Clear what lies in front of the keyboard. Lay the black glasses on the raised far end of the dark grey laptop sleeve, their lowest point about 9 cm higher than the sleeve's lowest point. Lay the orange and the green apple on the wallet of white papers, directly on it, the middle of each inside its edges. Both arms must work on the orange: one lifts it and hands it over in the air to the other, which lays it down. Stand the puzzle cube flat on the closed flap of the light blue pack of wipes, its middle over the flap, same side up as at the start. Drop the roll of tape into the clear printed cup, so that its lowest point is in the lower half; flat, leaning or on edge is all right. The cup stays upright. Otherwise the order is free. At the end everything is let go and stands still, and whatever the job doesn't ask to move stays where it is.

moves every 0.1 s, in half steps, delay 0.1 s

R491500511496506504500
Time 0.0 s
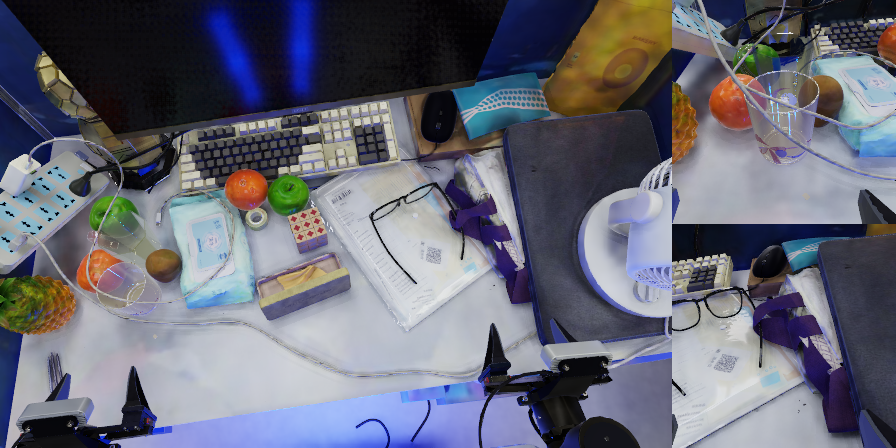C567 R568662276491524597599507508088 L416664260489525596599505511088

R482500520491512507500
R461492546484526516460
R447482569479540524460
R430480589473552531460
R423482599470560537476
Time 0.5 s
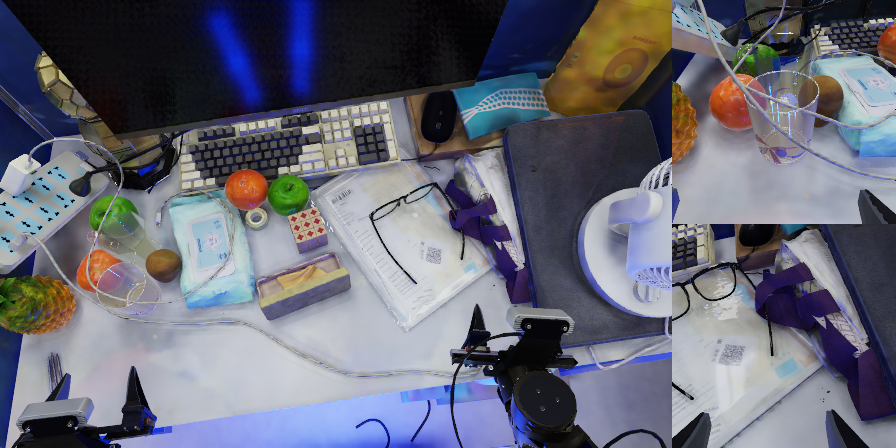C567 R558664285503542591599513491050 L416664260489525596599505511088

R418498596462562538488
R418508590458562538500
R417512588452562537500
R413514585448564535500
R420520576448558533500
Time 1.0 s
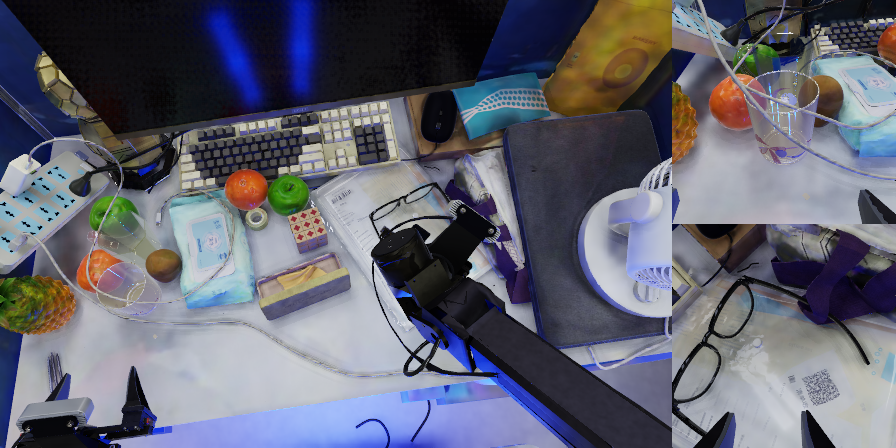C567 R535662311524571566577528443032 L416664260489525596599505511088

R431524565451554529500
R453528547462542522500
R473534531468532515500
R493528513479520508500
R504524500488510503500
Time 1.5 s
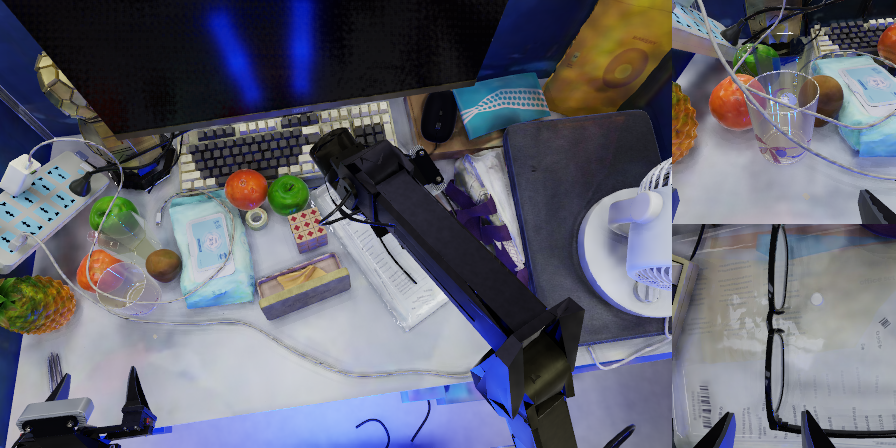C567 R521670328524591532547518413032 L416664260489525596599505511088

R505510494
R500500496
R500498496
R503498494
R503498494
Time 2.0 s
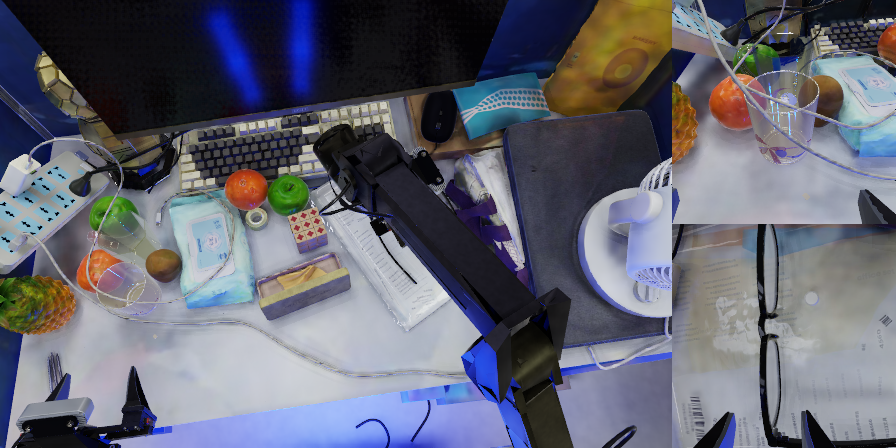C567 R521671328524592531545517413032 L416664260489525596599505511088

R503498494
R502496496
R500496496
hold
hold
hold
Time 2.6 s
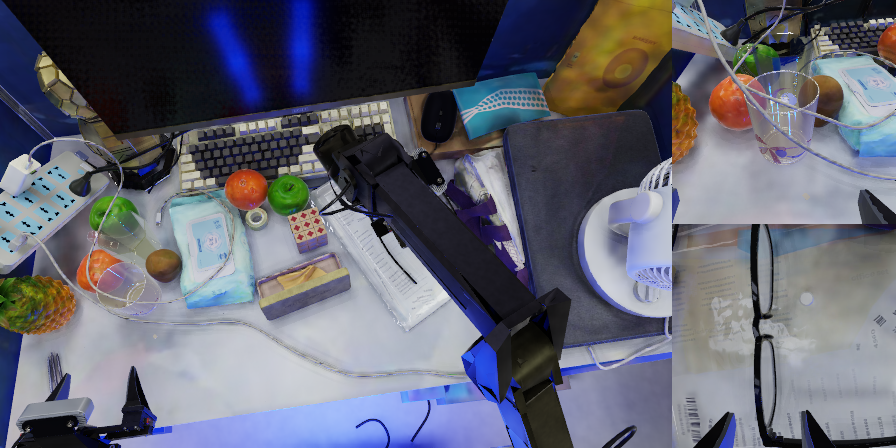C567 R521671328525592530545516412032 L416664260489525596599505511088

R498502502
R498504504496500498500
R499518508492502495500
R503534510489502493500
R509550511487502493500
R512552515490502495500
R512548515494500497500
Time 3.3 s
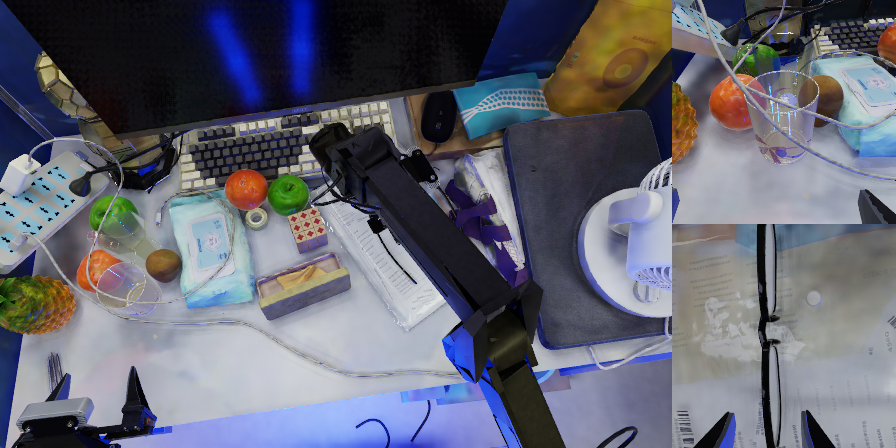C567 R521676330528593525544510411032 L416664260489525596599505511088

R512544515
R507532513
R503524508
R501512506500498500468
R502508504500498500468
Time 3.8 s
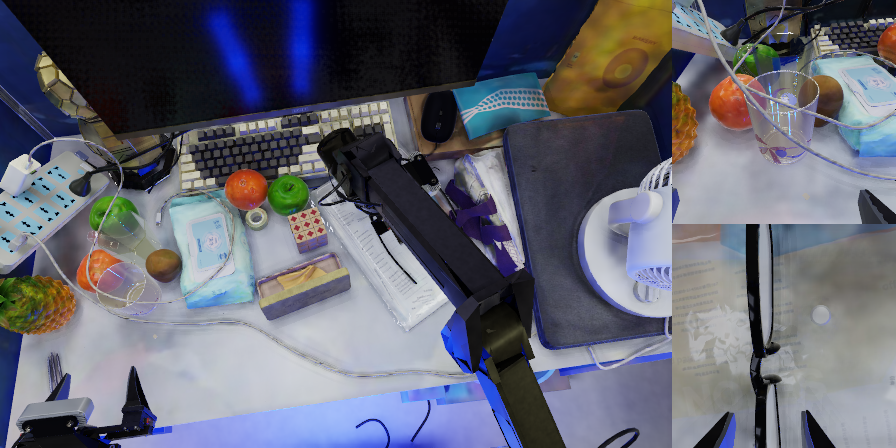C567 R523683332529593523544509411025 L416664260489525596599505511088

R504506504500500500481
R502506502
R502506502
R502506502
R502506502 L511500509496498500500
R500504502 L522502516492498497500
R500504502 L544494537488492495490
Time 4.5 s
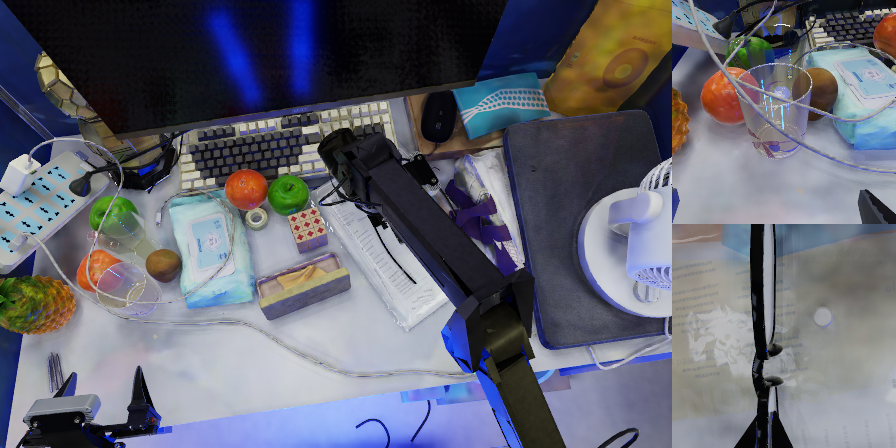C567 R523683332528593523544509411002 L418666261490530595599505509088

R500504502 L561488555487488493490
R498496502504500500499 L575484570485484492494
R498488504506500503499 L581484577483480488500
R497466508515500508499 L592488582477482486500
R497446512523500512499 L598496583473482485500
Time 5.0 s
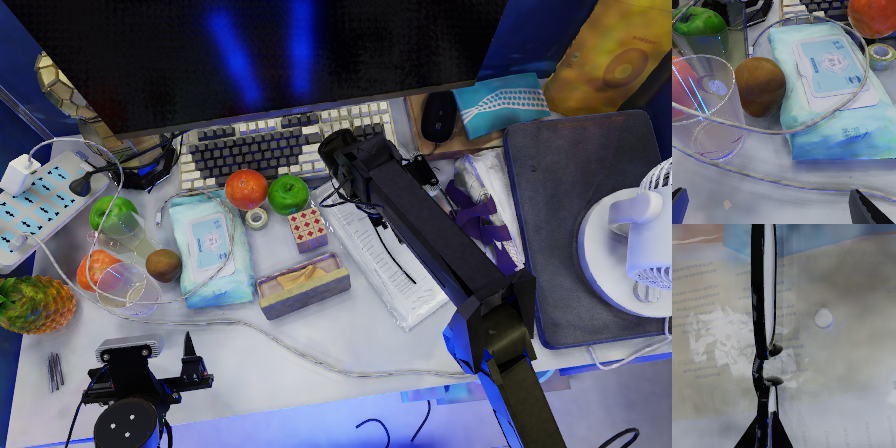C567 R523683332528593524545510411002 L437667274487548587599505513079

R494422521534500518499 L600506579469482489500
R493406525540500520499 L599512575465482490500
R499394530542500520499 L599512575465482490500
R504390535542500518499 L599512573463484490500
R519394532531496513499 L599514569463486490500
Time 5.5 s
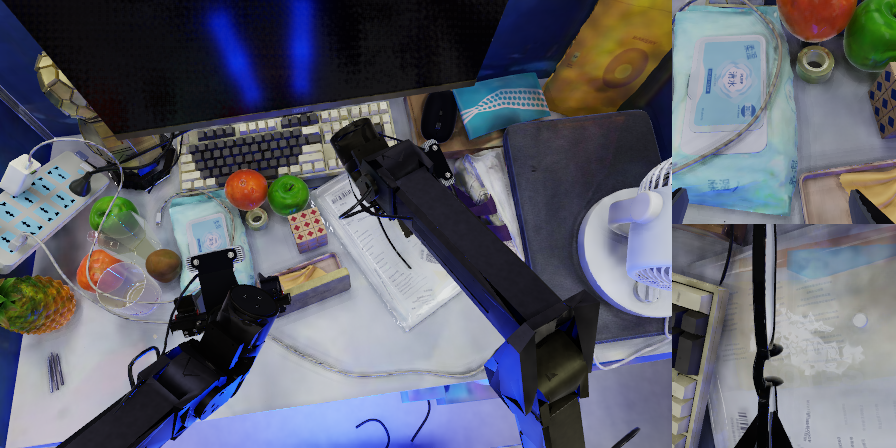C567 R522667336515587547541537417002 L463667296483569570597501523079

R531400529521492506499 L598514566461486490500
R548422519504482498499 L586518559465488492500
R561438514494476495499 L575520552466490495500
R554462504491476493499 L550528541474492497500
R540478498491478493499 L533534532478492498500
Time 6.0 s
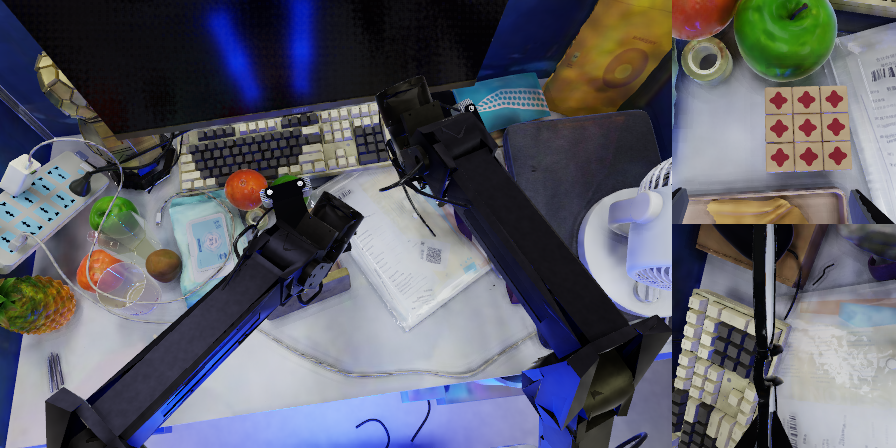C567 R532651343507584554547545424002 L486671314485585550595500530079

R517486496494484495499 L510530519486494501500
R502486496500490498499 L495524510492496501500
R498490496 L492510501
R498488496 L494500501
R498484498 L496496500
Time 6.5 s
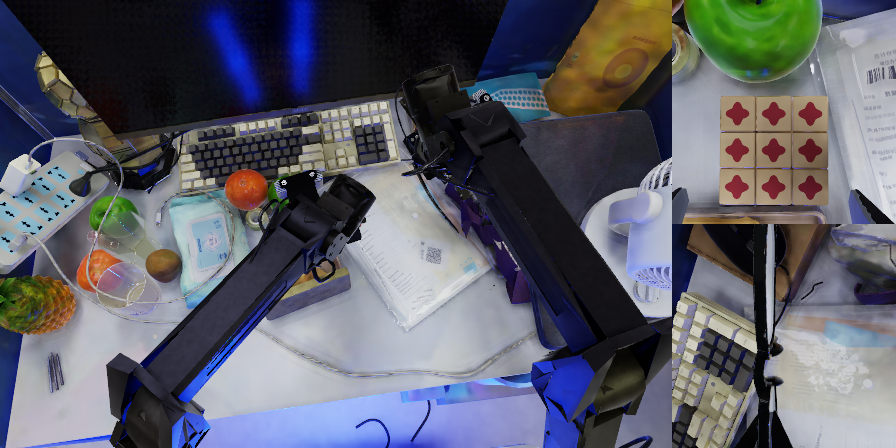C567 R536651343505586551554541426002 L489678318484589542594502533079

R498482500 L496496500
R498488500 L496496500
R498492500 L496496500
R500494500 L496496500
L498496500
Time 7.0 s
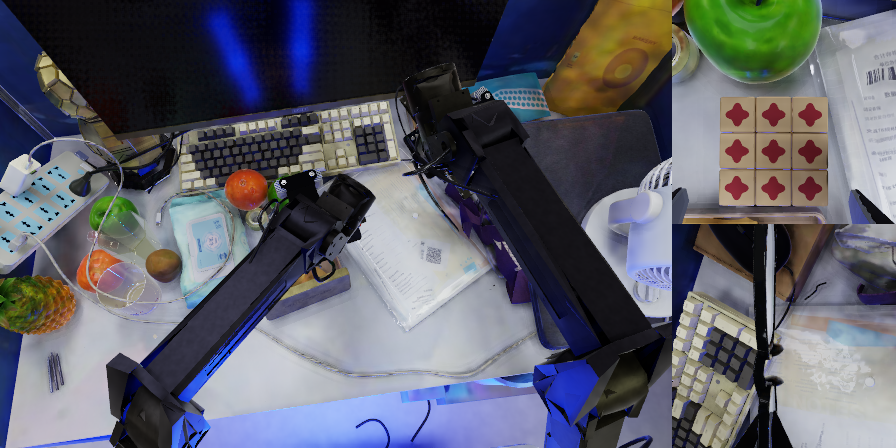C567 R536650343505585552554542427002 L489678318484589542594502533079

hold
hold
hold
hold
R514500501500494496499 L500502504
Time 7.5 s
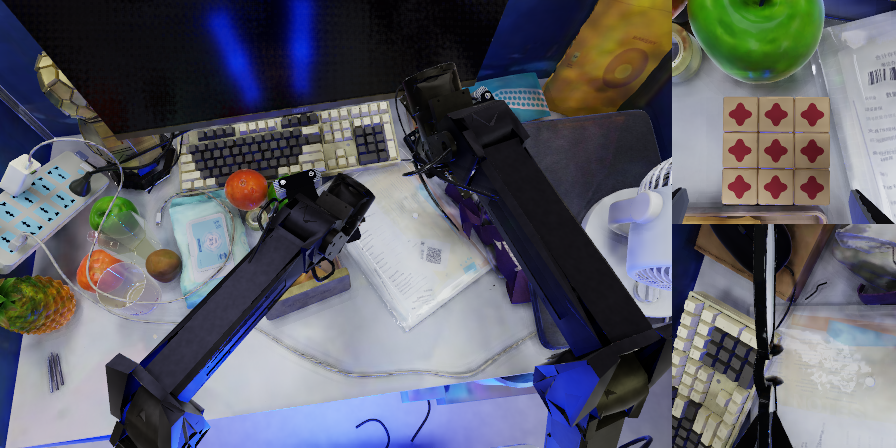C567 R536649343505585552554542427002 L489677318484589542594502533079

R526502505499488492499 L499506508
R554506508500472484499 L496520518
R575512512498460480499 L494536523
R601514516499444472499 L493544525
R613514520502432466499 L495546526
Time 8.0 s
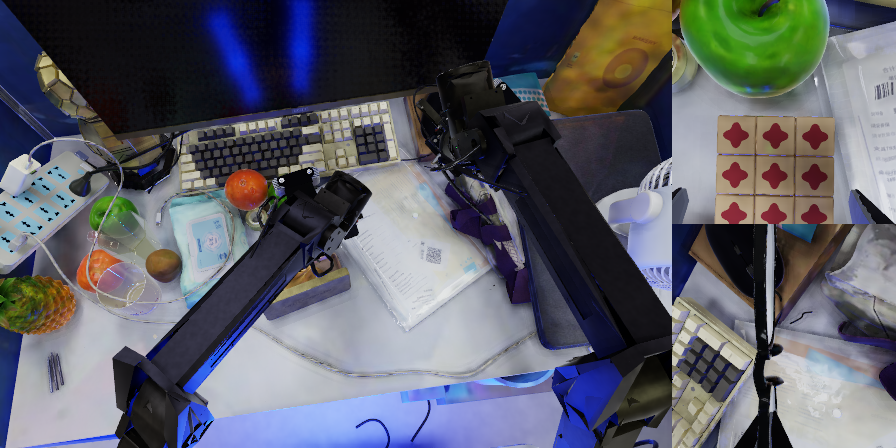C567 R547650344504585552571535438002 L488681321483589541594502535079

R615516518502426466499 L500534520
R609514519502426466499 L501524512
R605518517499430468499 L503512506500502500460
R601524518499432468499 L504508502500502500460
R581538514498448476499 L504506500500502500460
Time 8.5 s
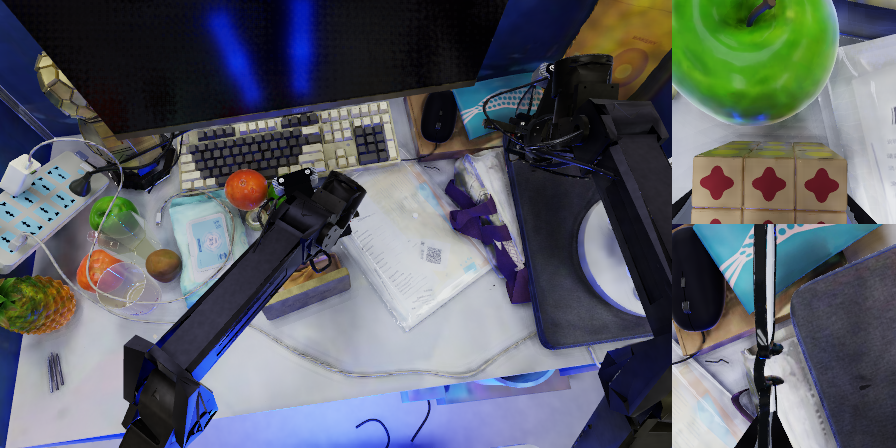C567 R576652348499585553597513482002 L487686324483589542594502535062

R565546509498462484499 L502506500500502500460
R537548508499476494499 L502506500500502500460
R523552506498486500499 L502506500500502500460
R508546505498494502499 L502494498
R500536504 L502480496
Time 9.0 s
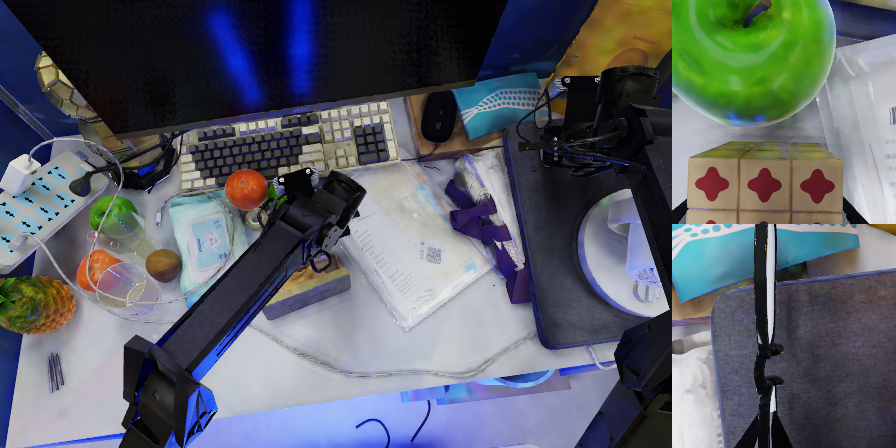C567 R590661349496586552600502503002 L487686324483589542594502534059

R498526504 L503456492
R496520504 L503434490
R496516504500498504529 L501438490
R496514502500498504529 L499454490
R496514500499498506521 L497474492
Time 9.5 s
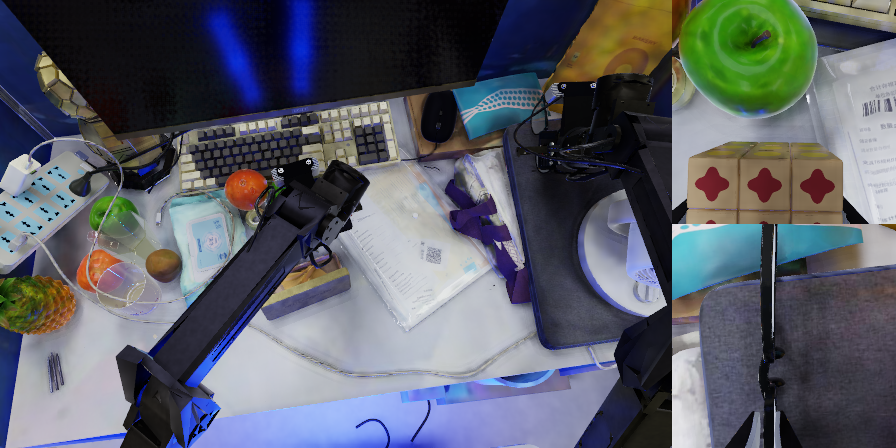C567 R590663350497585552600502503017 L488677323484589542594501533059

R496514500 L498488496
R496512500 L500494498
R496510500 L500494500
R498508500 L500494500
L500494500
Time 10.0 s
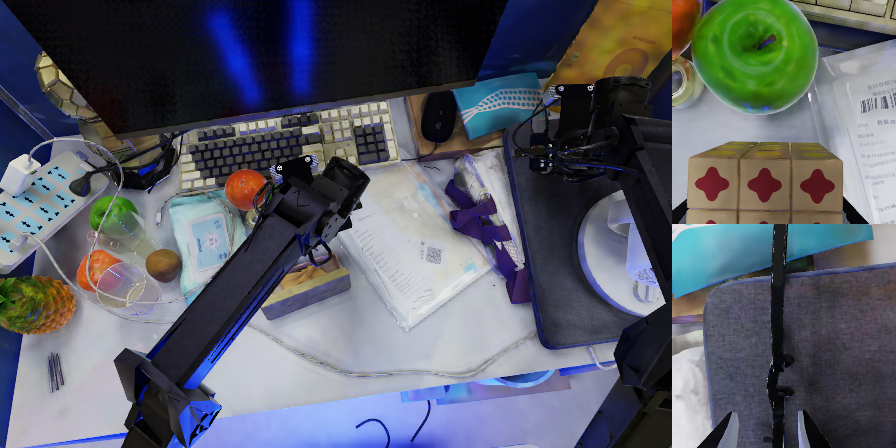C567 R589665350494585552600504504029 L488675323483589542594502533059

L500496500
hold
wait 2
R500490498 L489496491
R500478498 L480494484500504502490
R494460495 L448478475502508500490
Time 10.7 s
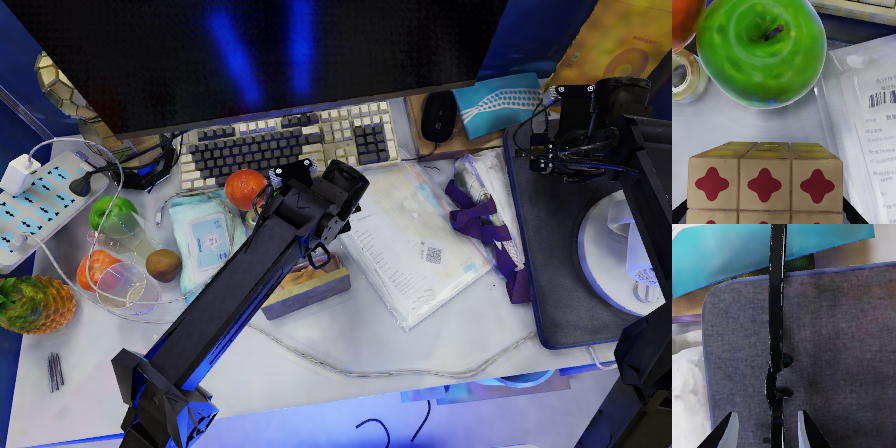C567 R589664350494585552600505504029 L486676320482590540594504533059

R489446493498498500500 L420462472506514497490
R461442486498492500540 L395456481507518495490
R433442483498488498540 L386456494507520495490
R400458478500480498540 L384464510504522496490
R388468476500478498526 L383468522502524498490
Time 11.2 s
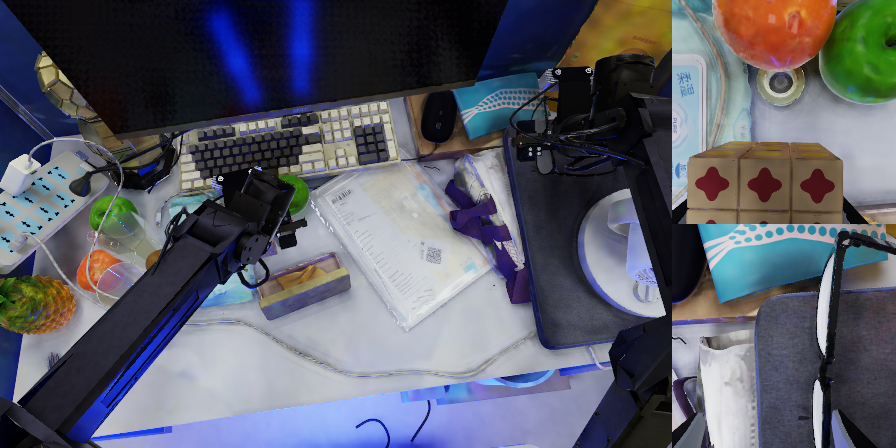C567 R581654349491585551599505510068 L463668315487590542597502525059

R378482475500476498513 L405488526502520498490
R370490474500476498500 L423506524502518498490
R370492474502476496500 L456526514500514498490
R375488479504476496500 L473532509502508496490
R375490481504476498500 L491528507504506496490
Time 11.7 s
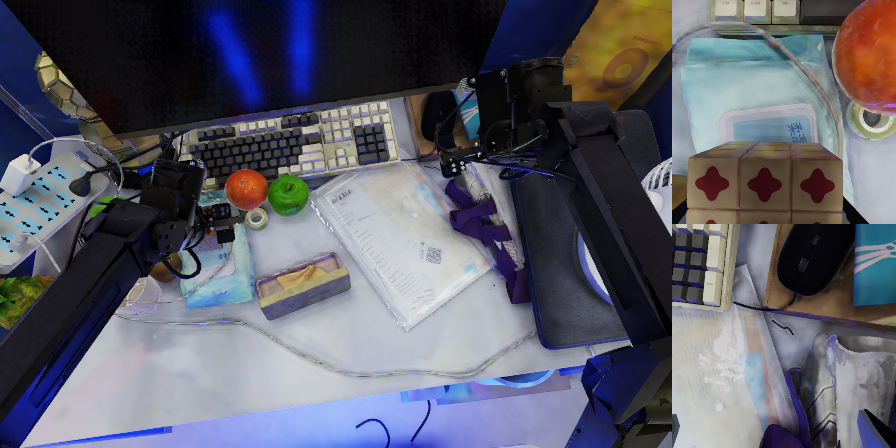C567 R551652343481585548595504532086 L443670318491590542599503515059

R372490479504476498500 L497522508504504496490
R371494481504476498500 L503512508504504496490
R375500481502476496500 L503508506
R381514484502478496500 L504504504502502498518
R381528480500476496500 L504502502502502498518
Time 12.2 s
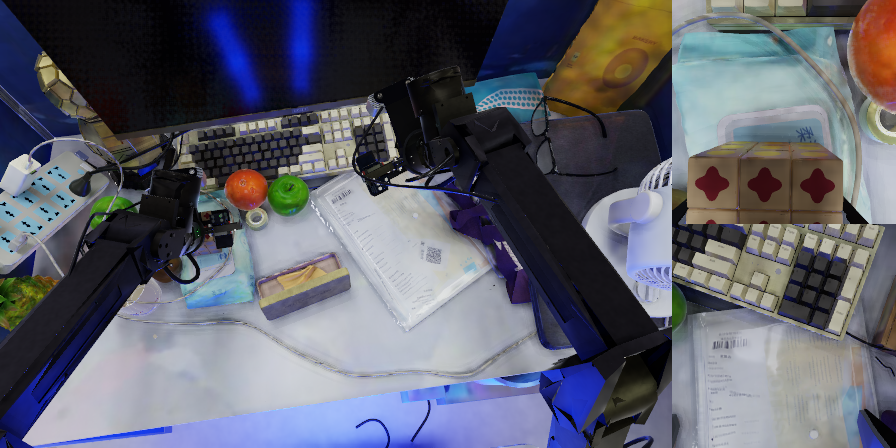C567 R520651339471584546586502551086 L442674319492590544599502514059

R389550481500476498500 L504502502500502498516
R397560485502476498500
R401570490504476498500 L504492498
R399576490504476498500 L502484496
R416566495504480500500 L505464490
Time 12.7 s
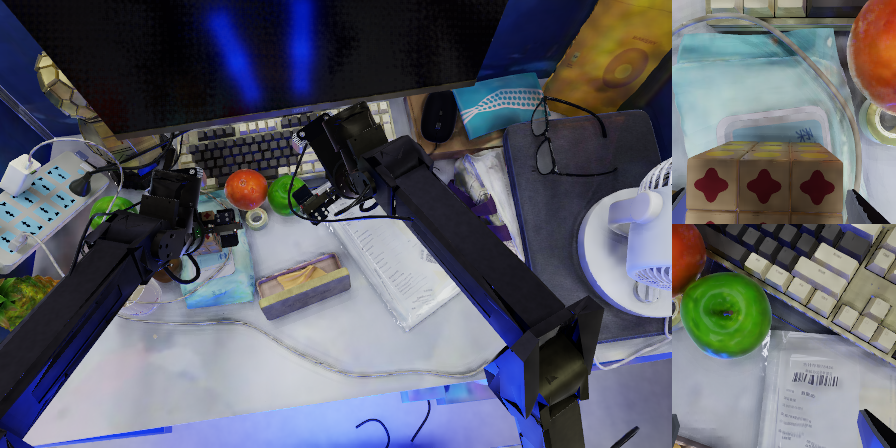C567 R494665334464585539574501567086 L442674319492590544599502514076

R435552503504484500500 L505444486
R461530510504492500500 L506438481502502498512
R479518512 L504440478500502498512
R489506505 L504456480498500498507
R494498503 L502470484
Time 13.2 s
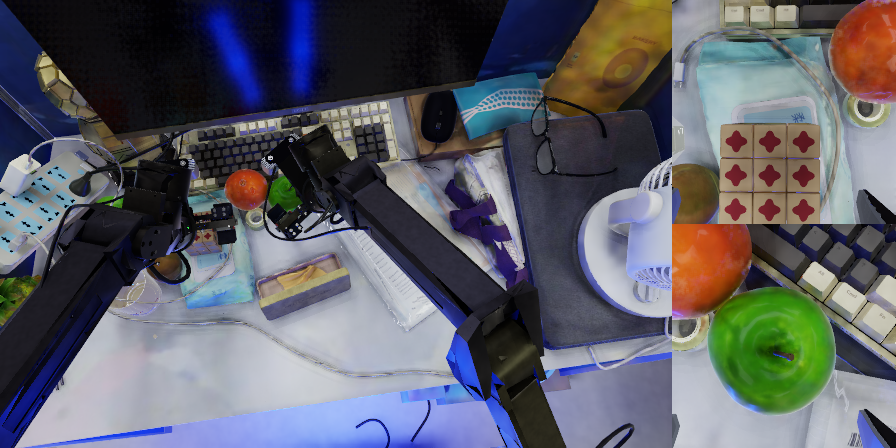C567 R483677335461585536568500573086 L442662316493589545599501513087

R496494502 L501488490
R498494502 L502494496
R498496500 L502496500
R498496500 L502496500
hold
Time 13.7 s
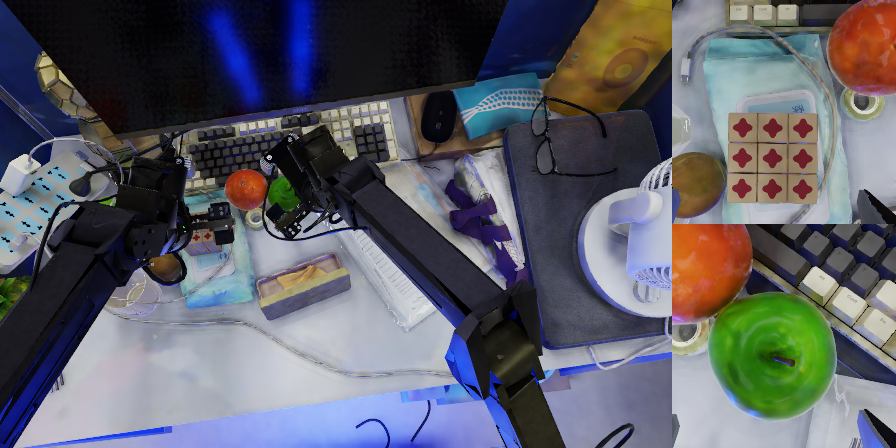C567 R483677335461585536568500573086 L442660314493589544599501514087

hold
hold
hold
hold
R498502502
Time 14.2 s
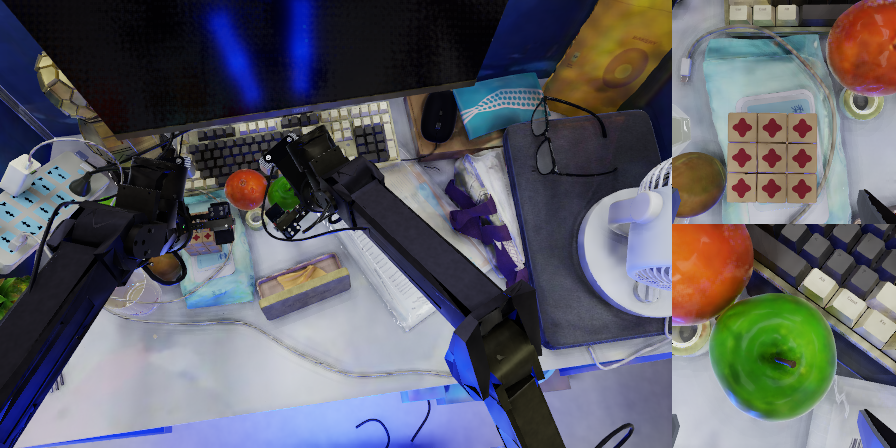C567 R483676335461584537568500573086 L443660314493590544599501514087

R495504506
R489516513
R484528516
R482540518
R480544518
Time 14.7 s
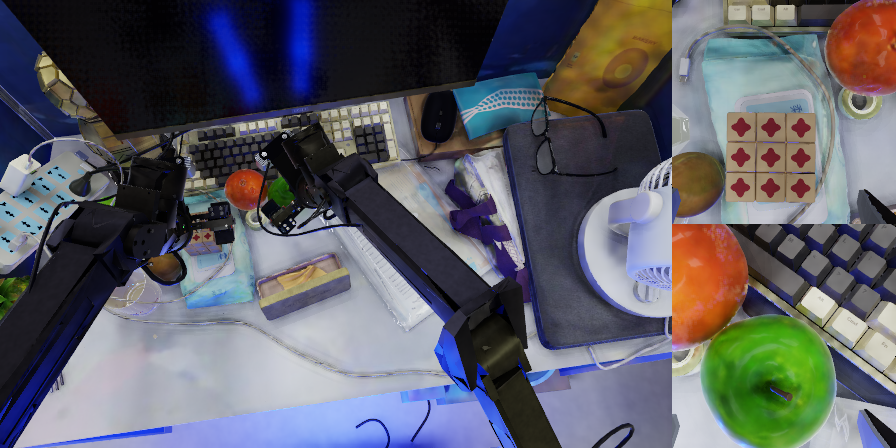C567 R480679338460584538568499573086 L443660314494590544599501513087

R482544516
R482542514
R489530509
R493520505
R498508502498502500460
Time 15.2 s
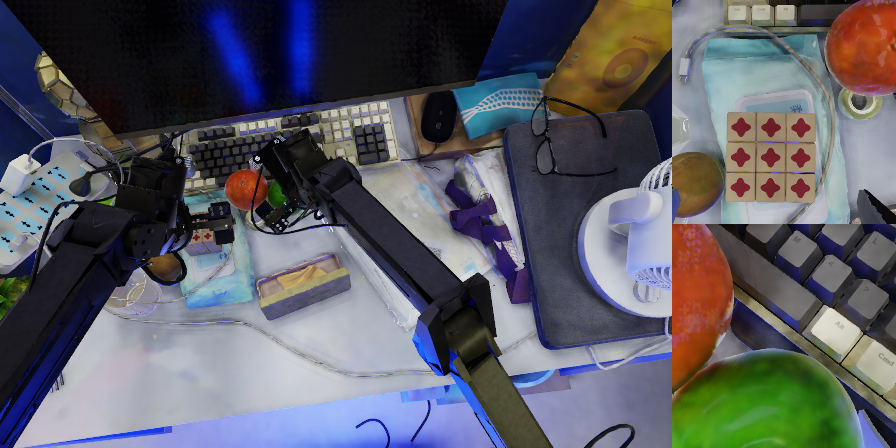C567 R476687342461584537568499574086 L443660314494590544599501513087

R500504500498502500460
R502504498498502500460
R502504498498500500460
R502504498498500500460
R500504498
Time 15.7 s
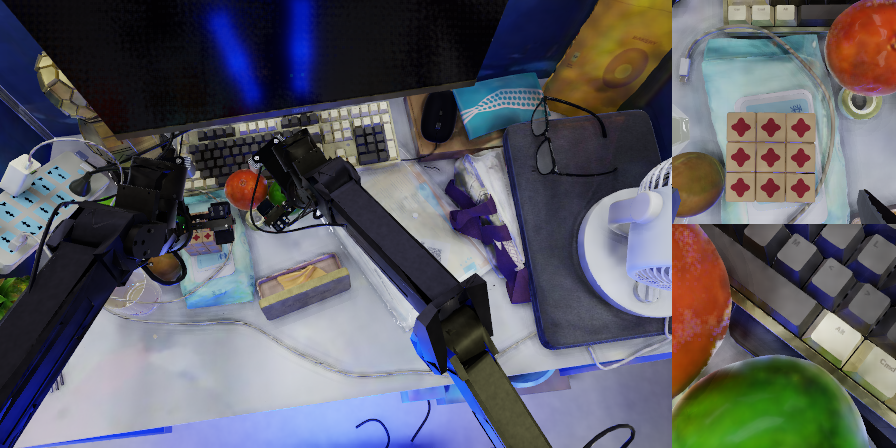C567 R476688342461584537568499574077 L443660314494590544599501513087

R505492494
R507480493
R514456485
R518432484
R515428490
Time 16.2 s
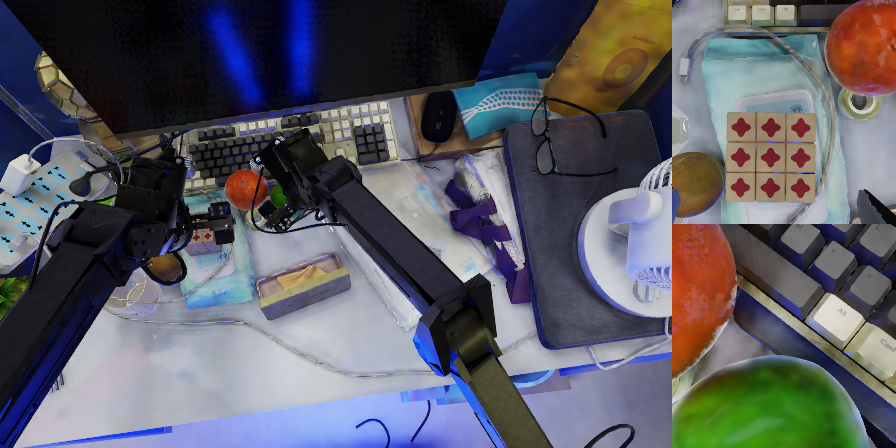C567 R478683340462586535568500574077 L443660314494590544599501513087

R511444493
R509474495
R504488496
R502490500
R500488500
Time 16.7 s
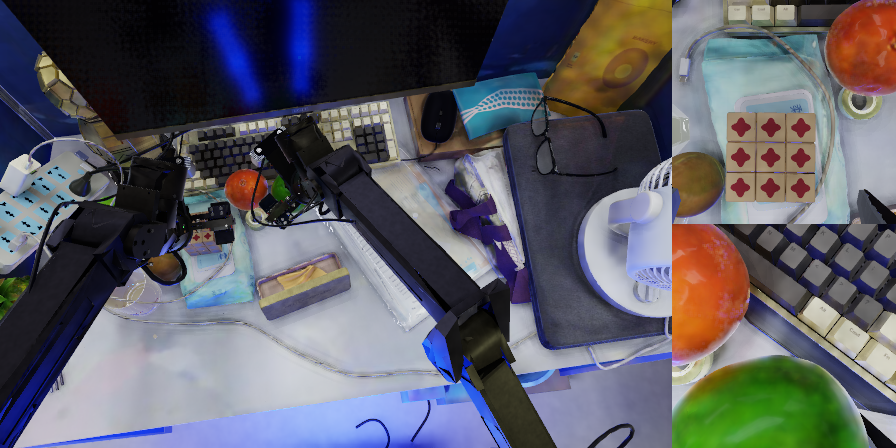C567 R479678339462585536568499573077 L443660314494590544599501513087

R500488502
R500488502
R500490500
R500490500
R498494500
hold
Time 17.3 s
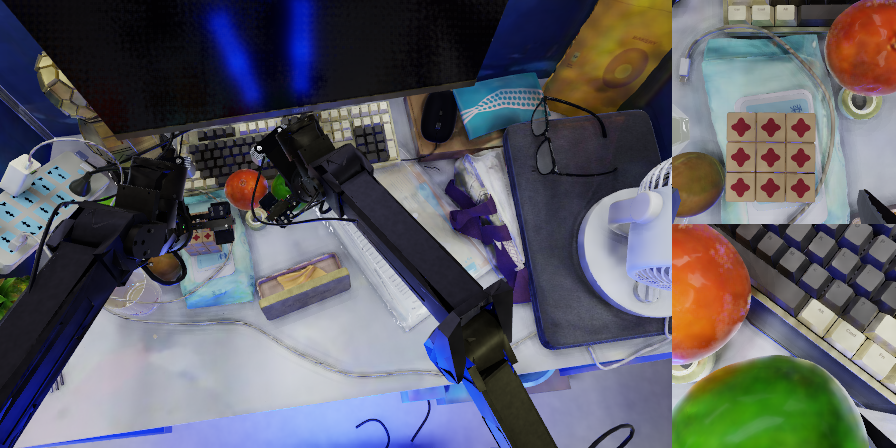C567 R479676339461585536568500573077 L443660314494590544599501513087

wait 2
R512500501502502502490
R524498500502504500490
R556492502502510500490 L507502509502508504500
R582486502502514502490 L516504516503514508500
R608486503504518502490 L538510536504530519500
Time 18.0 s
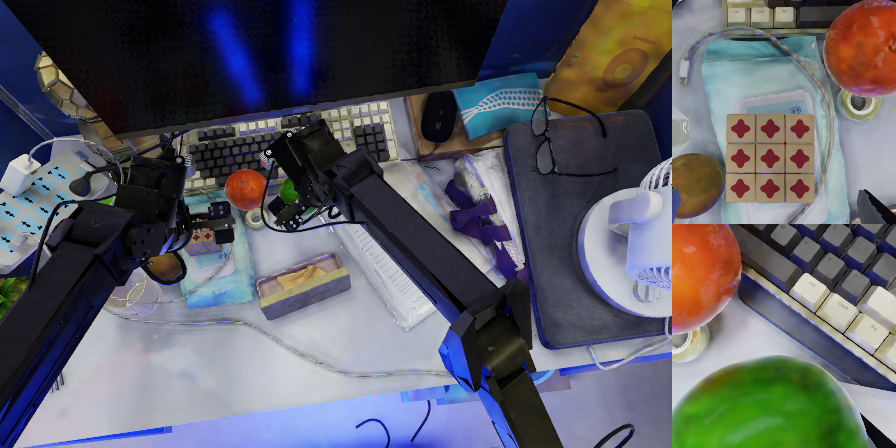C567 R485676337462585536570500572077 L443659315494589545599501512087

R618486504504520502490 L555516554505544527500
R616492502504518500490 L562522565507552533500
R611500499502516500490 L559522566508552535500
R585516497502510500490 L548528561507544529500
R564526499502506500490 L537534554506536523500
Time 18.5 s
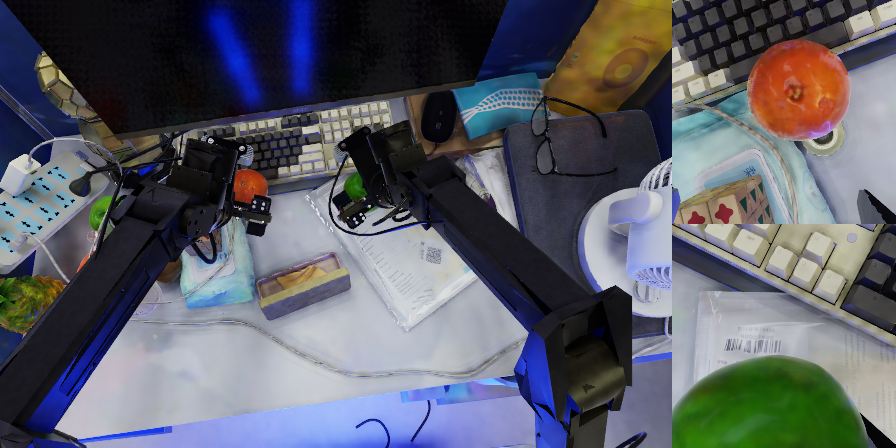C567 R514675337468585543580500560077 L456663327494586551596520479087

R536534500 L516530540503520514500
R520534500 L505524527503510508500
R508530501 L503514514
R504526502 L501508508
R500520502 L500508504
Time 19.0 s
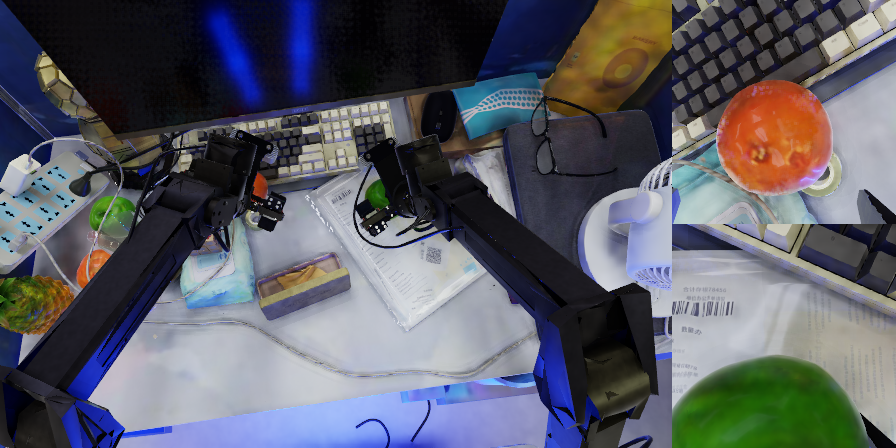C567 R521681336469584544581500558077 L460667333494584554591527468087

R500518502 L498508502
R500518500498500500514 L498508502
R500514498498500500512 L498508502
R502512498498500500510 L500506502
R502512498 L500506500
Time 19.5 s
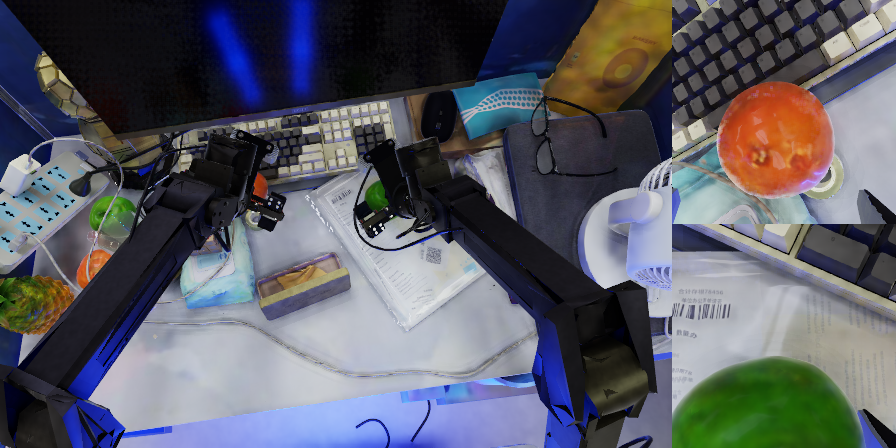C567 R521682337468584545581499558086 L459668334494584554590528468087

R502512498
R500510498
R500506498
hold
hold
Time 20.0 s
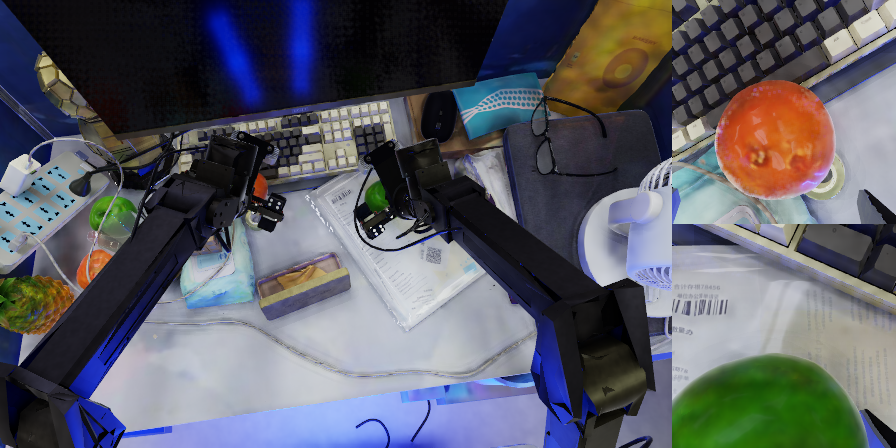C567 R521683337469584544581500558087 L459669334493584554590528467087

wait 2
R502494496 L502504504
R505488492 L501508508
R510468483 L500520516
R515448475 L500526522
R508428463499498514500 L497534530
R501422450497494526500 L497538534
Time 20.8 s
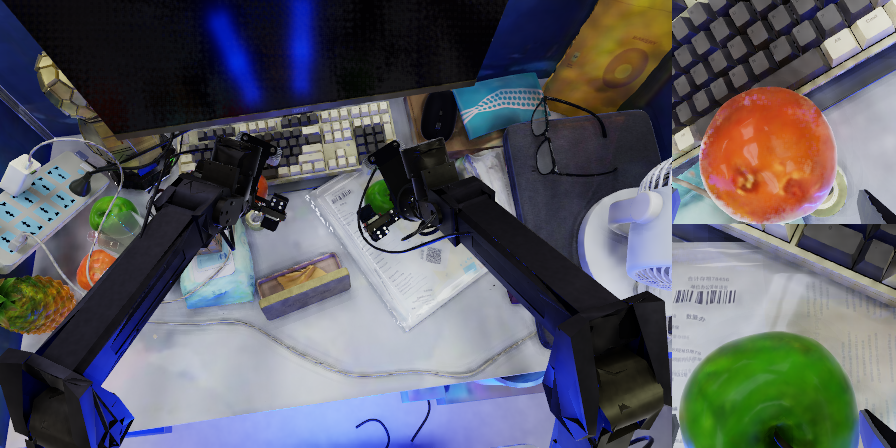C567 R523676332467583544581502559087 L459675337493584553590528467087

R480420440493490544500 L497534530
R464420438492490555500 L500528524
R452422437491488565500 L502516518
R444418438491486569500 L501508514
R440410436492484576500 L501500508500500498460
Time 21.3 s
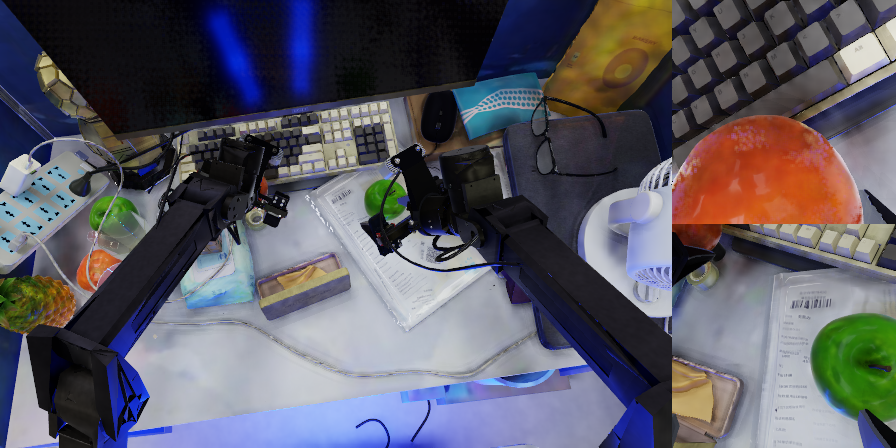C567 R517661319436568536570533563087 L459681341492584553590529467087

R439406431492484580500 L502498504500500498460
R448412440493486572500 L502498500500500498460
R457420451494488560500 L500498500498500498460
R469440467498492542500 L500498500500500498460
R478456478499494530500
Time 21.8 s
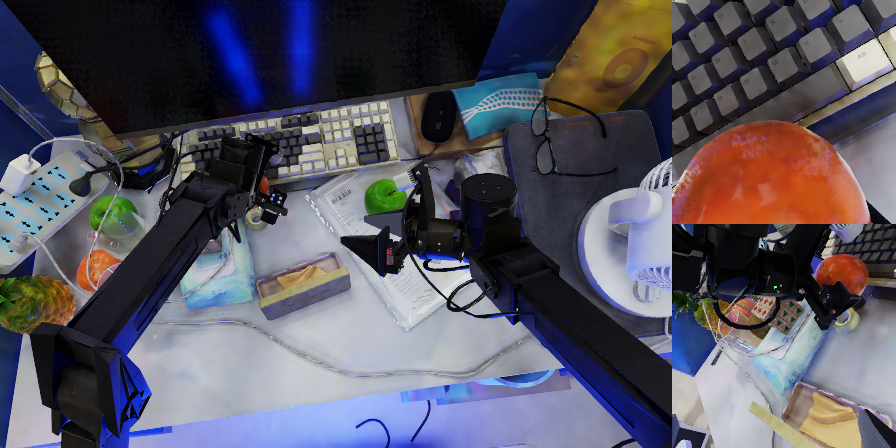C567 R506646306407528526538567564087 L459682342493584554590529468076

R489472491500498516500 L500488496
R494482495501498506500 L501478492
R498490498 L504458484500502500490
R498492498 L506440479502504498490
R498492498 L515430469510514497490
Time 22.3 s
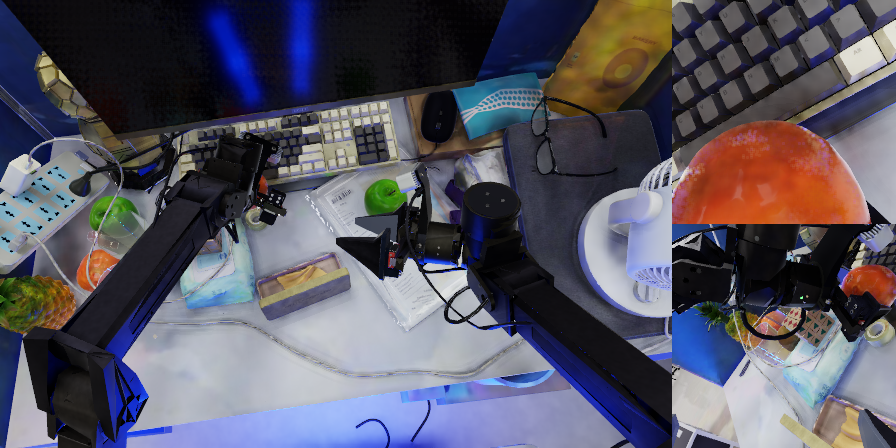C567 R504642304405519524531571564087 L459678341493584553590528467076

R498492498 L524432464517522496490
R498494500 L540438464529540493490
L552440465539554490490
L560440466545564489490
L564438466549566489490
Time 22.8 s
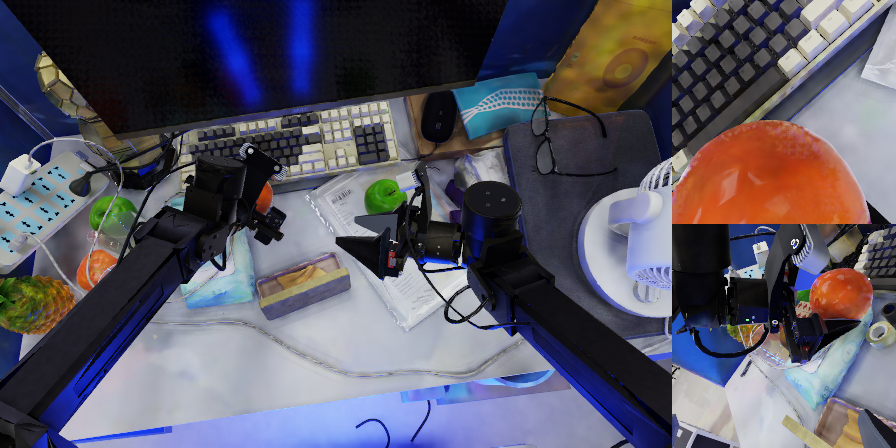C567 R504641304405519524530571564087 L466665329517573567578531446076

L564440464551566489490
L562442462549566489490
L558440462548564487490
L556442460548564487490
L559442456550564487490
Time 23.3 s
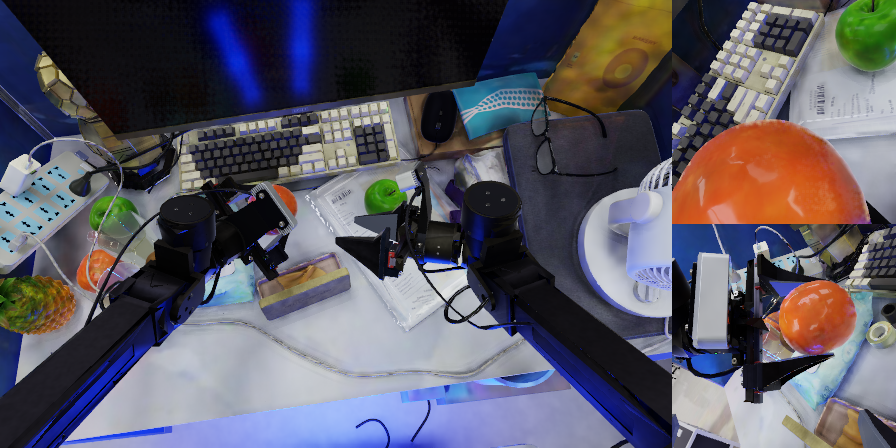C567 R504641304405519524530570564087 L479655319557546568550546427076

L561442452549568489490
L555444453545562489490
L547450457541554490490
L534470467529538493490
L522482478521526496490
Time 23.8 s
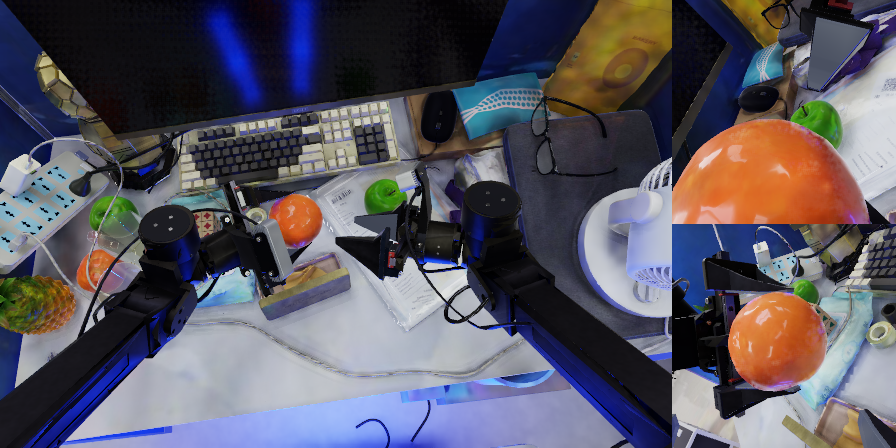C567 R504641304405519524530570564087 L489646311584523549525564428076

L509492489510514497490
L505496494506506499490
L502496498
hold
hold
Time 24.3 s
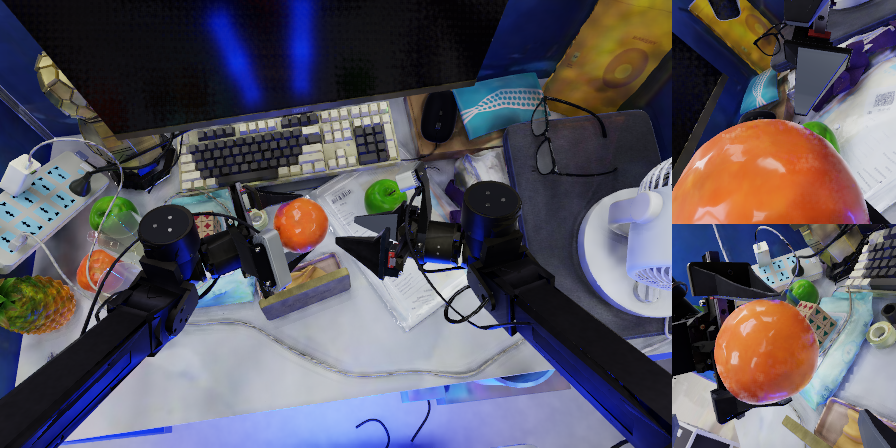C567 R504641304405519524530570564087 L491644309588519544520568430076

R494500499
R486502499
R470504503
R457506510
R442510514
R434512519
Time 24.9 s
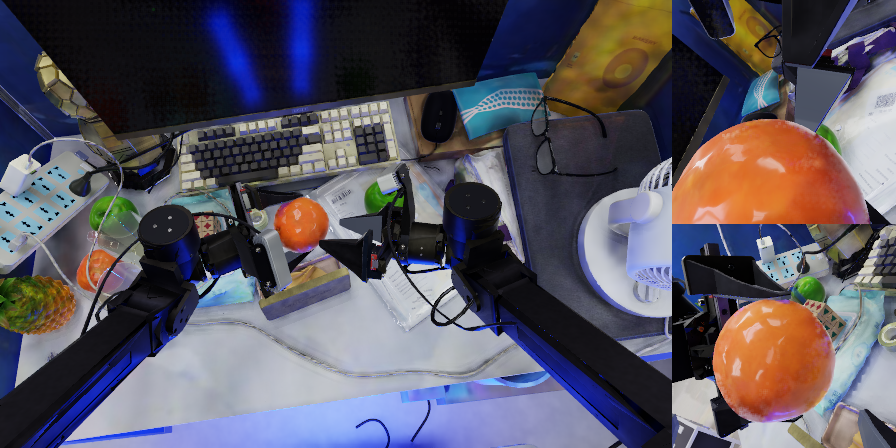C567 R497642304404519522529570565087 L491644309588519544520569430076

R440512520
R450510521
R468504517
R480504514
R493502511
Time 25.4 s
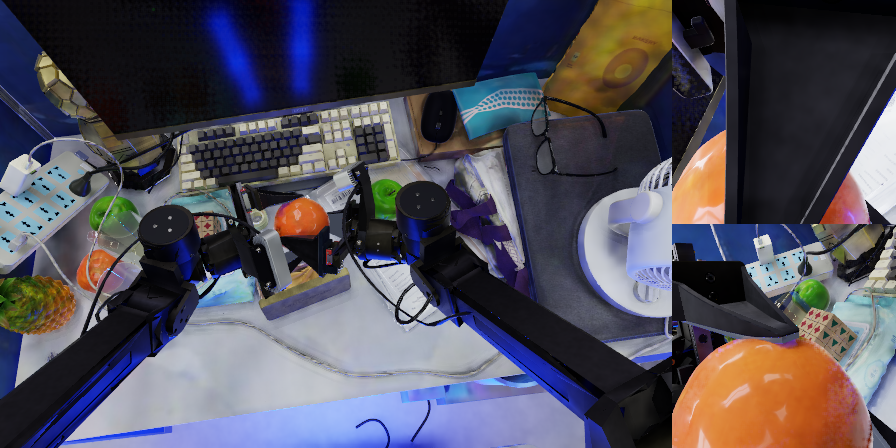C567 R485644306404520522529570565087 L491644309588519543520569430076

R499500508
R501500506500504502460
R501500506500504502460
R500498504500504500460
R500500504500504500460
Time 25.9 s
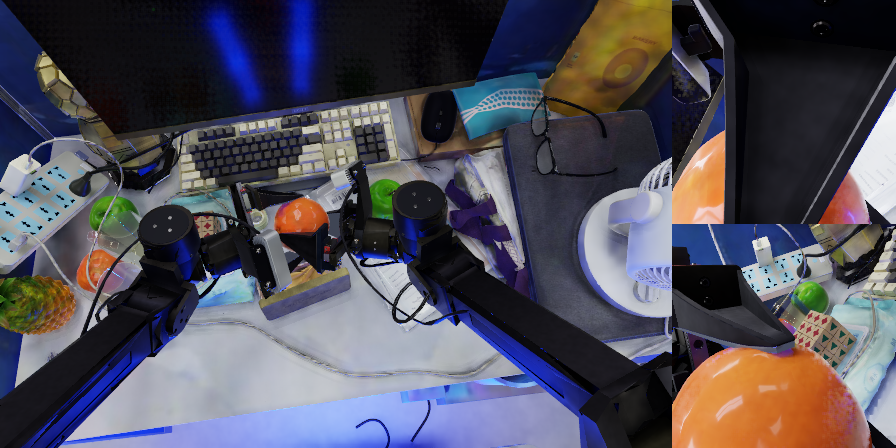C567 R484645307405519523530570565076 L491644309588519543520569430076

R502500504500504500460
R502500504500502500460
R502500504
R502500504
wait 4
L500502500498500500514
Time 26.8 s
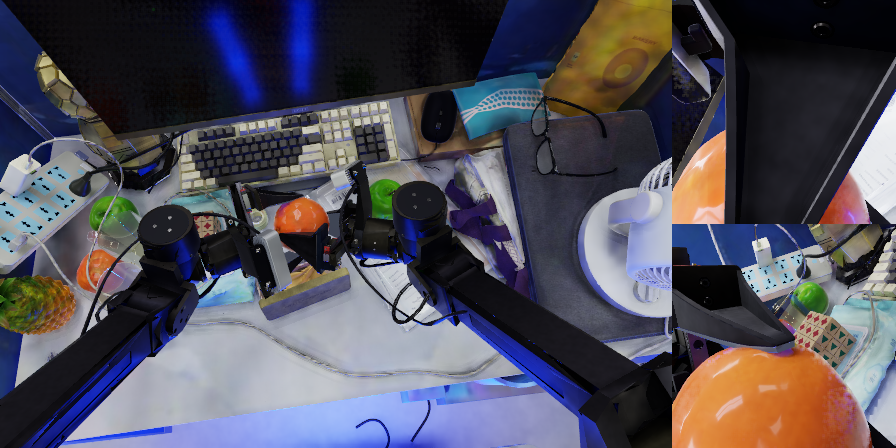C567 R484645307405519523530570565075 L491644309588519543520569430076

L500502500498500500513
L500502500498500500511
R499500494
R497500492
R497500494
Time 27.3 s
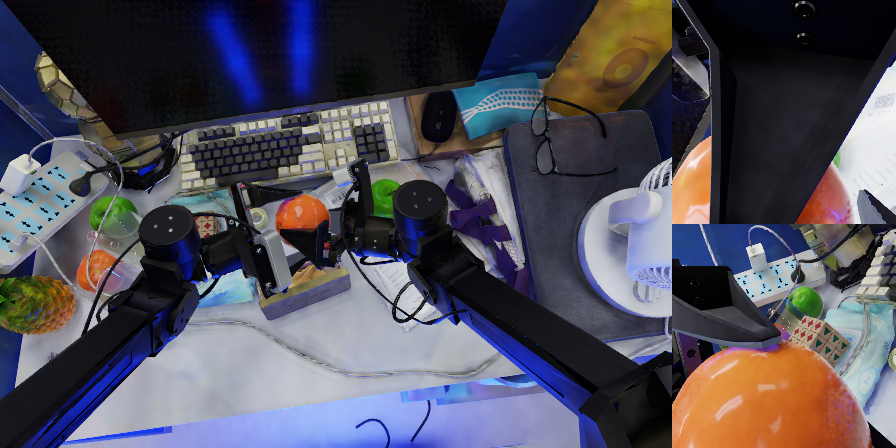C567 R484645308405520525532570563075 L491644309588519543520569430087

R497500494
R508502499 L490498497
R519504506 L483496494
R539512514500502496490 L471496489498498502500
R556520522501504490490 L463496486495494506500
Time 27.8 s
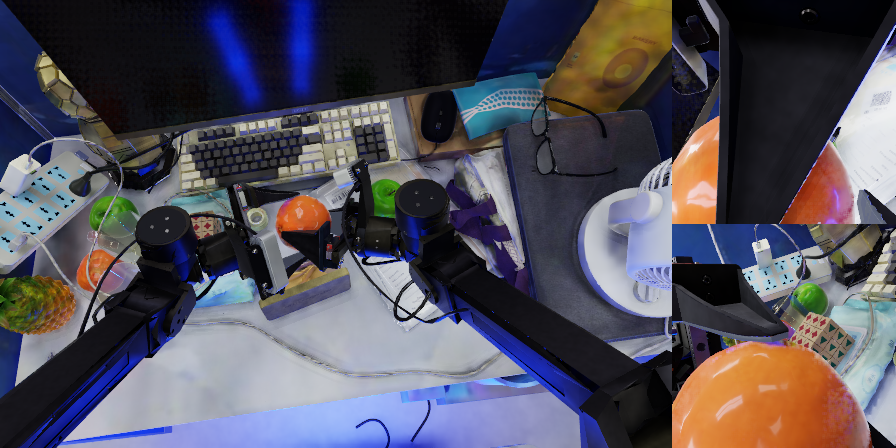C567 R486645308405519523530570565075 L489645308588520543520567429087

R574538520503506474490 L456508495486484515460
R583546515506508460490 L455520505477476524460
R588558509510512443490 L455540524464464533460
R588570503511516431490 L458548532458456540473
R590576501512516427490 L462554534455454542485
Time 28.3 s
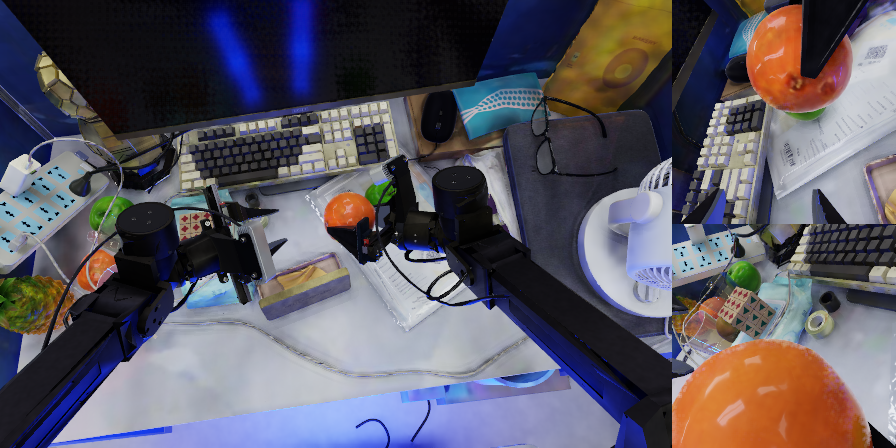C567 R504654313416543532553556564075 L480648310575541552523558422038

R590574501512516427490 L463560530453456541495
R588570503511516431490 L459564530452454541500
R588568503509514435490 L457564530449450543500
R578568500505510450490 L455562528449450545500
R568566499504508464490 L453562525447450545500
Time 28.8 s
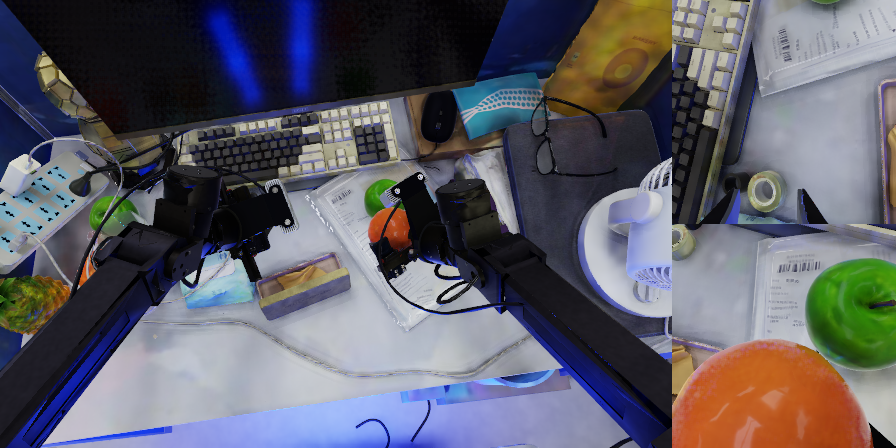C567 R523670314452575544579516559075 L473661319536578550537538415028

R550558501502504480490 L456564522452454541500
R536548506503502492490 L458568516456458536500
R517536506 L467564511469470527500
R506528503 L475558507480480518500
R500518500 L485540507491490511500
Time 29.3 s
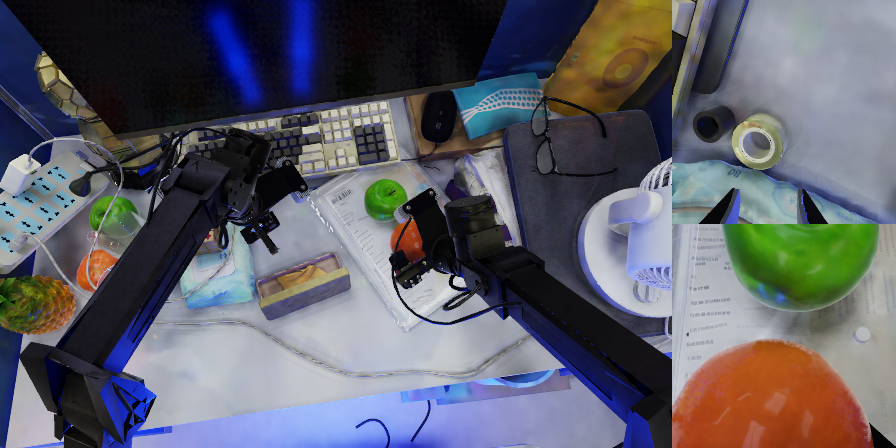C567 R532681314462580547582505557075 L466676326501596528554523419028

R500512498 L491526505497496506500
R500508498500500500514 L494510503
R500506498498500500514 L494502503
R500504496498500500511 L494498501
R502504496 L494498501
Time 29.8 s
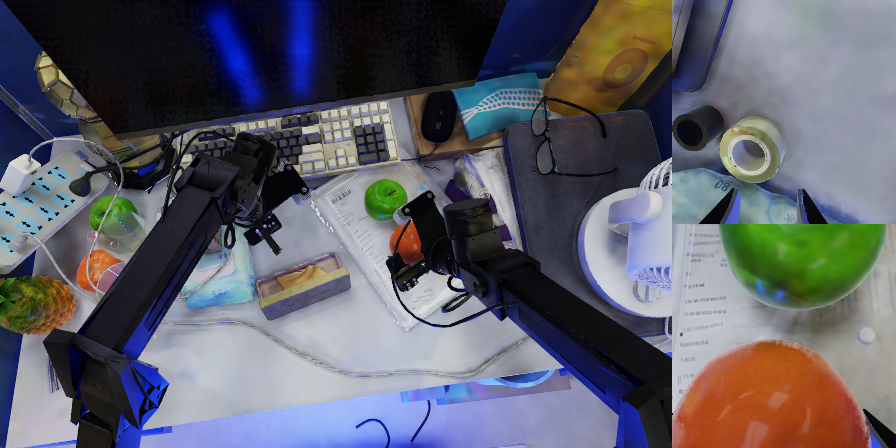C567 R532683314462580547582505558086 L465681326498597525556522420028

R502504496 L496496502
R500504496 L496496502
R500504496 L496496502
R500504496
R500504496
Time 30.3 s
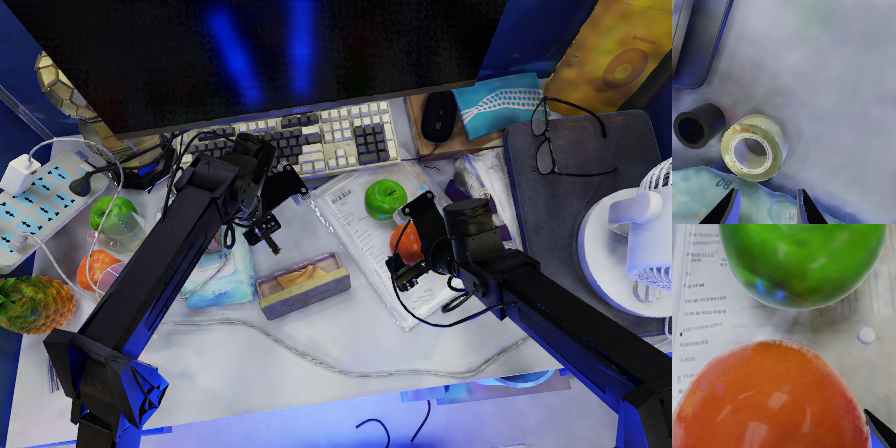C567 R532683314462580547582505558086 L464681326497597525556522420028

R500502498
hold
hold
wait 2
R504494496 L500504502
R507486493 L500510504
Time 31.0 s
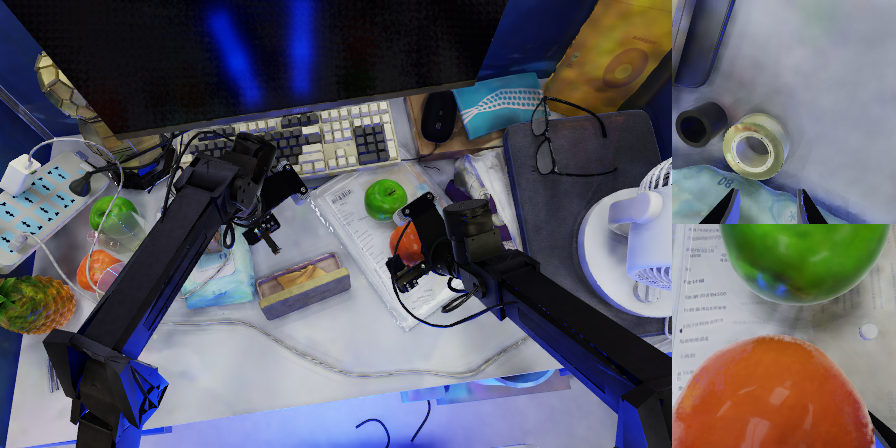C567 R532683314462580546581505558086 L464681326497597525556523420028

R514468483 L499520506
R519454476 L501532510
R522442466 L501542510
R522436458 L499544508
R517438455 L499540506
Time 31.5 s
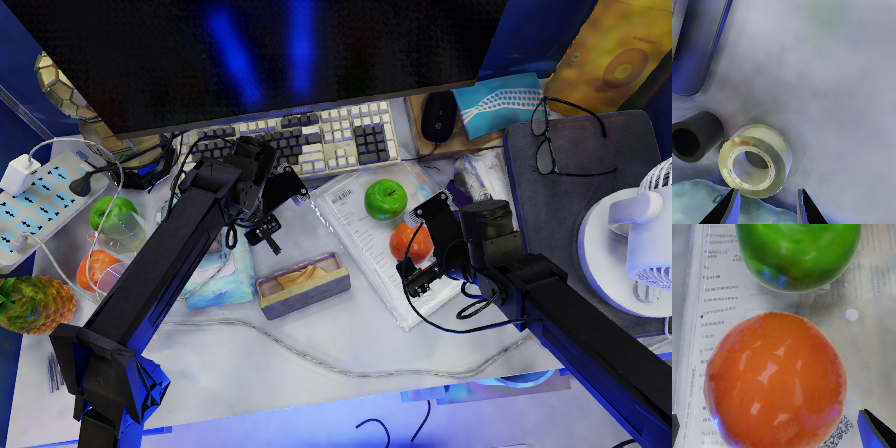C567 R536674309462580547582505557087 L464685328497597525556523420028

R512446457 L501536506
R507464469 L504528504
R504474478 L502520502
R501486490 L502512500
R498490498 L502510500
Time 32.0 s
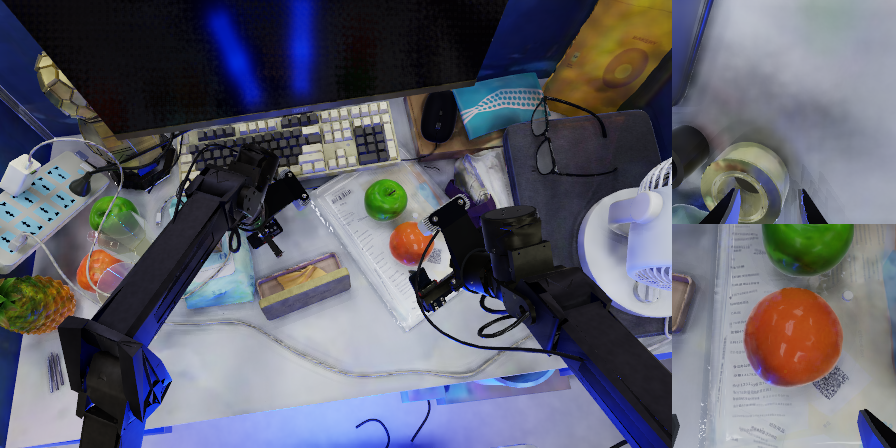C567 R538664301462580546582506557087 L464690328497597526556523420028

R498494500 L502508500500502500472
R498494502 L500508500498502500472
R500496502 L500508498498500500486
R500496502 L500506496498500500488
R500496502 L500506496498500500488
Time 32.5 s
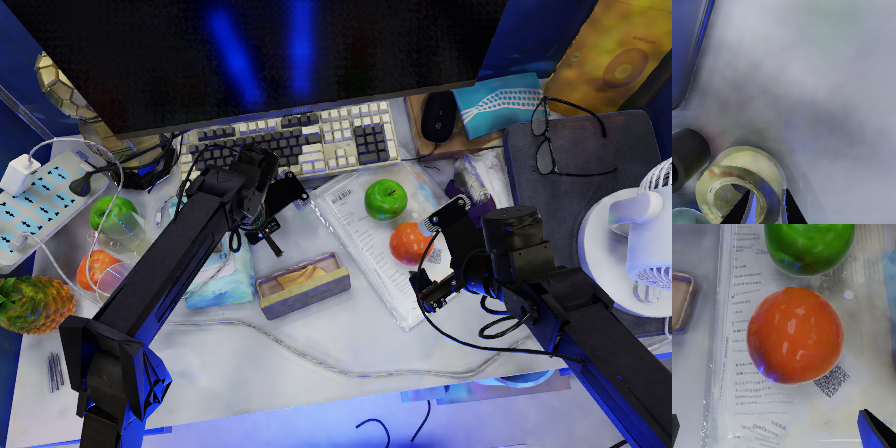C567 R538664301462580546582506557087 L464691329497596526555523420013

R500496502 L500506498498500500488
L500492496
L503480494
L505454492
L507430495
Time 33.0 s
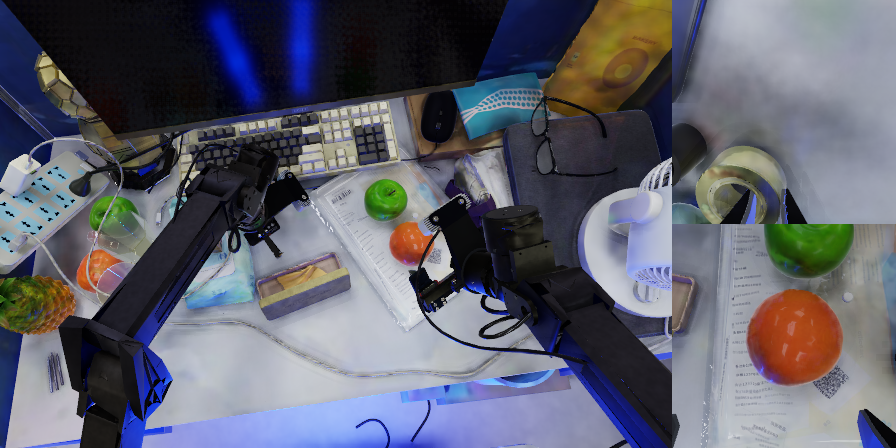C567 R538664301462580546582506558087 L464689328497597524555522420013

L507434495
L505450492
L503468494
L502480498
L502488500
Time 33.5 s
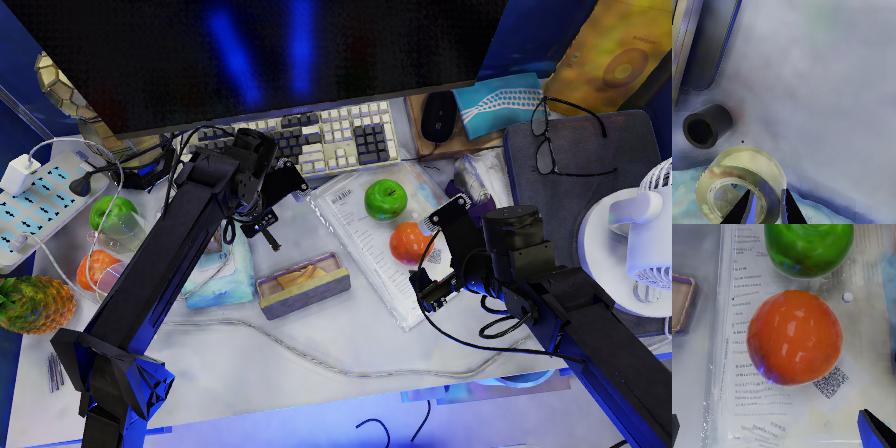C567 R538664302462580546582505558087 L464680327497597524555522419013

L504488502
L504488502
L504490502
L502492502
L502494502
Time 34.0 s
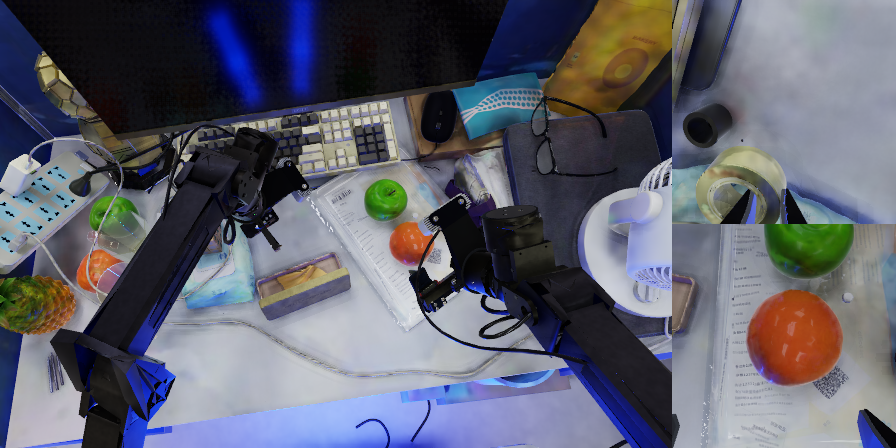C567 R538664302462580546582505558087 L465679327497597524555522420013

L500496500
hold
hold
L500496502
L500496502
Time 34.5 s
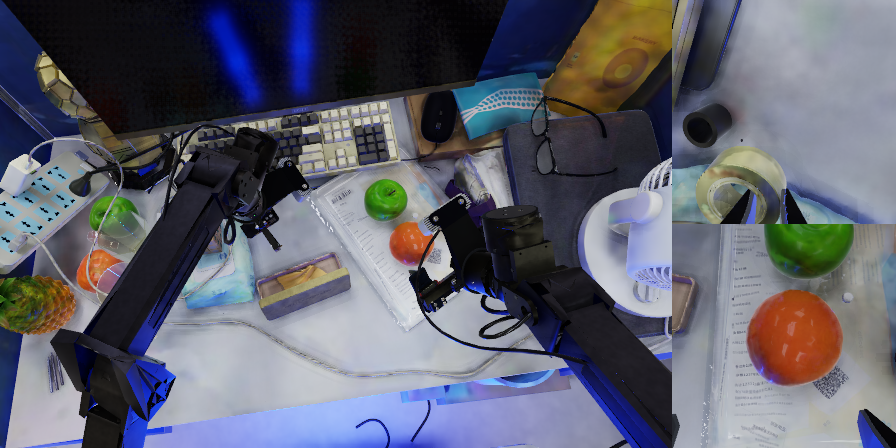C567 R538664302462580546582505558087 L465679327497597524555522420013

L496484496
L493472489502498500490
L482442476500492500490
L474420463500490500490
L461398450498486502490
L453388445498484502490
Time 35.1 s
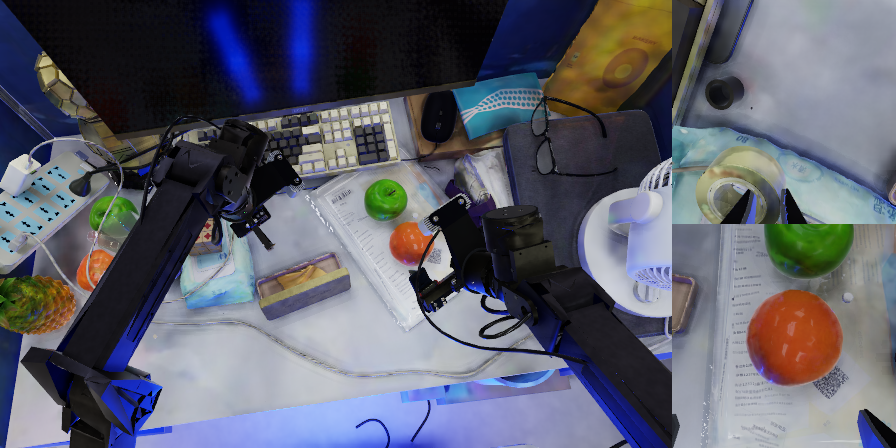C567 R538664302462580546582505558087 L461664322497596526559523423013

L438408435496484502490
L427430428496484502490
L411462426498484502490
L397484427500484502490
L392508437502486500490
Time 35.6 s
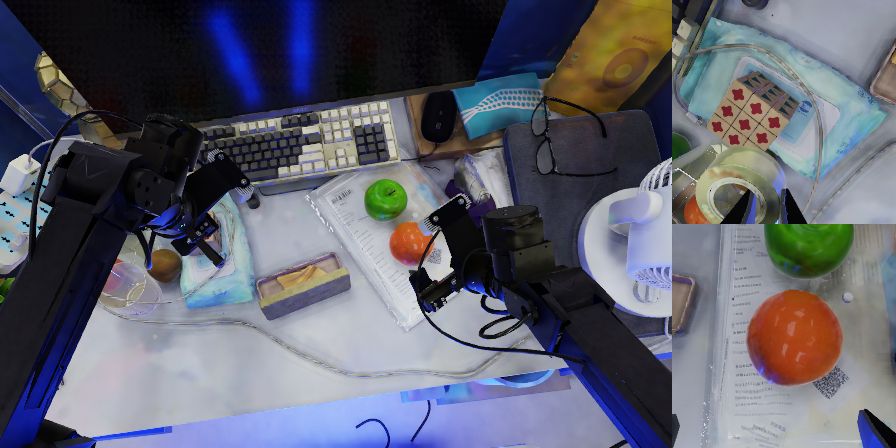C567 R538664302462580546582505558087 L446648306493597524568522430013

L391520447502488500490
L401540462502490500490
L410556473500492500490
L431564483502496500490
L447564486502498498490
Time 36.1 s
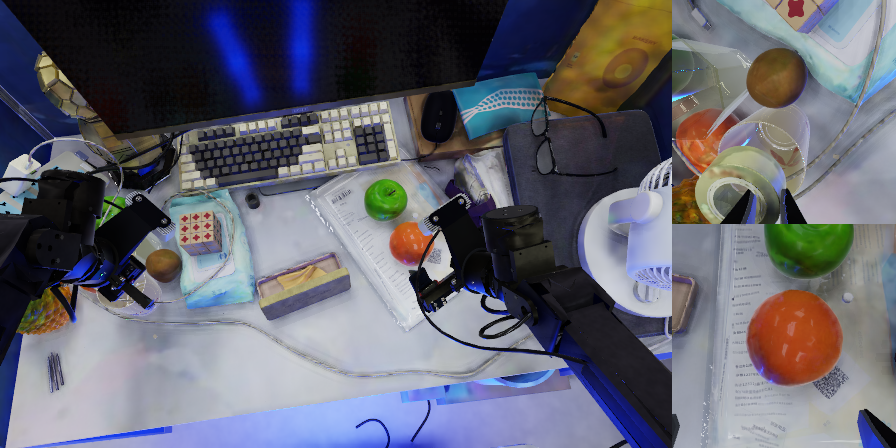C567 R538664302462580546582505558087 L421655294489597523576523439012

L471556493
L482552498
L494546501
L498540504
L500530504
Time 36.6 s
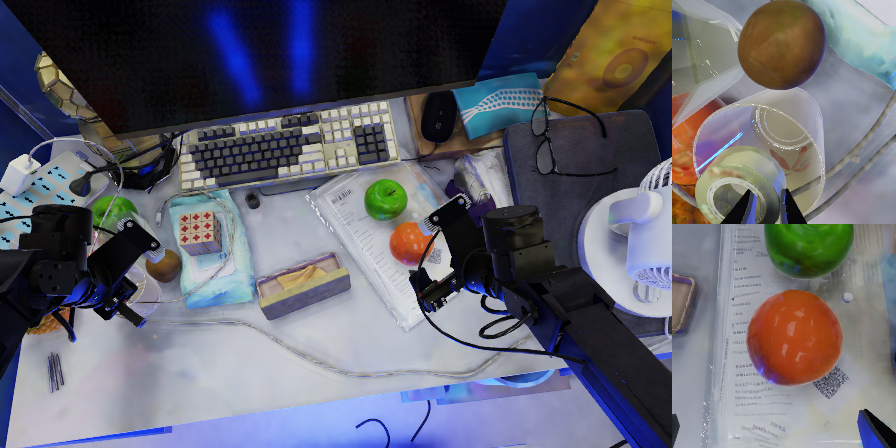C567 R538664302462580546582505558087 L415667291490597524576523440012

L500522504
L500514502498502500517
L500510502498502500517
L500510500498500500513
L500508500
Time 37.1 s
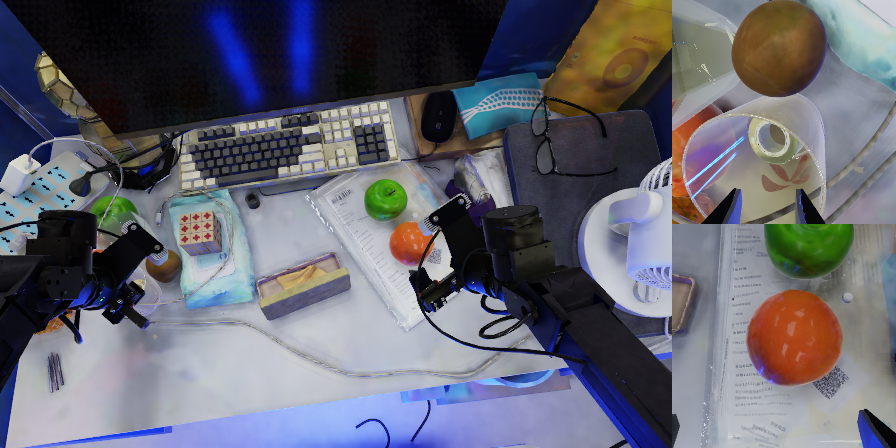C567 R538664302462580546582505558087 L415670292490596525576524440027

L500508500
L500508500
L500506500
L500494498
L500482496
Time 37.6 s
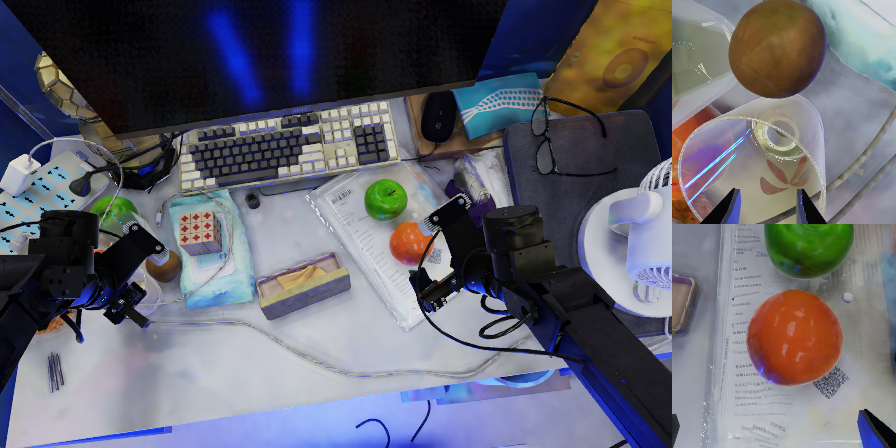C567 R538664302462580546582505558087 L415671292490597524576523440027

L501456488
L502436482
L503422470500502500540
L504422458498502500540
L504444462496500500540
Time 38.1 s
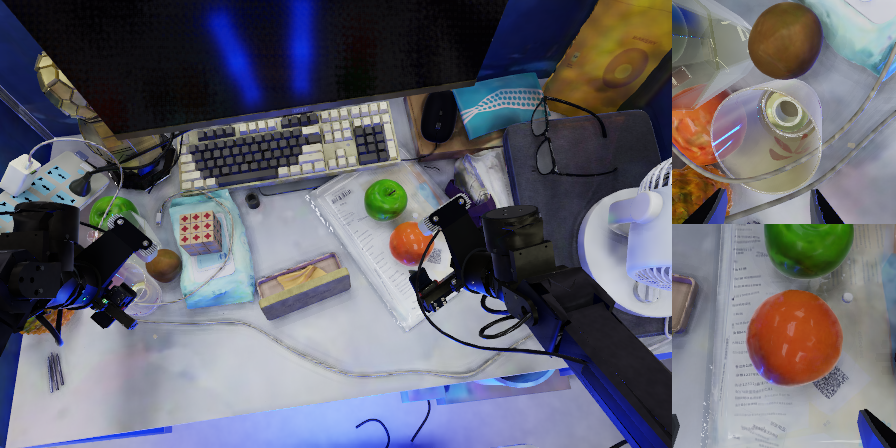C567 R538664302462580546582505558087 L415657288490596525576524440060

L505464470498500500527
L504486482498500500515
L501492492498500500505
hold
hold
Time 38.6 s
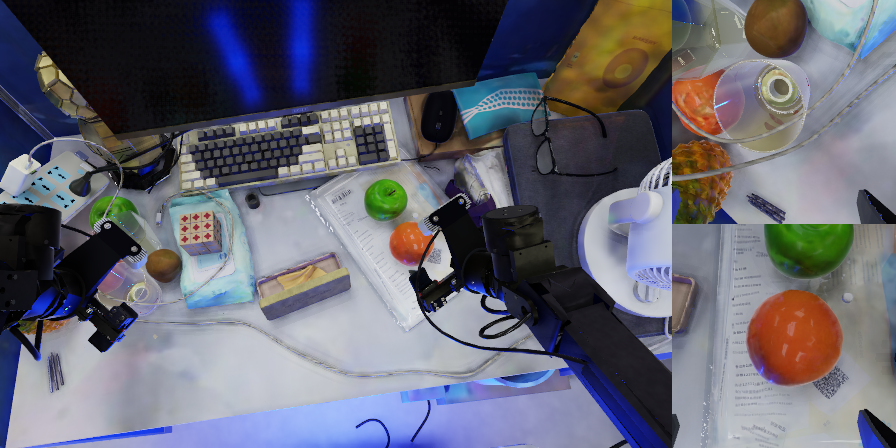C567 R538664302462580546582505558087 L416652284490596524576523439087

hold
hold
hold
hold
hold
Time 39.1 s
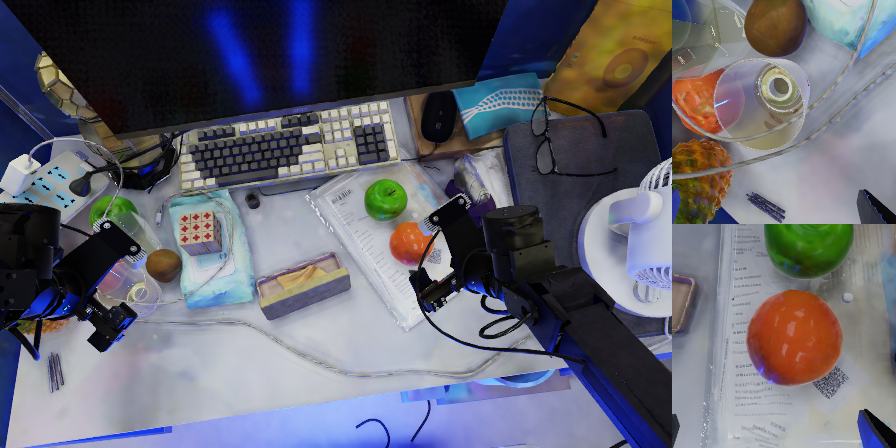C567 R538664302462580546582505558087 L416652284490597524576523439087

hold
hold
hold
hold
hold
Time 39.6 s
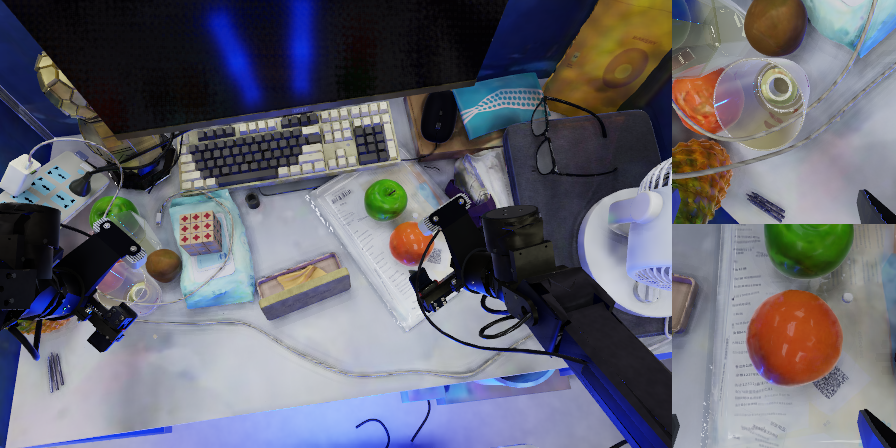C567 R538664302462580546582505558087 L416652284490597524576523439087

hold
hold
hold
hold
hold
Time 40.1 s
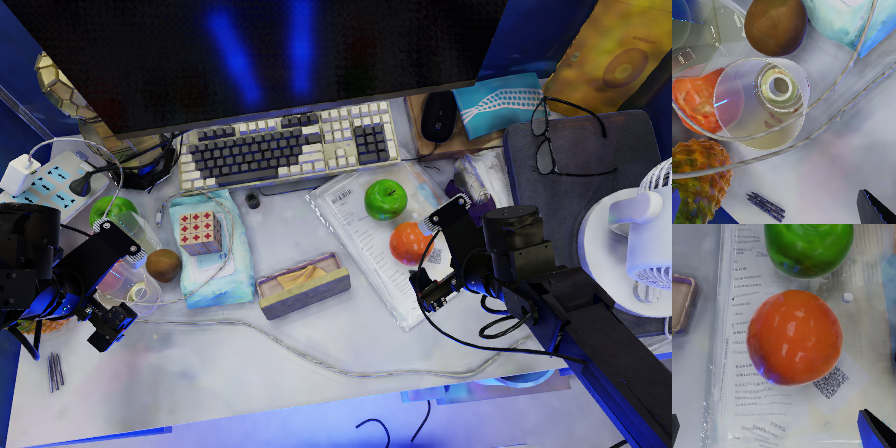C567 R538664302462580546582505558087 L416652284490597524576523439087

done
